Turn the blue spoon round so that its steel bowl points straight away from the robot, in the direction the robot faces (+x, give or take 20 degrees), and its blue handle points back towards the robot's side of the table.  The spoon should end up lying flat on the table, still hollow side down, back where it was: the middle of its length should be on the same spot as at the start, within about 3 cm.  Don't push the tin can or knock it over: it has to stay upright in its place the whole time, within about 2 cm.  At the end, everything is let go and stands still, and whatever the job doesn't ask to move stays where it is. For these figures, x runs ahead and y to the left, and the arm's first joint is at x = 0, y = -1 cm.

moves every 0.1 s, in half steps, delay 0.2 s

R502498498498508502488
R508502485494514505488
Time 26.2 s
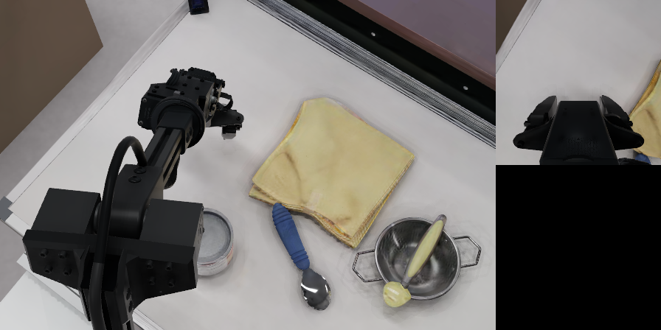C566 R485689344498596528400496505056

R521490472491544511493
R532482458488572515500
R546476447488588517500
R553478436486594520500
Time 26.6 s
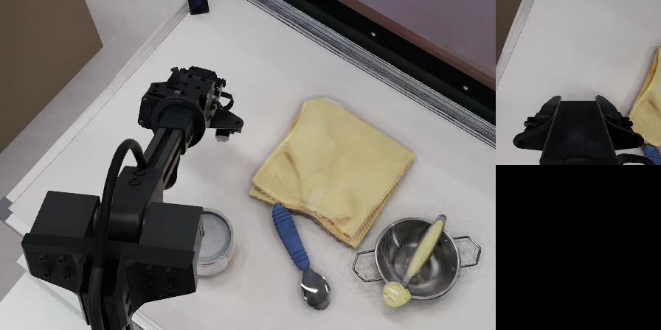C566 R485687343498596527404491525044

R559482429484598518500
R561486431486600516500
R559494431486600516500
R559500429485598514500
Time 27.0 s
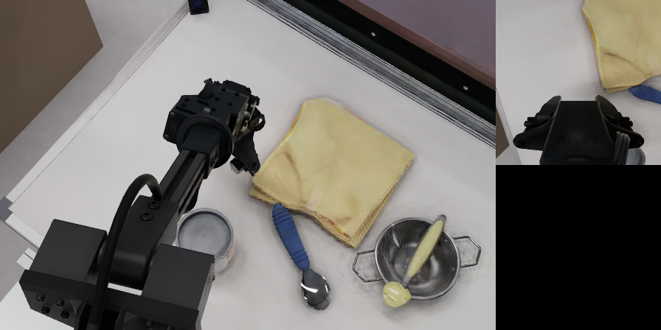C566 R494681332500598521451482585044

R555506430485600512500
R551512432485598512500
R545522437485600510500
R540530441485600510500
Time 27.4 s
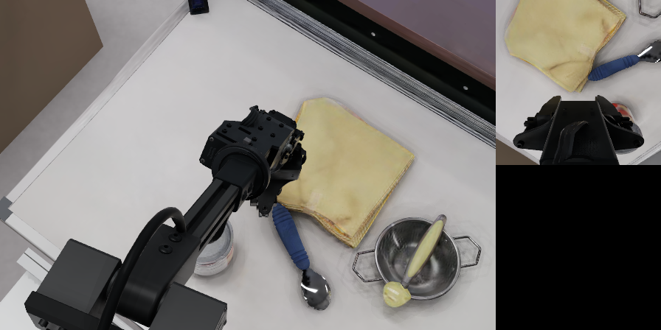C566 R502681323501599515512485598044

R531538452485594508500
R524546459485592506500
R512546466487572506500
R507542475488554503500
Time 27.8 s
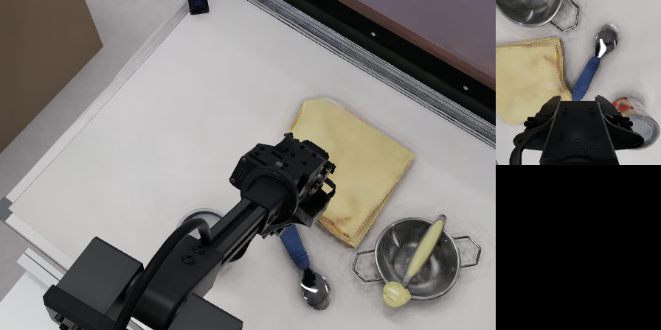C566 R509686316502600506579495561044

R504530481490534503500
R500520484492516503500
R500510486496508500500
R501508488496504500500
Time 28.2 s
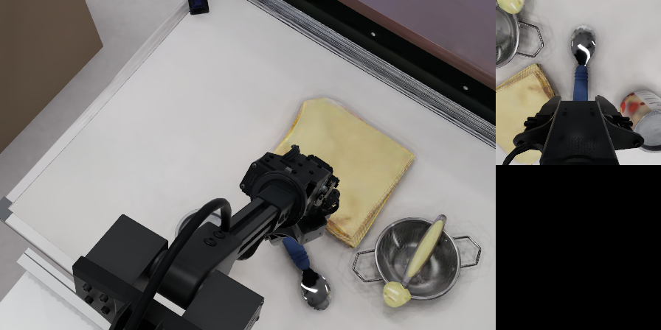C566 R510690315501600502592499540044

R500508486494504503500
R500508486494504501500
R500508486494502501500
R500508486
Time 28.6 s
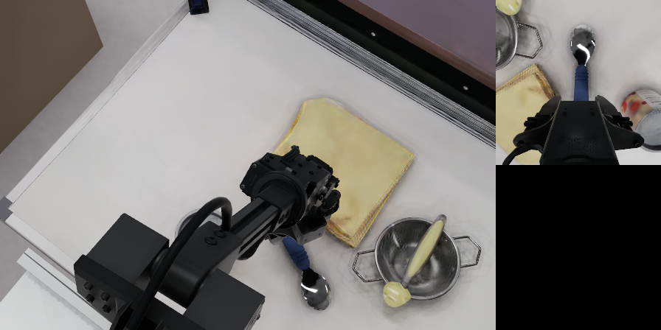C566 R511691315501600502592498538044

R500508486
R500508486
R498508486
R498508486
R500508486
R500508486
R498508486
R498508486
R500508486
R500508486
R498508486
R498508486
R500508486
R500508486
R498508486
R498508486
R500508486
R500508486
R498508486
R498514486
R500520486
R500520486
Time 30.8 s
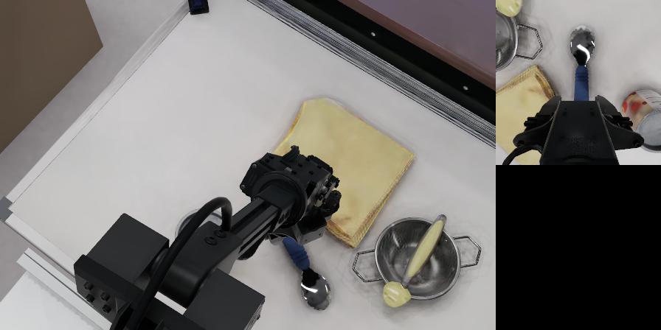C566 R511691315502600502593498538044

R500520484
R500522484
R500522484
R498522484
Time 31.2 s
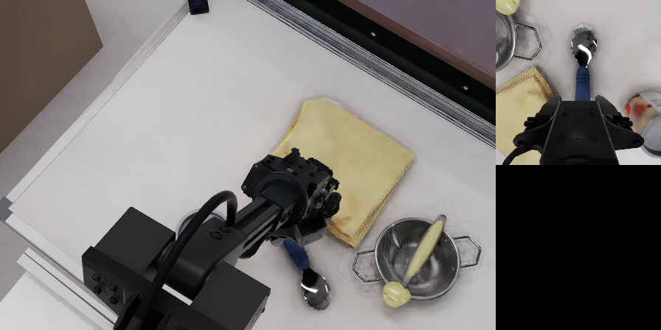C566 R511693315502600502593497538044

R500522484
R498522482
R498522484
R500522484
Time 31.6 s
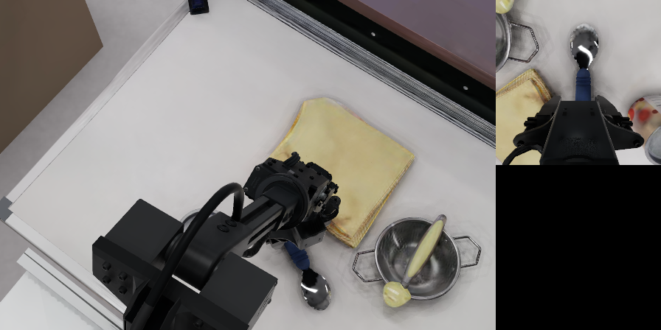C566 R511696315502600502593497538044

R498520484
R498522484
R498524484494500503500
R498522482494500505500
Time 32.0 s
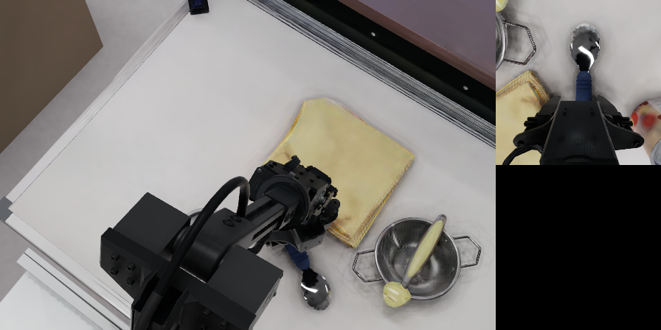C566 R511698315503600502593497537044

R500500500500500500500
R500500500
R497506494
R499508488
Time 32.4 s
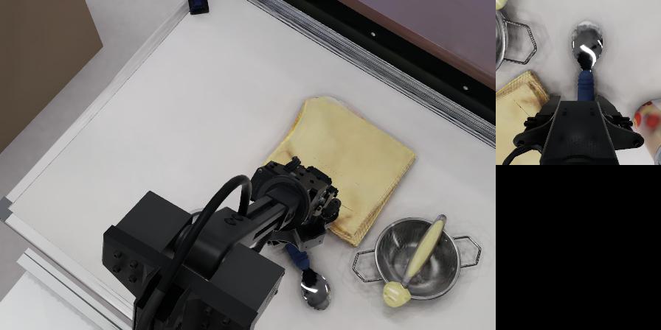C566 R512698316503600503593496537044

R498504484494500503500
R496500480492500505500
R495500476492500505500
R497502474492500505500
R495504476490500505500
R495508474490500505500
R495510474492498505500
R495508476492500505500
R498508478492500505500
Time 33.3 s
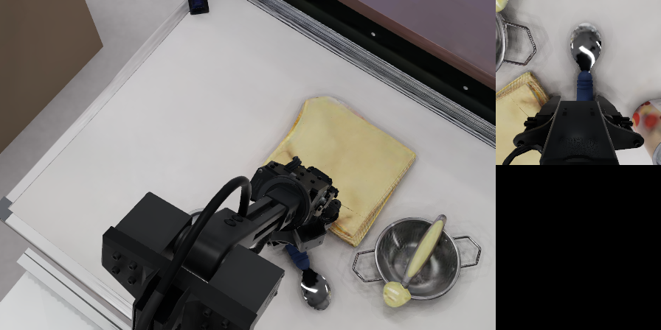C566 R512698315503600502593497537044

R496508480492498505500
R496506480492498503500
R498506482494498503500
R496506482494500505500
R496506482494500505500
R498506482494498503500
R496506482494498503500
R496506480492498505500
R498506482492498505500
R498506482494498503500
R498506482494498503500
R498506482494498503500
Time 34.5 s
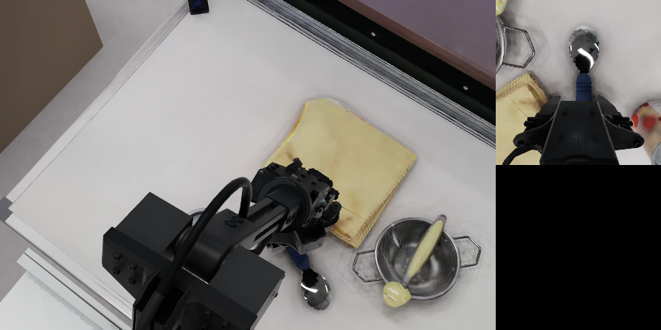C566 R512698315502600502593497536044

R496506482494498503500
R496506482494498503500
R498506482494500503500
R498506482494500503500
R496506484494498505500
R496506484494498505500
R498506482494498503500
R498506482494498503500
R498506482494498503500
R498506482494498503500
R496506482494498503500
R496510480494498503500
R496516478494500503500
R494516479494500505500
R491520477492498505500
R493524477492498505500
R493522477492498505500
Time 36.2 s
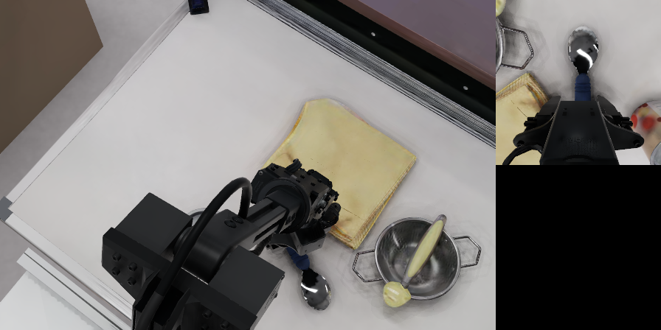C566 R511698314502600502593497536044

R500500500500500500500
hold
R497504492
R497506488
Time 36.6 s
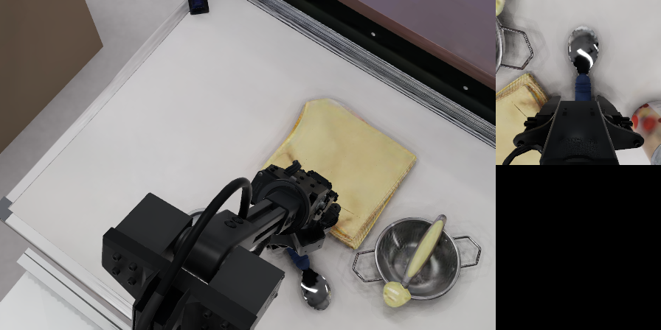C566 R511698314503600502593497536044

R497508488496500502460
R499506490496500502460
R499506488496500502470
R496506486496500502478
R497508488496498502478
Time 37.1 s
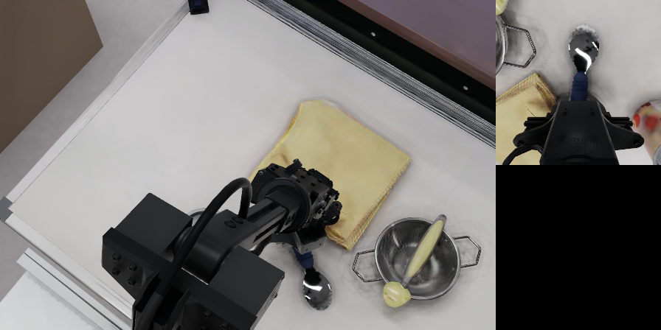C566 R512698315503600503593496536023

R497506488496498502478
R497506488
R497508488
R497508488
R497506488
R497506488
R496508486
R496508486
R497506488
R497506488
R496508486
R498508486
R497506488
R497506488
R496508486
R497506488
R497506488
R497506488
R496508486
R498508486
R497506488
R497506488
R496508486
R497506488
R497506488
R497506488
R496498484494500503490
R498486484492500503490
R496470480492498505490
R498454482492498505490
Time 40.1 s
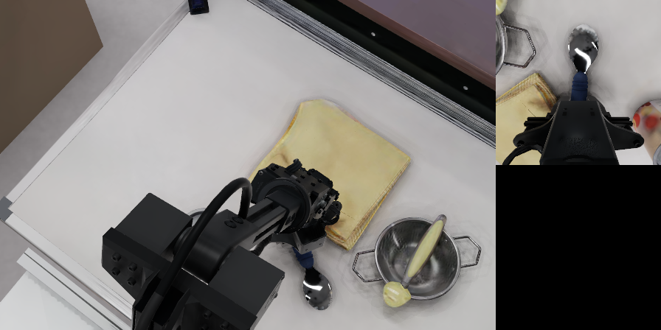C566 R512698315503600503593497536023

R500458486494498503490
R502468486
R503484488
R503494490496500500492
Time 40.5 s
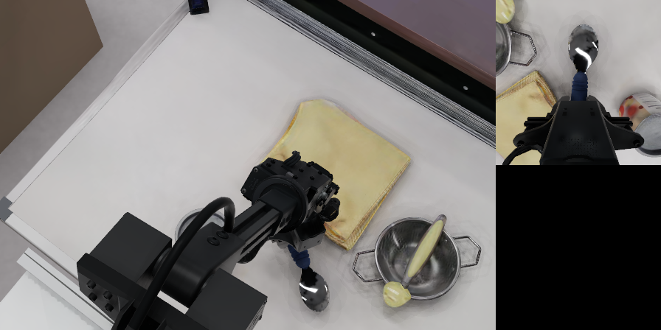C566 R510690313500600500593500537008

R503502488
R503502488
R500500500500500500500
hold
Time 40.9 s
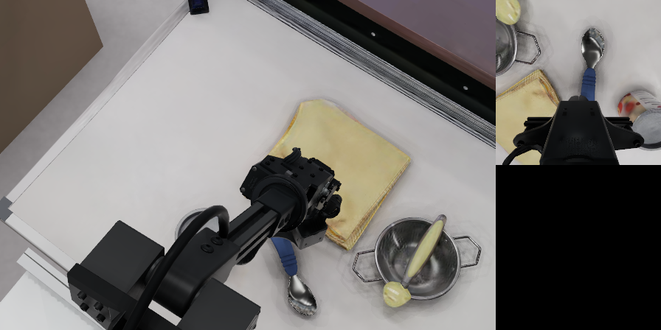C566 R510689313500600500593500537000

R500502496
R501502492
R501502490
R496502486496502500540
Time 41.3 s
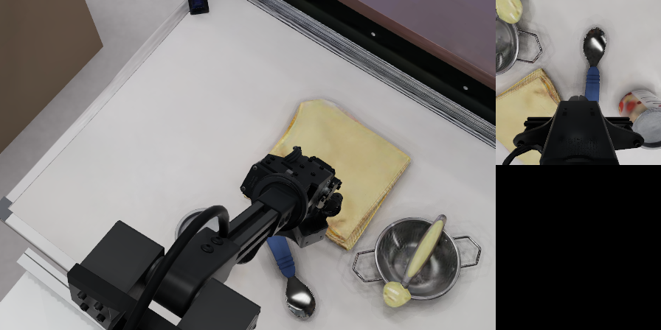C566 R511689314501600501593499537000

R494502481496502500540
R494502479496504502531
R491506477494506503511
R491508475494506503500
R491506477494504503500
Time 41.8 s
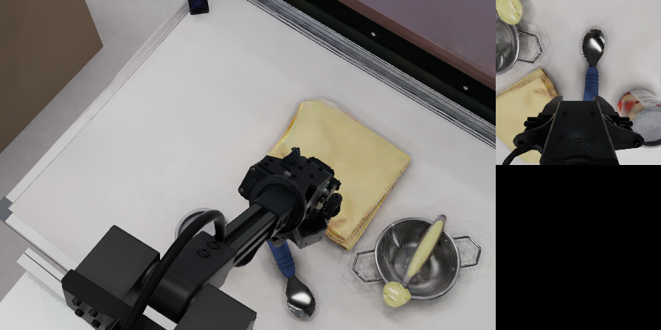C566 R510688313501600501593499536040

R491508477494506503500
R491510477496506500500
R491512477496506500500
R494514481496504500500
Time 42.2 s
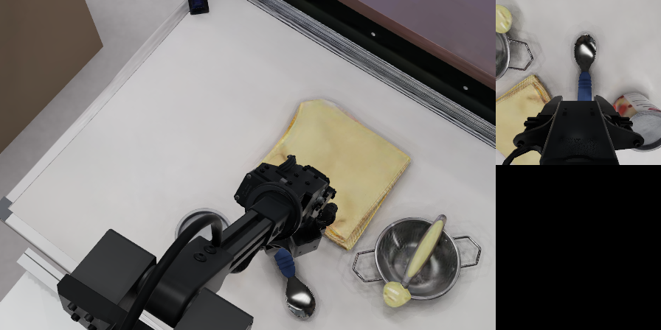C566 R509689311500600499594500534041

R496516482
R494516483494504503500
R496518484494504503500
R498520486
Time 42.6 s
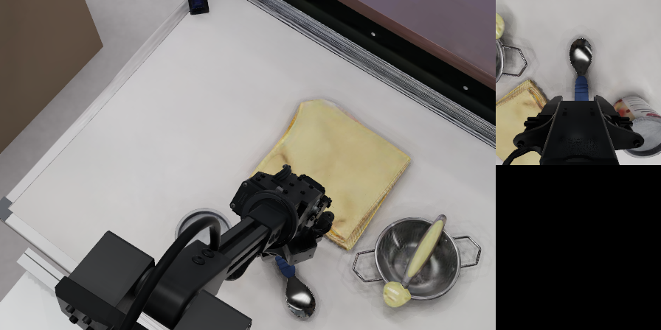C566 R508690309500600500595500533041

R496520486
R496520484494502503500
R496522484
R496522484494502503500
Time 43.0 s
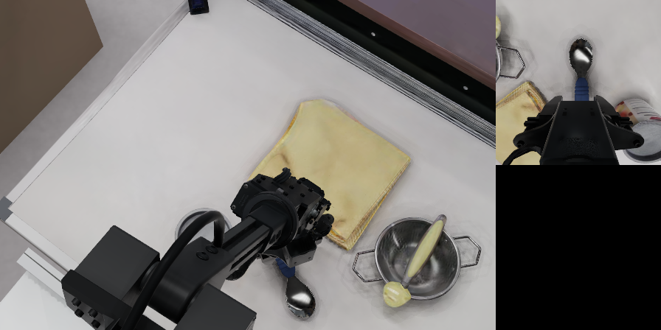C566 R508692309501600500595499532041

R496522484494502503500
R496522486
R496520486
R494522485
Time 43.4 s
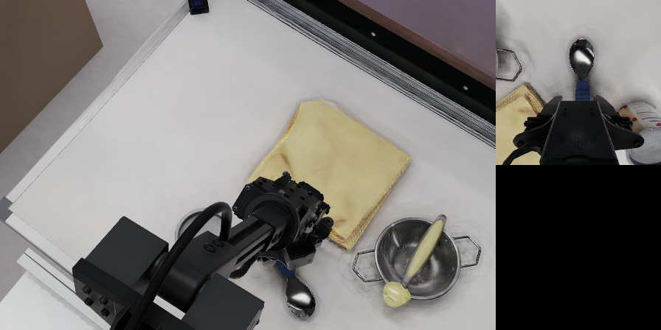C566 R509695309501600500595498532041

R494522485
R494520485494502503500
R496520486
R494522487
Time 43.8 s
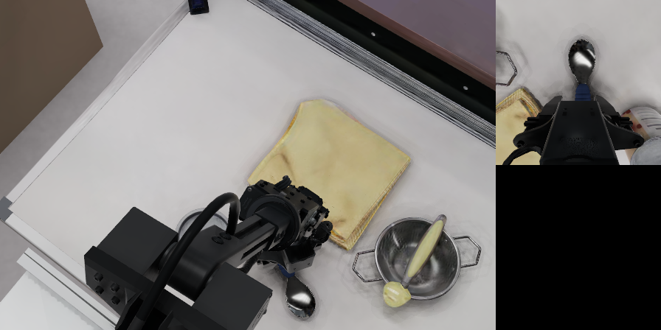C566 R509697309502600500595498532041

R494522487
R500500500500500500500
R500500500
R497504494
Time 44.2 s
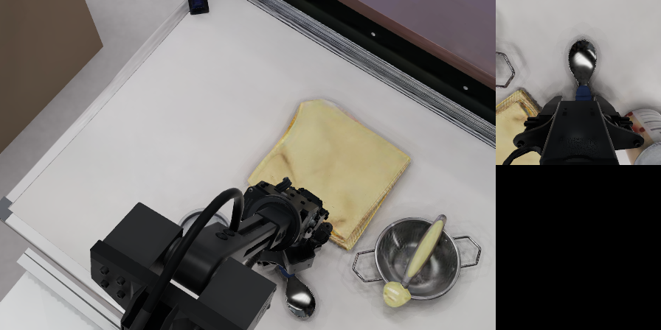C566 R509699309502600500595498532041

R497504490
R497504490
R493504491498500502460
R489504487498500502460
R489504487496500500473
R491506487496500500480
R491506487496500502480
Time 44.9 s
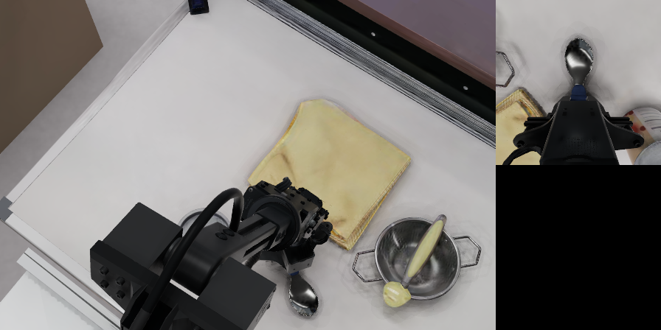C566 R509699309502600501595498531021

R493506487496500502480
R494506487
R493506487
R493506487
R493506487
R493506487
R494506487
R495506489
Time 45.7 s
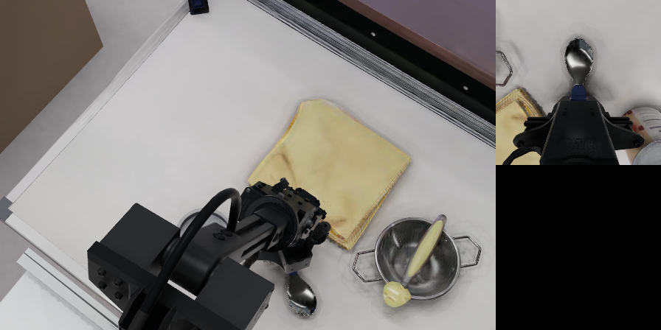C566 R508698309502600501595498531021

R497504494
R499502494
R499502494
R499502494
R499502494
R499502494
R499502494
R499502494
R498502496
R499502494
R497502494
R497502494
R497502494
R499502494
R497502494
R499502494
R499502494
R499502494
R498502496
R497502494
R499496494
R500490496
R498464498
R498440502
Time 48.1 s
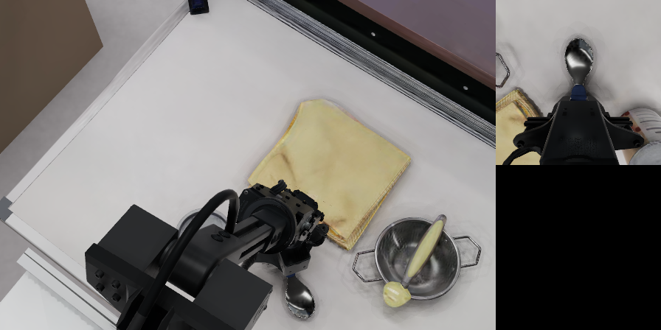C566 R508699309502600501595498531021

R493414525502488498490
R484404540502474498490
R479424561504450498490
R471454566504430498490
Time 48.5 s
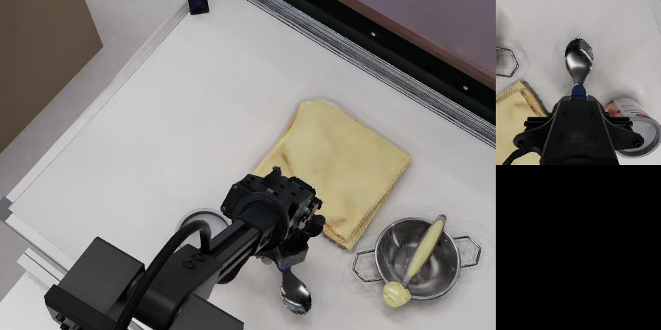C566 R505685310500600498593501537021

R467482564502420498490
R465496562498418500490
R464510560496418500490
R464516560496420500490
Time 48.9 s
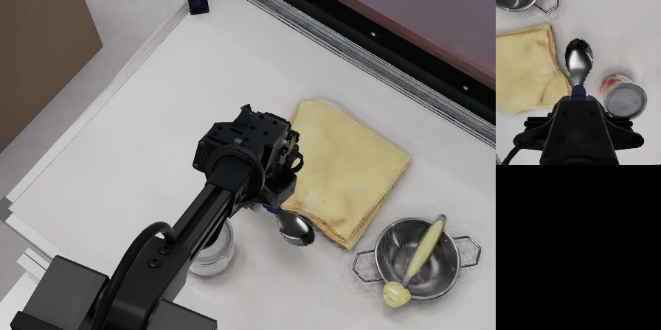C566 R499678321502600503569497572021

R464522558496420500490
R464526558498420500490
R466530556498422500490
R468530556496422500490
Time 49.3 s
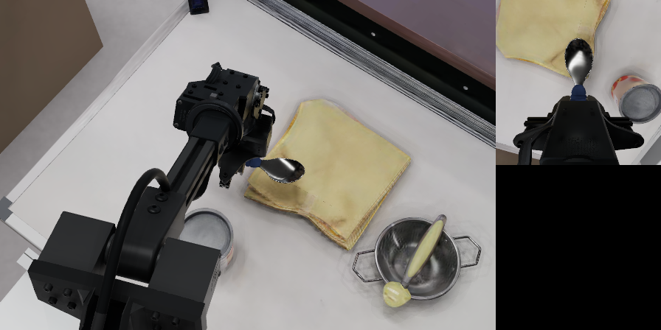C566 R493681332501600503522497598021

R468532556496424500490
R467536552498426500490
R472538541498444500490
R478536535498462500490
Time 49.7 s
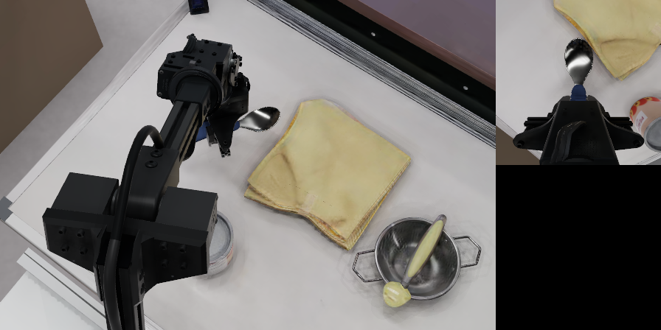C566 R487687343500600503469497595021

R488524521498478500490
R495516511498490500490
R498508504498494500490
R502502502500494500490
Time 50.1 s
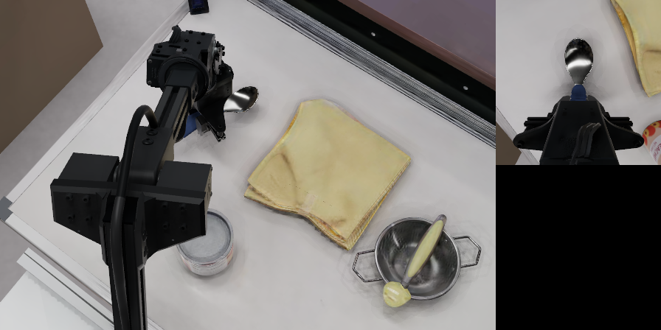C566 R484693348500600502451498587021

R502500502500494500490
R502498502500494500490
R500504502500494500490
R500510502500494500490
R502512502500494498490
R502516500498494498490
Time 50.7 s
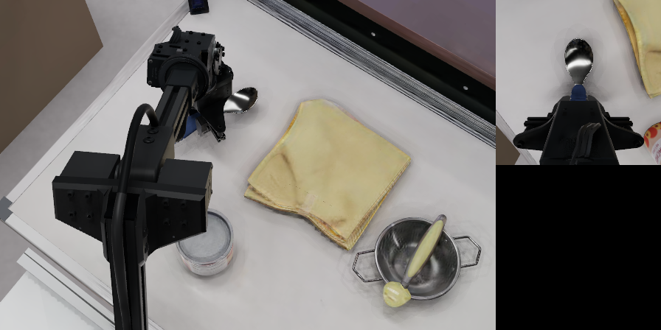C566 R483694348500600501451499587021

R500516500498494500490
R502514502500494500490
R502514502502494500490
R502516502500494500490
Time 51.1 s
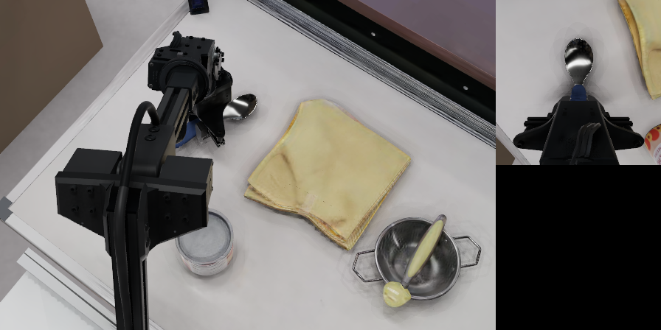C566 R483696347499600499451500587021

R502514500500494500490
R502516500500494500490
R502516502500494500490
R502514502500494500490
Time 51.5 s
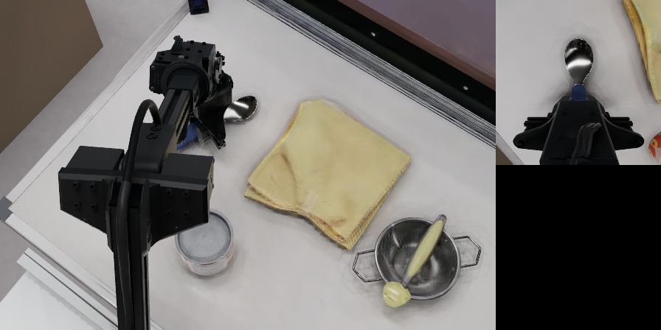C566 R483698348500600500450500587021

R502520500500494500490
R500500500500500500490
R500500500
R502506498
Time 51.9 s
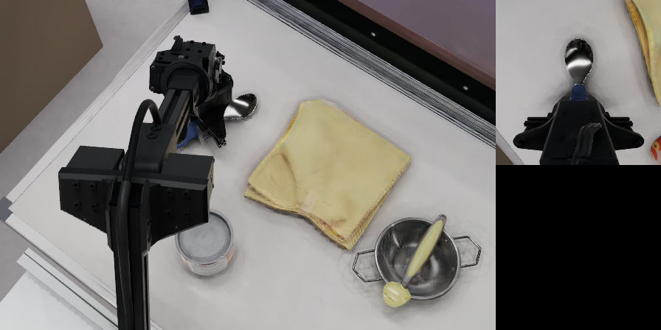C566 R483698348500600502450499586021

R502506500
R502506500500498500524
R502506500500498500524
R500506498498498500519
R502504498
R502506498
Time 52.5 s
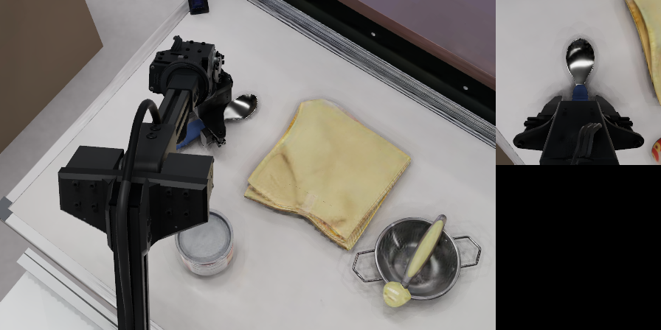C566 R483698349500600502450498586042

R502506498
R502504498
R502498498
R500488496
R498474496508498485500
R496460498519498472500
R488462497524500465500
R484468500528498461500
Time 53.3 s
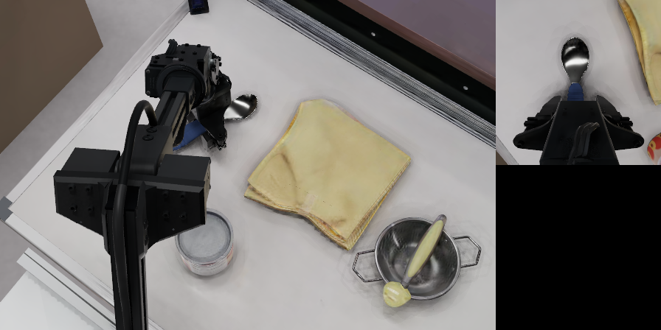C566 R484697347506600503450500586043

R485480496526496459500
R483486496524496461500
R483488496526498461500
R483490496526498461500
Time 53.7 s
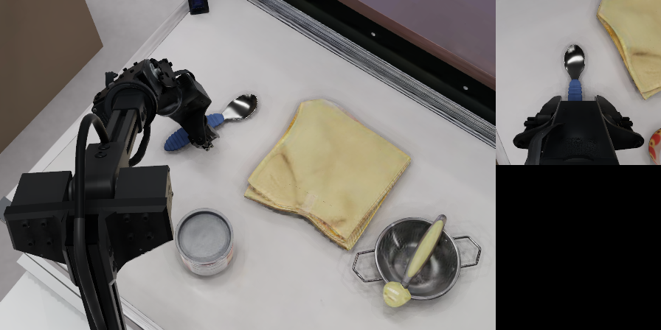C566 R483693347536591521451500587043

R483494496524496461500
R483496496524496461500
R487500491522498459500
R489504491519500458500
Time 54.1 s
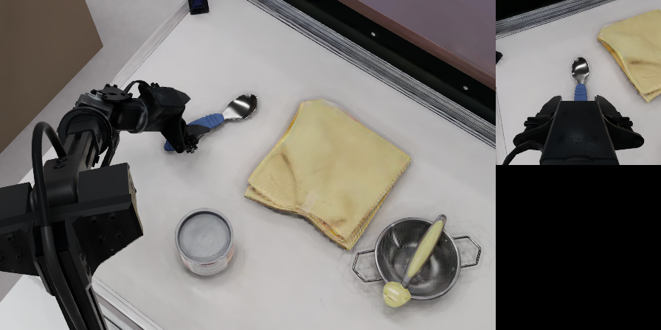C566 R481690348558572539449494586043

R489508491521500457500
R487510493521498457500
R489514491516498464500
R489516493515500470500
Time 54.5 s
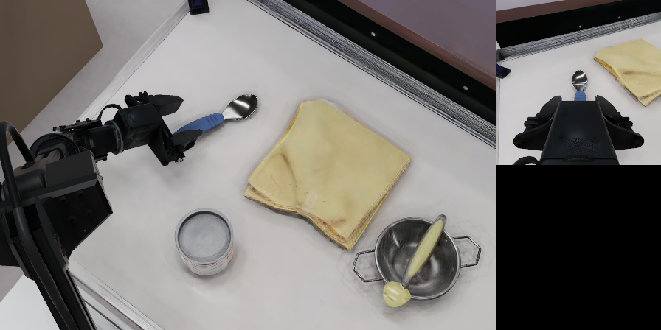C566 R480689347576545548449494586043

R496514498510500481500
R498514500503498492500
R500504504
R500498504
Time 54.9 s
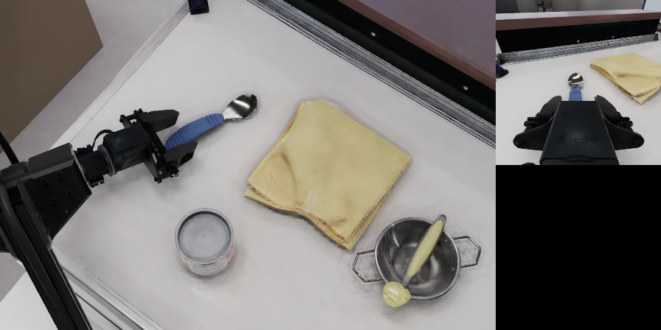C566 R480693345582528550449498586043

R500496504
R500498504
R500496504
R500496504
R500496504
R500496504
R500496504
hold
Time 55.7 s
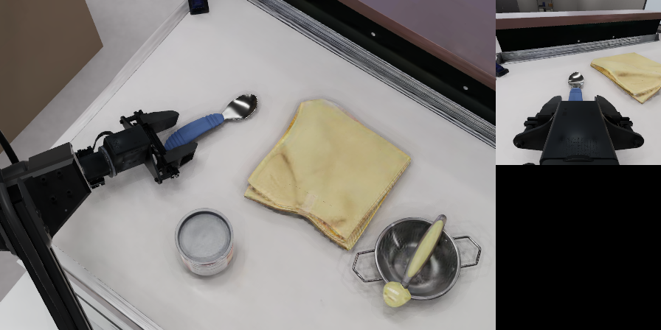C566 R480693345582527550448498586043

hold
hold
R502504502
R503508506
R503512506
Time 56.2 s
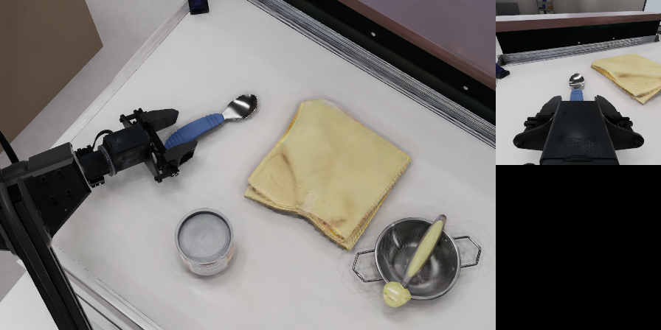C566 R480693345582526550448497586043

R505514506
R506512503
R504512502
R502514500
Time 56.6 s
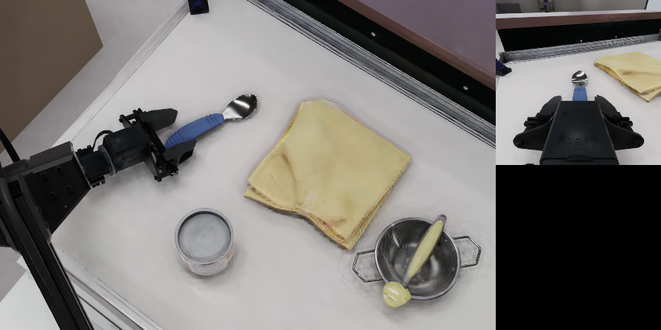C566 R479695346582526551448497585043

R502514500
R502512502
R502516500
R504516498
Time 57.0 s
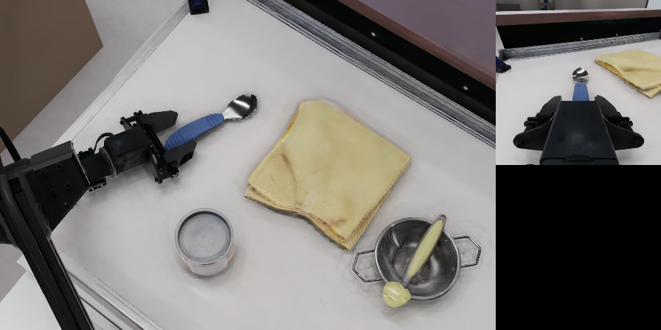C566 R479696347582525551447497585043

R504518498
R504522498
R500500500500500500500
R500500500
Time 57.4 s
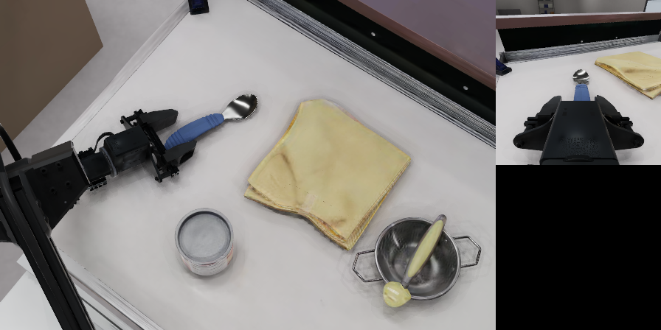C566 R479696347583522552448496585043

R502506498
R502506498
R506506497498500500460
R510506499498500500460
R510506499498500500470
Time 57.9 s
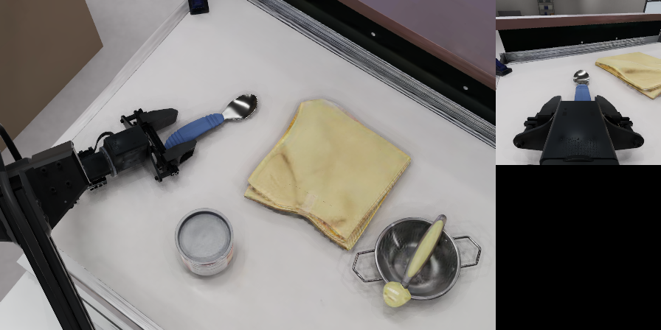C566 R479696347583522552448496585037

R508506497498502502478
R508506497498502502478
R506506497498502502478
R506506497
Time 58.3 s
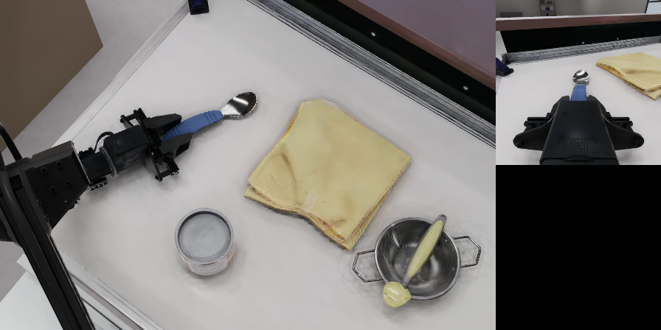C566 R479696348583521552447496585023

R508506497
R508506497
R508506497
R506504499
R504504500
R504504498
R504504498
R504504500
R504504500
R504504498
R504504498
R504504500
R504504500
R504504498
R504504498
R502504500
R502504500
R502504500
R502504500
R504504498
R504504498
R504504498
R502504500
R502504500
R502504500
R502504500
R504500498
R504496498
R506482501500500498490
R508470503502500496490
R515458504503502490490
R515448508504502485490
R513446509505502487490
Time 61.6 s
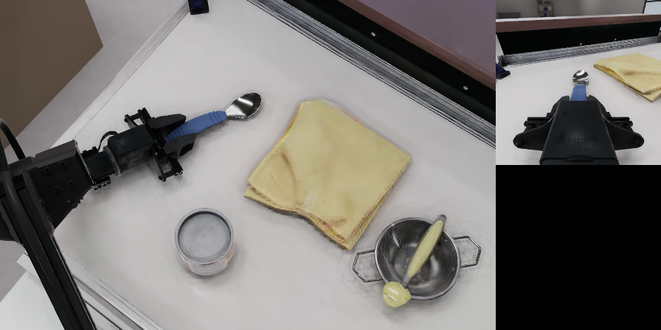C566 R481695348583521552448495585023

R515448506500502486490
R509458505499500490490
R504468502497500492490
R502480500495500494490
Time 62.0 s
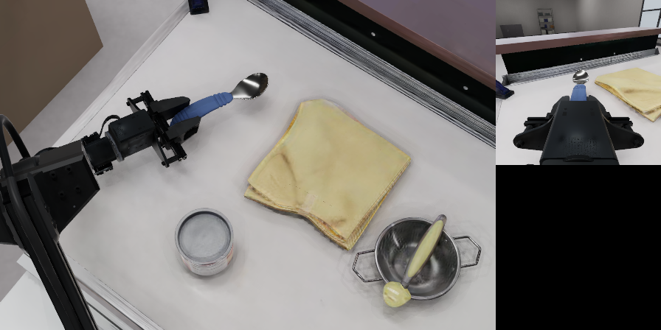C566 R483687349584515552449493586023

R502488500495500494490
R502492500495500494490
R502492498495500494490
R502492498493500495490
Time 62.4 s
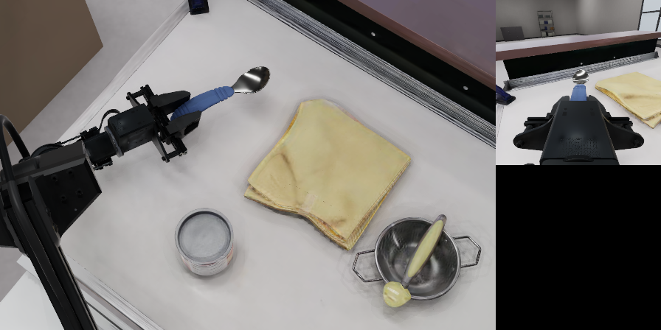C566 R483685350585514552449492586023

R502492498495500494490
R502492500495500494490
R502492498495500494490
R502492498495500494490
R502492498495500494490
R502492500495500494490
R502492500495500494490
R502492498495500494490
R502492498495500494490
R502492500495500494490
R502492500495500494490
R502492498495500494490
R502490500495500494490
R502492500495500494490
R502492498495500494490
R502492498495500494490
R502492498495500494490
R502492500495500494490
R502492500495500494490
R502494500
R502492500
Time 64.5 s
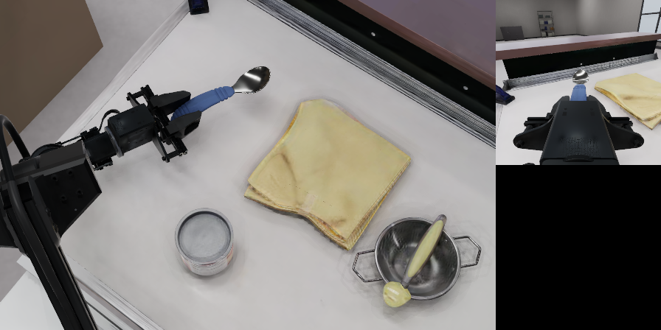C566 R483685350585513551449494586023

R502490500493500495490
R502486500489498491490
R502484500470496481490
R502482500455494471490
R502484500440492462490
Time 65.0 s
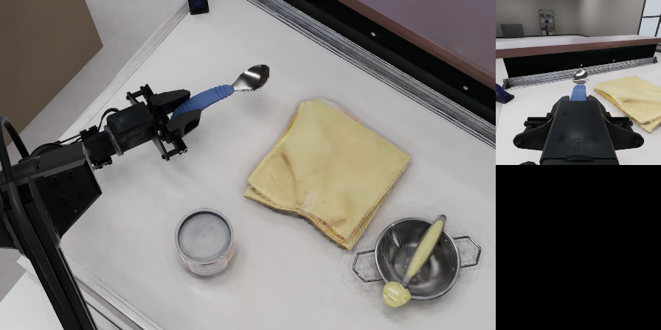C566 R483683350585513552447506585023

R504490500429490458490
R504492500425490454490
R504494500425490454490
R502496500425488454490
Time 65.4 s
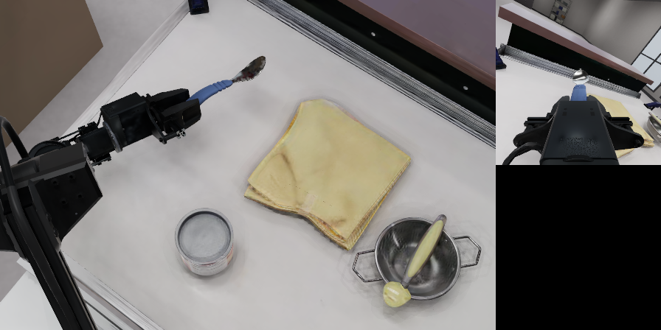C566 R484681349584513552451559564023

R502496500425490454490
R502496500423490454490
R502496502425488454490
R504496502425488454490
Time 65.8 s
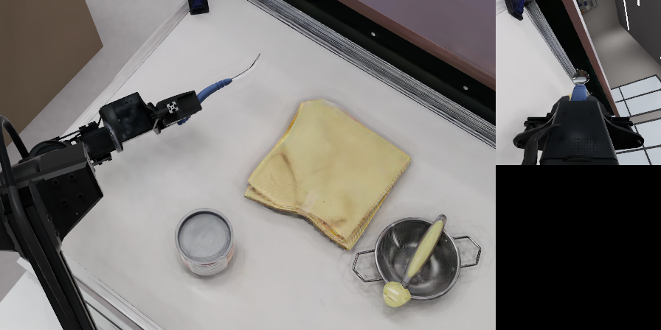C566 R484680349584514552471593522023

R502496502423488454490
R502498500423490454490
R502498500425490454490
R502506502425488456490
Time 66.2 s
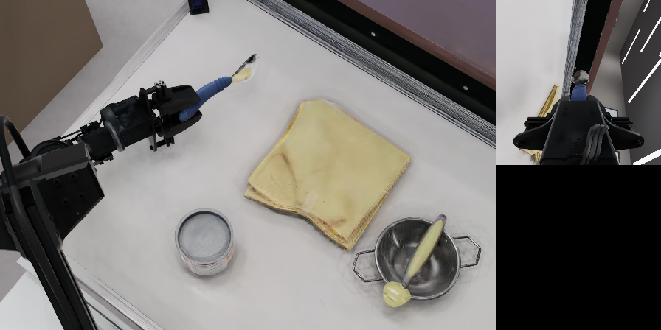C566 R484679350584515552504594466023

R502514502423488454490
R502520502423488454490
R502526500423488454490
R502522500435490461490
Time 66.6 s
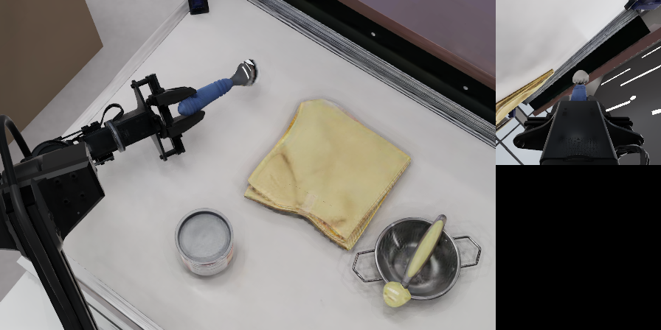C566 R484679351584515551535557426023

R500512502446492468490
R500504504466496480490
R500500502485498490490
R500500502491498495490
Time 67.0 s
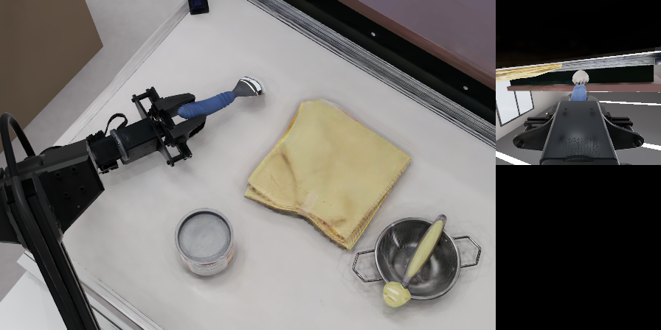C566 R484683351585516551549511414023

R500500502494500497490
hold
hold
R500506502
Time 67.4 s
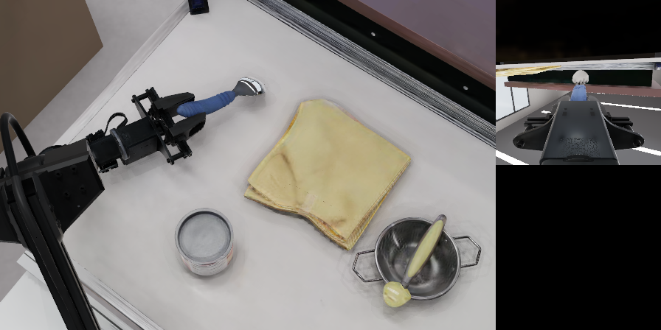C566 R484683352585516551550507414023

R500512502
R502508500
R502508500
R500512500
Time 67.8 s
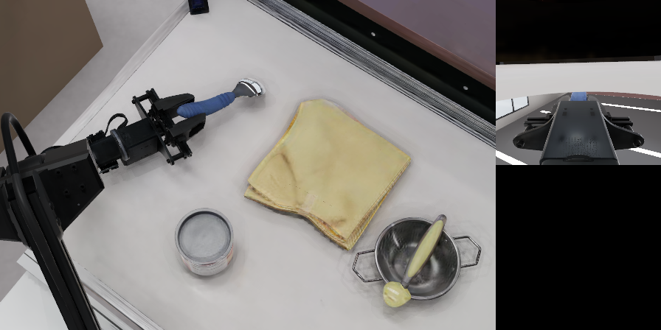C566 R484684352585516550550505414023

R500512500
R500512500
R500512502
R500508502
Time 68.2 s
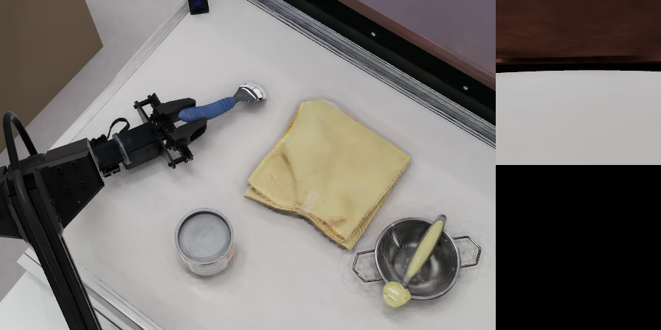C566 R484687351585516550550503414023

R500506500
R500508500
R500510500
R500510500
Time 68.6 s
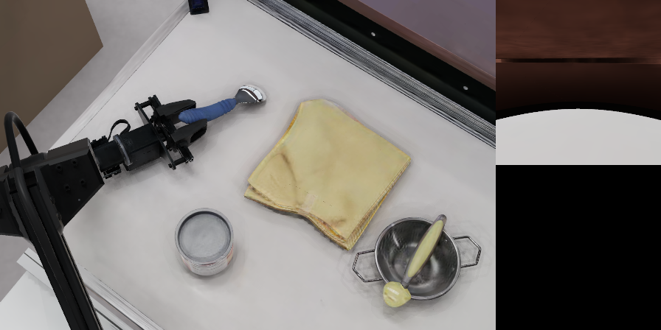C566 R484688352585515550550502414023

R500510500
R500508500
R500506500
R500506498
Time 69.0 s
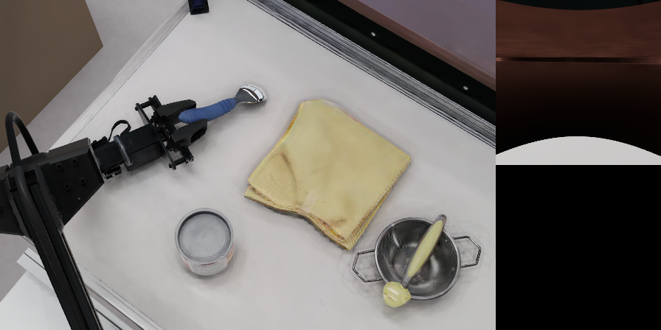C566 R484688352585514550550502414023

R500504498
R500504500
R500506498
R500504498
R500504500
R500506498
R500504498
R500504500
R500506498
R500504498
R500504500
R500506498
R500504498
R500504500
R500506498
R500504498
R500504500
R500506498
R500504498
R500504500
R500506498
R500504498502500502514
R500504500504500502514
R500504500504500502511
R500504500
hold
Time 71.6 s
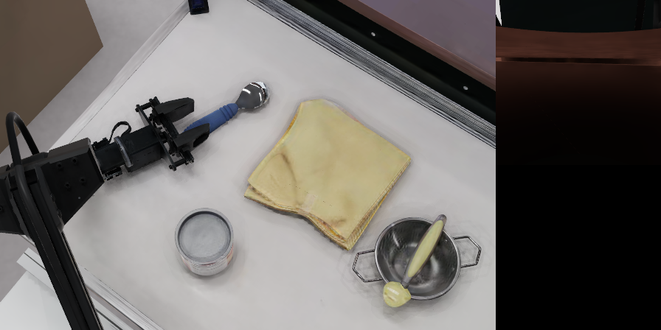C566 R484689352586514550550501414034

hold
hold
hold
hold
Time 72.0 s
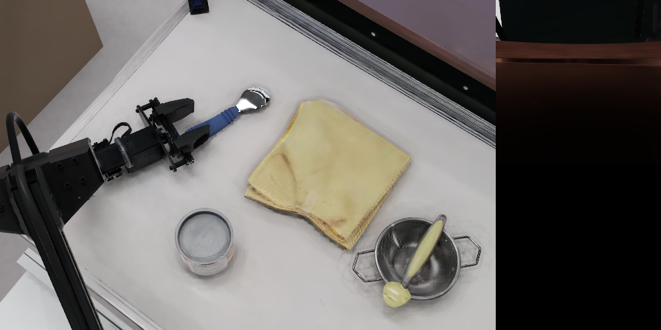C566 R484689352585514550550502413035

hold
hold
R500490500500500502511
R500478500500500500511
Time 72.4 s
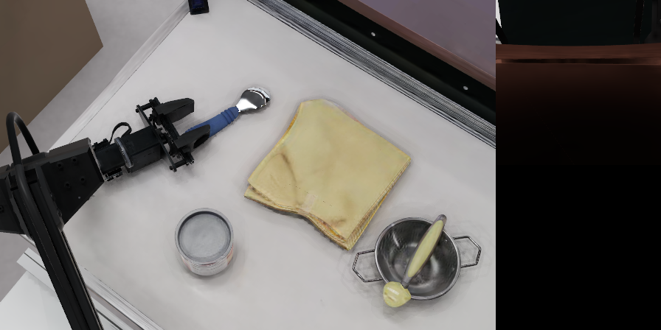C566 R484689352585514550550503414035

R504458500504502522506
R506440501511506545500
R508448499527516563500
R508466499542526574500
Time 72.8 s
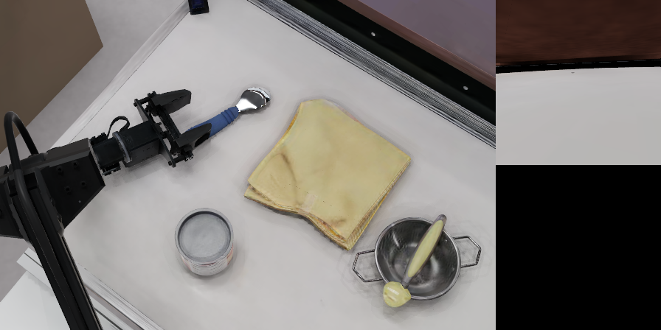C566 R484685352584521550549510414045

R510482497544534574500
R510486497542538572500
R510492499542544568500
R510494499539548566500
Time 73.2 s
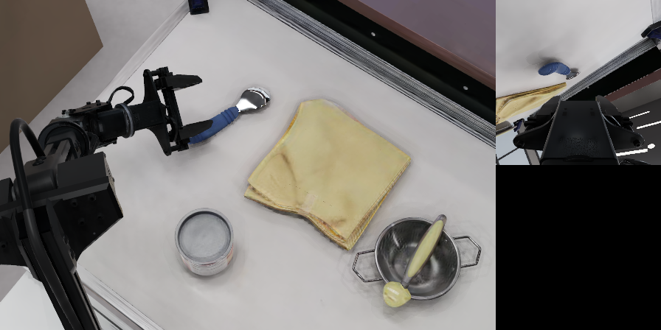C566 R486681352574549545517551416045

R508496499537554564500
R506494503535558563500
R507496505533562561500
R508498503531566559500
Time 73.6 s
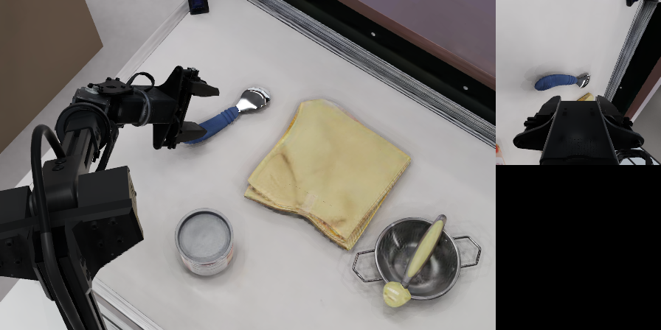C566 R488683349561571536460566436045

R508498503526570555500
R508500503522572552500
R508502503517574548500
R508506501513578547500
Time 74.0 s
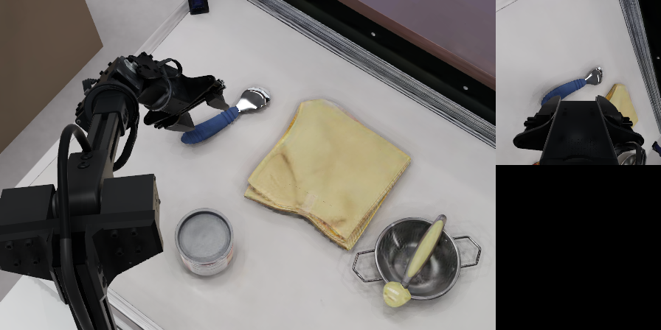C566 R488685349542587525414547481045

R508508501507580544500
R508512499501580542500
R510520497496584539500
R510522497492584535500
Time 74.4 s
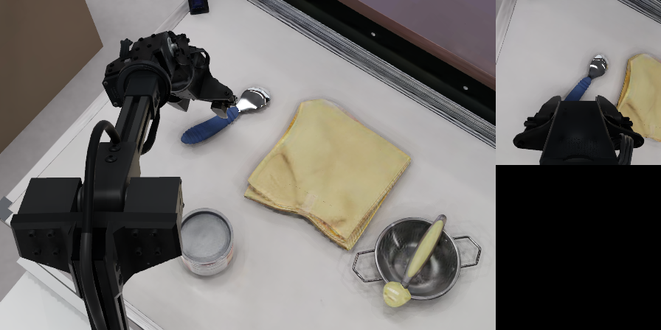C566 R487685350522596517408515536045

R508526497491570529500
R506526499490558523500
R504522498491534513500
R502516498494514505500
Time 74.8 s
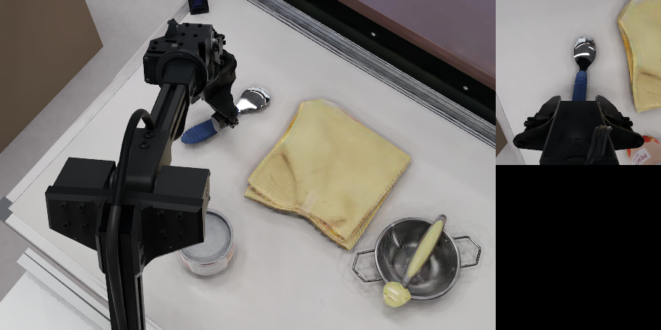C566 R487689349505600506439498579045

R498508496498506502500
R496502498
R496502498
hold
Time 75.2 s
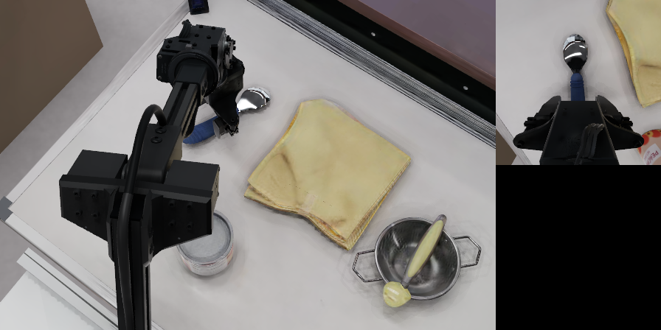C566 R487692349502600502448499585045

R496500498
R496500498
hold
hold
R498506498500498502500
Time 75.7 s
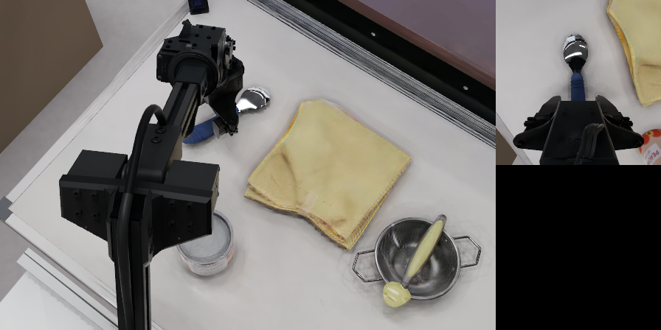C566 R487692349501600503448499585045

R502512496
R502512496
R502514496498494500500
R504516496500494500500
R502516496500494500500
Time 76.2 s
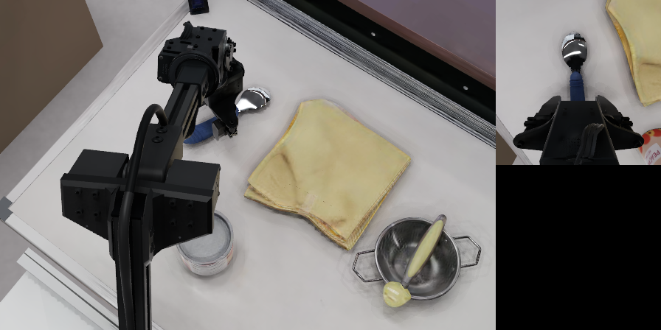C566 R487693349501600502449499586045

R502516496
R500516498500494500500
R500516498500494500500
R500514498500494500500
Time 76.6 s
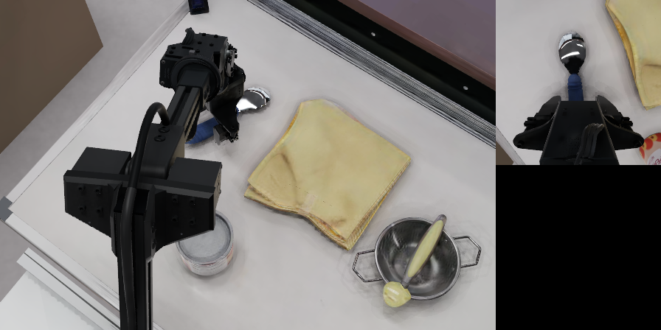C566 R487695348501600502449499586045

R502516498
R500514500500494500500
R500516500500494500500
R500518498500494500500
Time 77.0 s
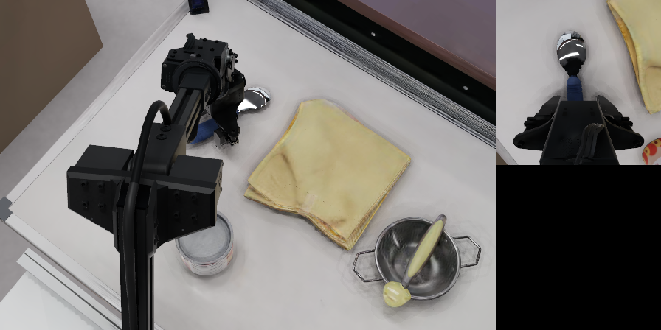C566 R487698348501600501449499586045

R500514500
R500500500500500500500
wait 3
R500502500500498500460
R500502500500498500460
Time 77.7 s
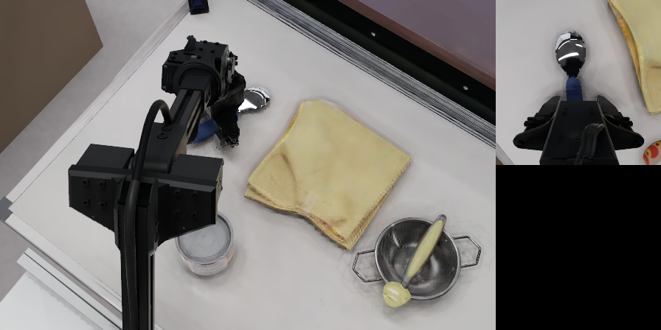C566 R487699348501600501449499586045

R498502500500498500468
R498502500500498500478
R498502500500498500478
R498502500500498500478
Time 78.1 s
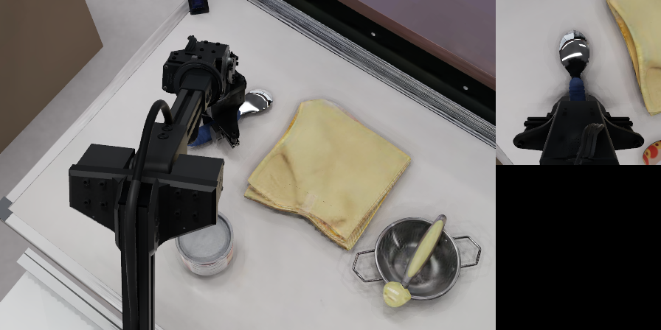C566 R487699348501600501449500586022

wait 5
R500496500
R502490500
R505466493
R509442489
R522428465502492500490
R534418446504486500490
R542428425502482500490
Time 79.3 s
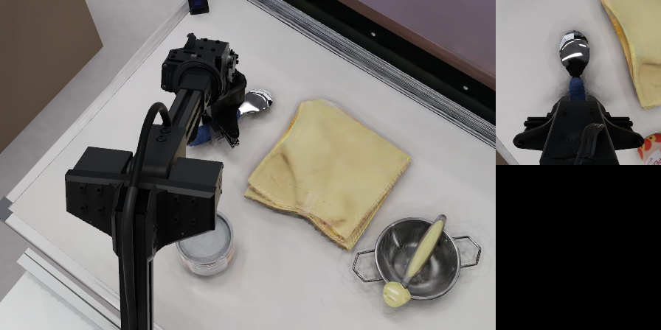C566 R488695346501600501449500586022

R545438419502480500490
R544450411502478500490
R544458407504478500490
R542468403504478500490
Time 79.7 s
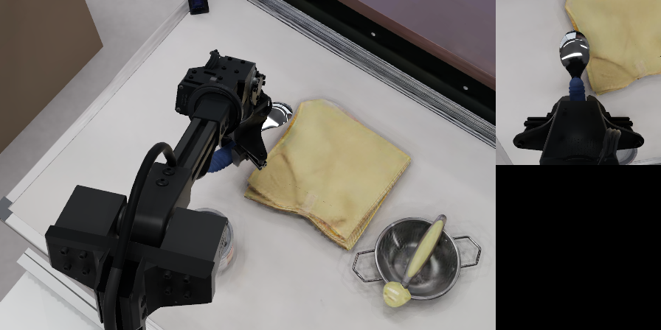C566 R495683332501600501437500578022

R540474403502478500490
R538486403504478500490
R536494404506478499490
R530518408504482498490
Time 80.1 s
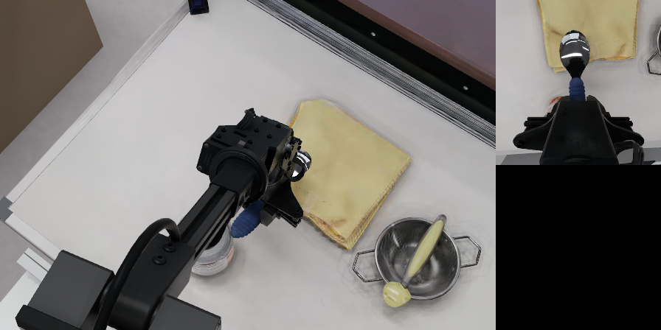C566 R503679312499600499424500565022

R523536421502488498490
R512544448500492500490
R507546471
R503530490
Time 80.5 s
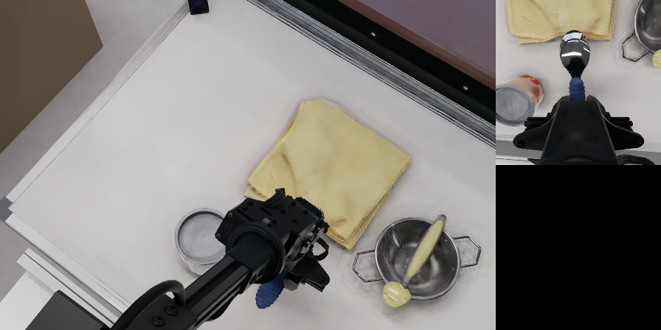C566 R508684296500600501417500555022

R499516494
R500504498
hold
hold
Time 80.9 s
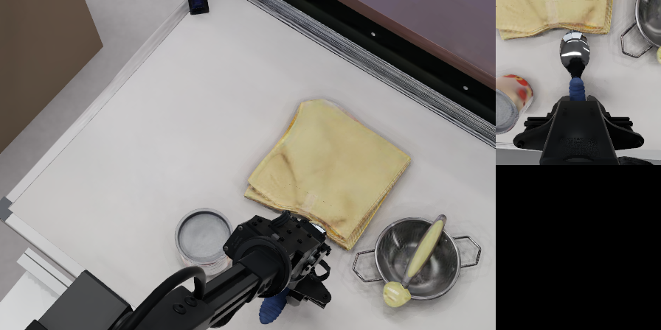C566 R509690294501600502417499556022

hold
R500504498
R500510498
R498512498
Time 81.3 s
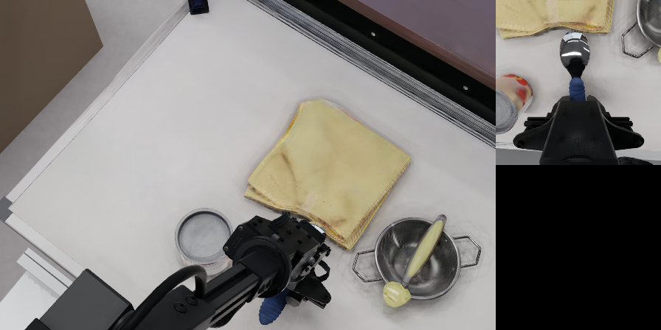C566 R509690294501600502416499555022

R498514498
R498514496
R498512496
R498512498
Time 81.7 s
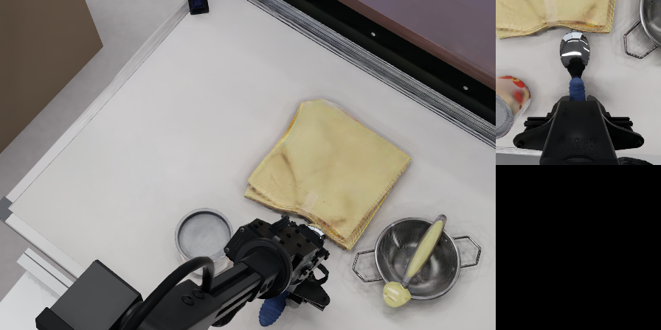C566 R509692294501600502417500555022

R498514500
R498514498
R498512500
R498514500
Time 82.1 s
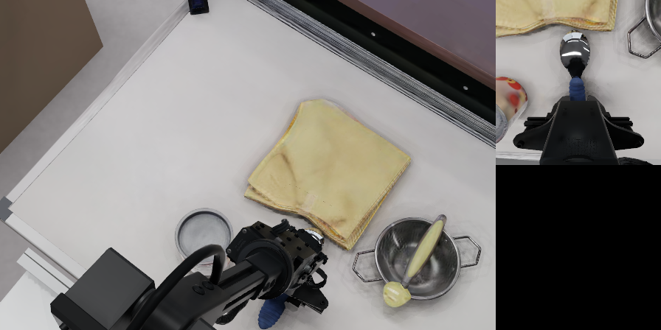C566 R509695294501600502417499555022

R498514500
R498514498
R498514500
R498512498
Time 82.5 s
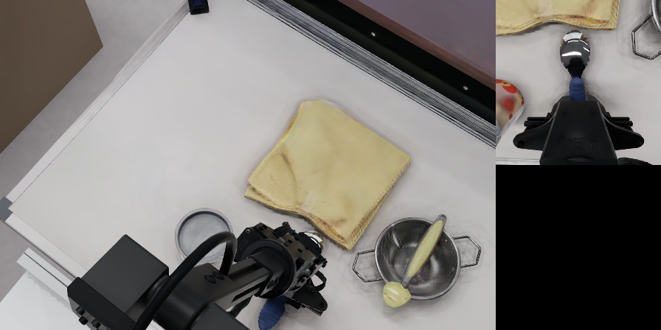C566 R509698294501600502417499556022

R498514498
R500500500500500500490
R500500500
R500502498
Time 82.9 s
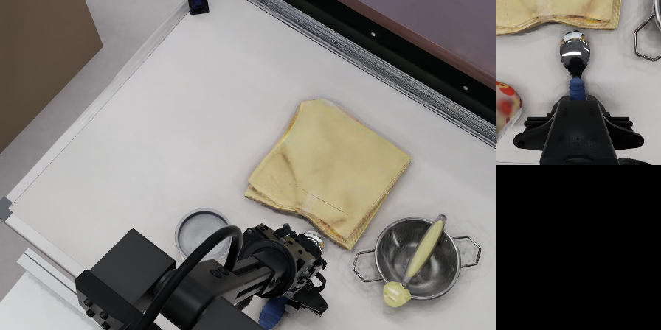C566 R509699294501600503417499555022

R500498498
R498498498
R498496498
hold
R500496504
R501498508
R503498512
R504496516
R504498514
R503500512
R501500510
R501500510
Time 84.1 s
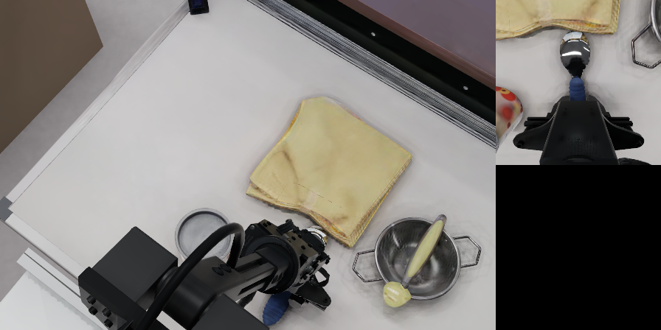C566 R510699296502600504417500555022

R499500506
hold
hold
hold
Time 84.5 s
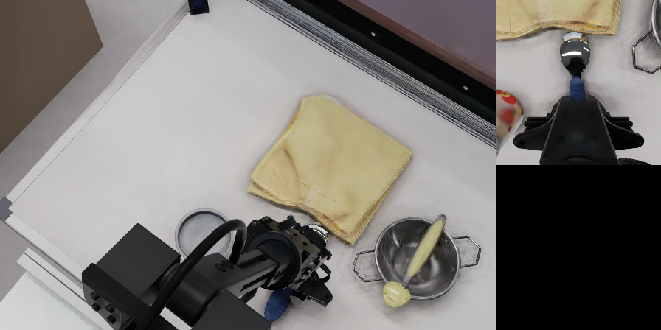C566 R510699296502600504416500555022

hold
hold
hold
hold
hold
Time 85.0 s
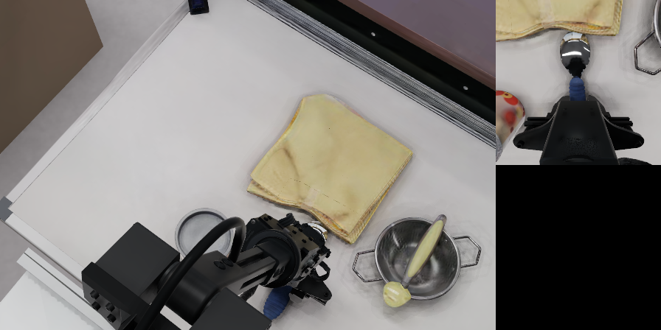C566 R510699297502600504417499555022

R502500500500500500524
R500500498500500500524
R500500500500500500520
hold
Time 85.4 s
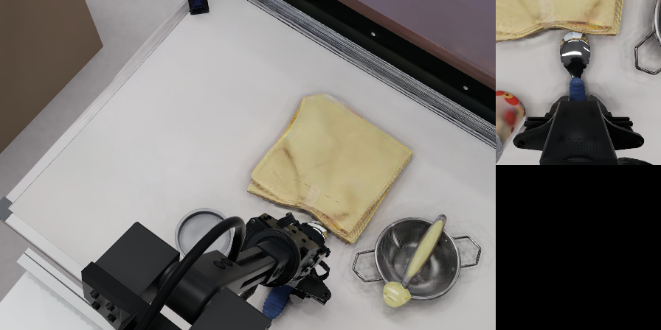C566 R510699297502600504417499555042

R502500498
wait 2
R500492500
R500486500
R502458502
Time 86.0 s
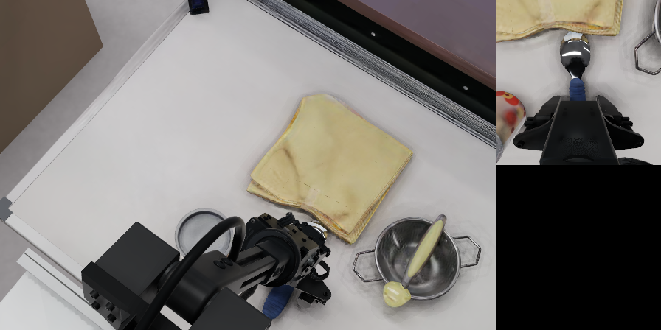C566 R510699297501600503417499555045

R502434502
R507414507506500495500
R507408505506502495500
R507418507506502495500
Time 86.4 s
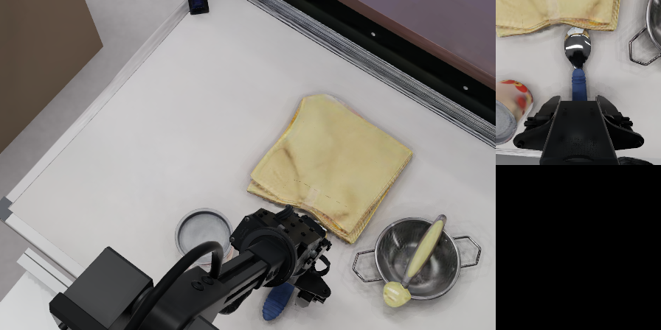C566 R509691296499600501416499555045

R507428505506500495500
R506454503
R504474502
R502490502
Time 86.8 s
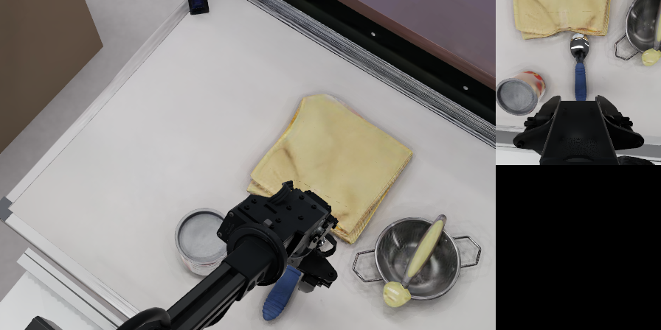C566 R509676297500600502416499554045

R502494502
R502496500
R504496500
R504496500
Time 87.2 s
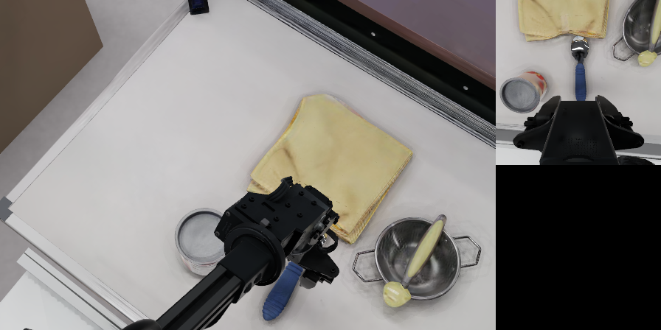C566 R509675297500600503416499554045

R502496500
hold
R502496500
R502496500
R504496500
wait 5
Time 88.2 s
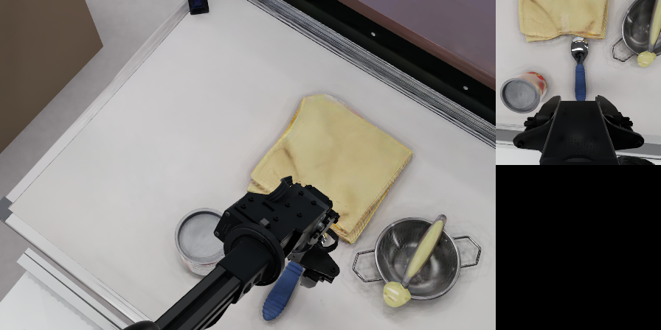C566 R509674297500600503416499554045

hold
hold
hold
hold
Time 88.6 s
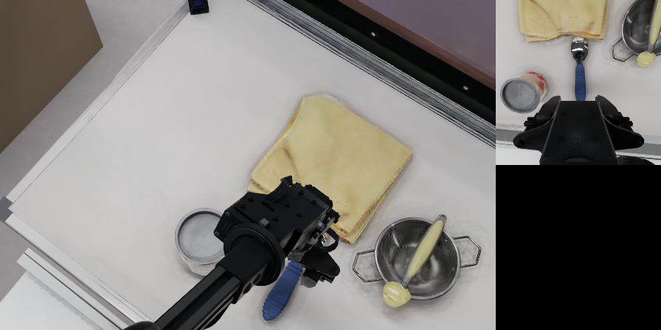C566 R509674297501600503416499554045

hold
hold
hold
hold
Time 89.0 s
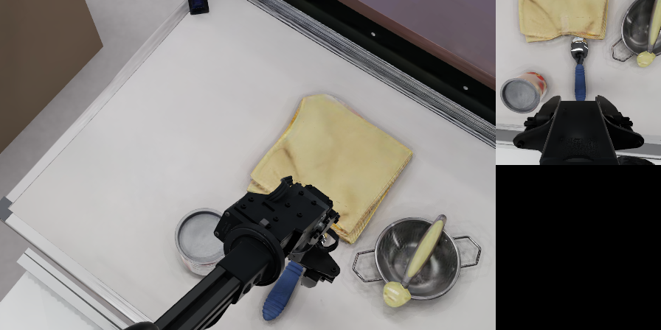C566 R509674297501600503416499554045

done
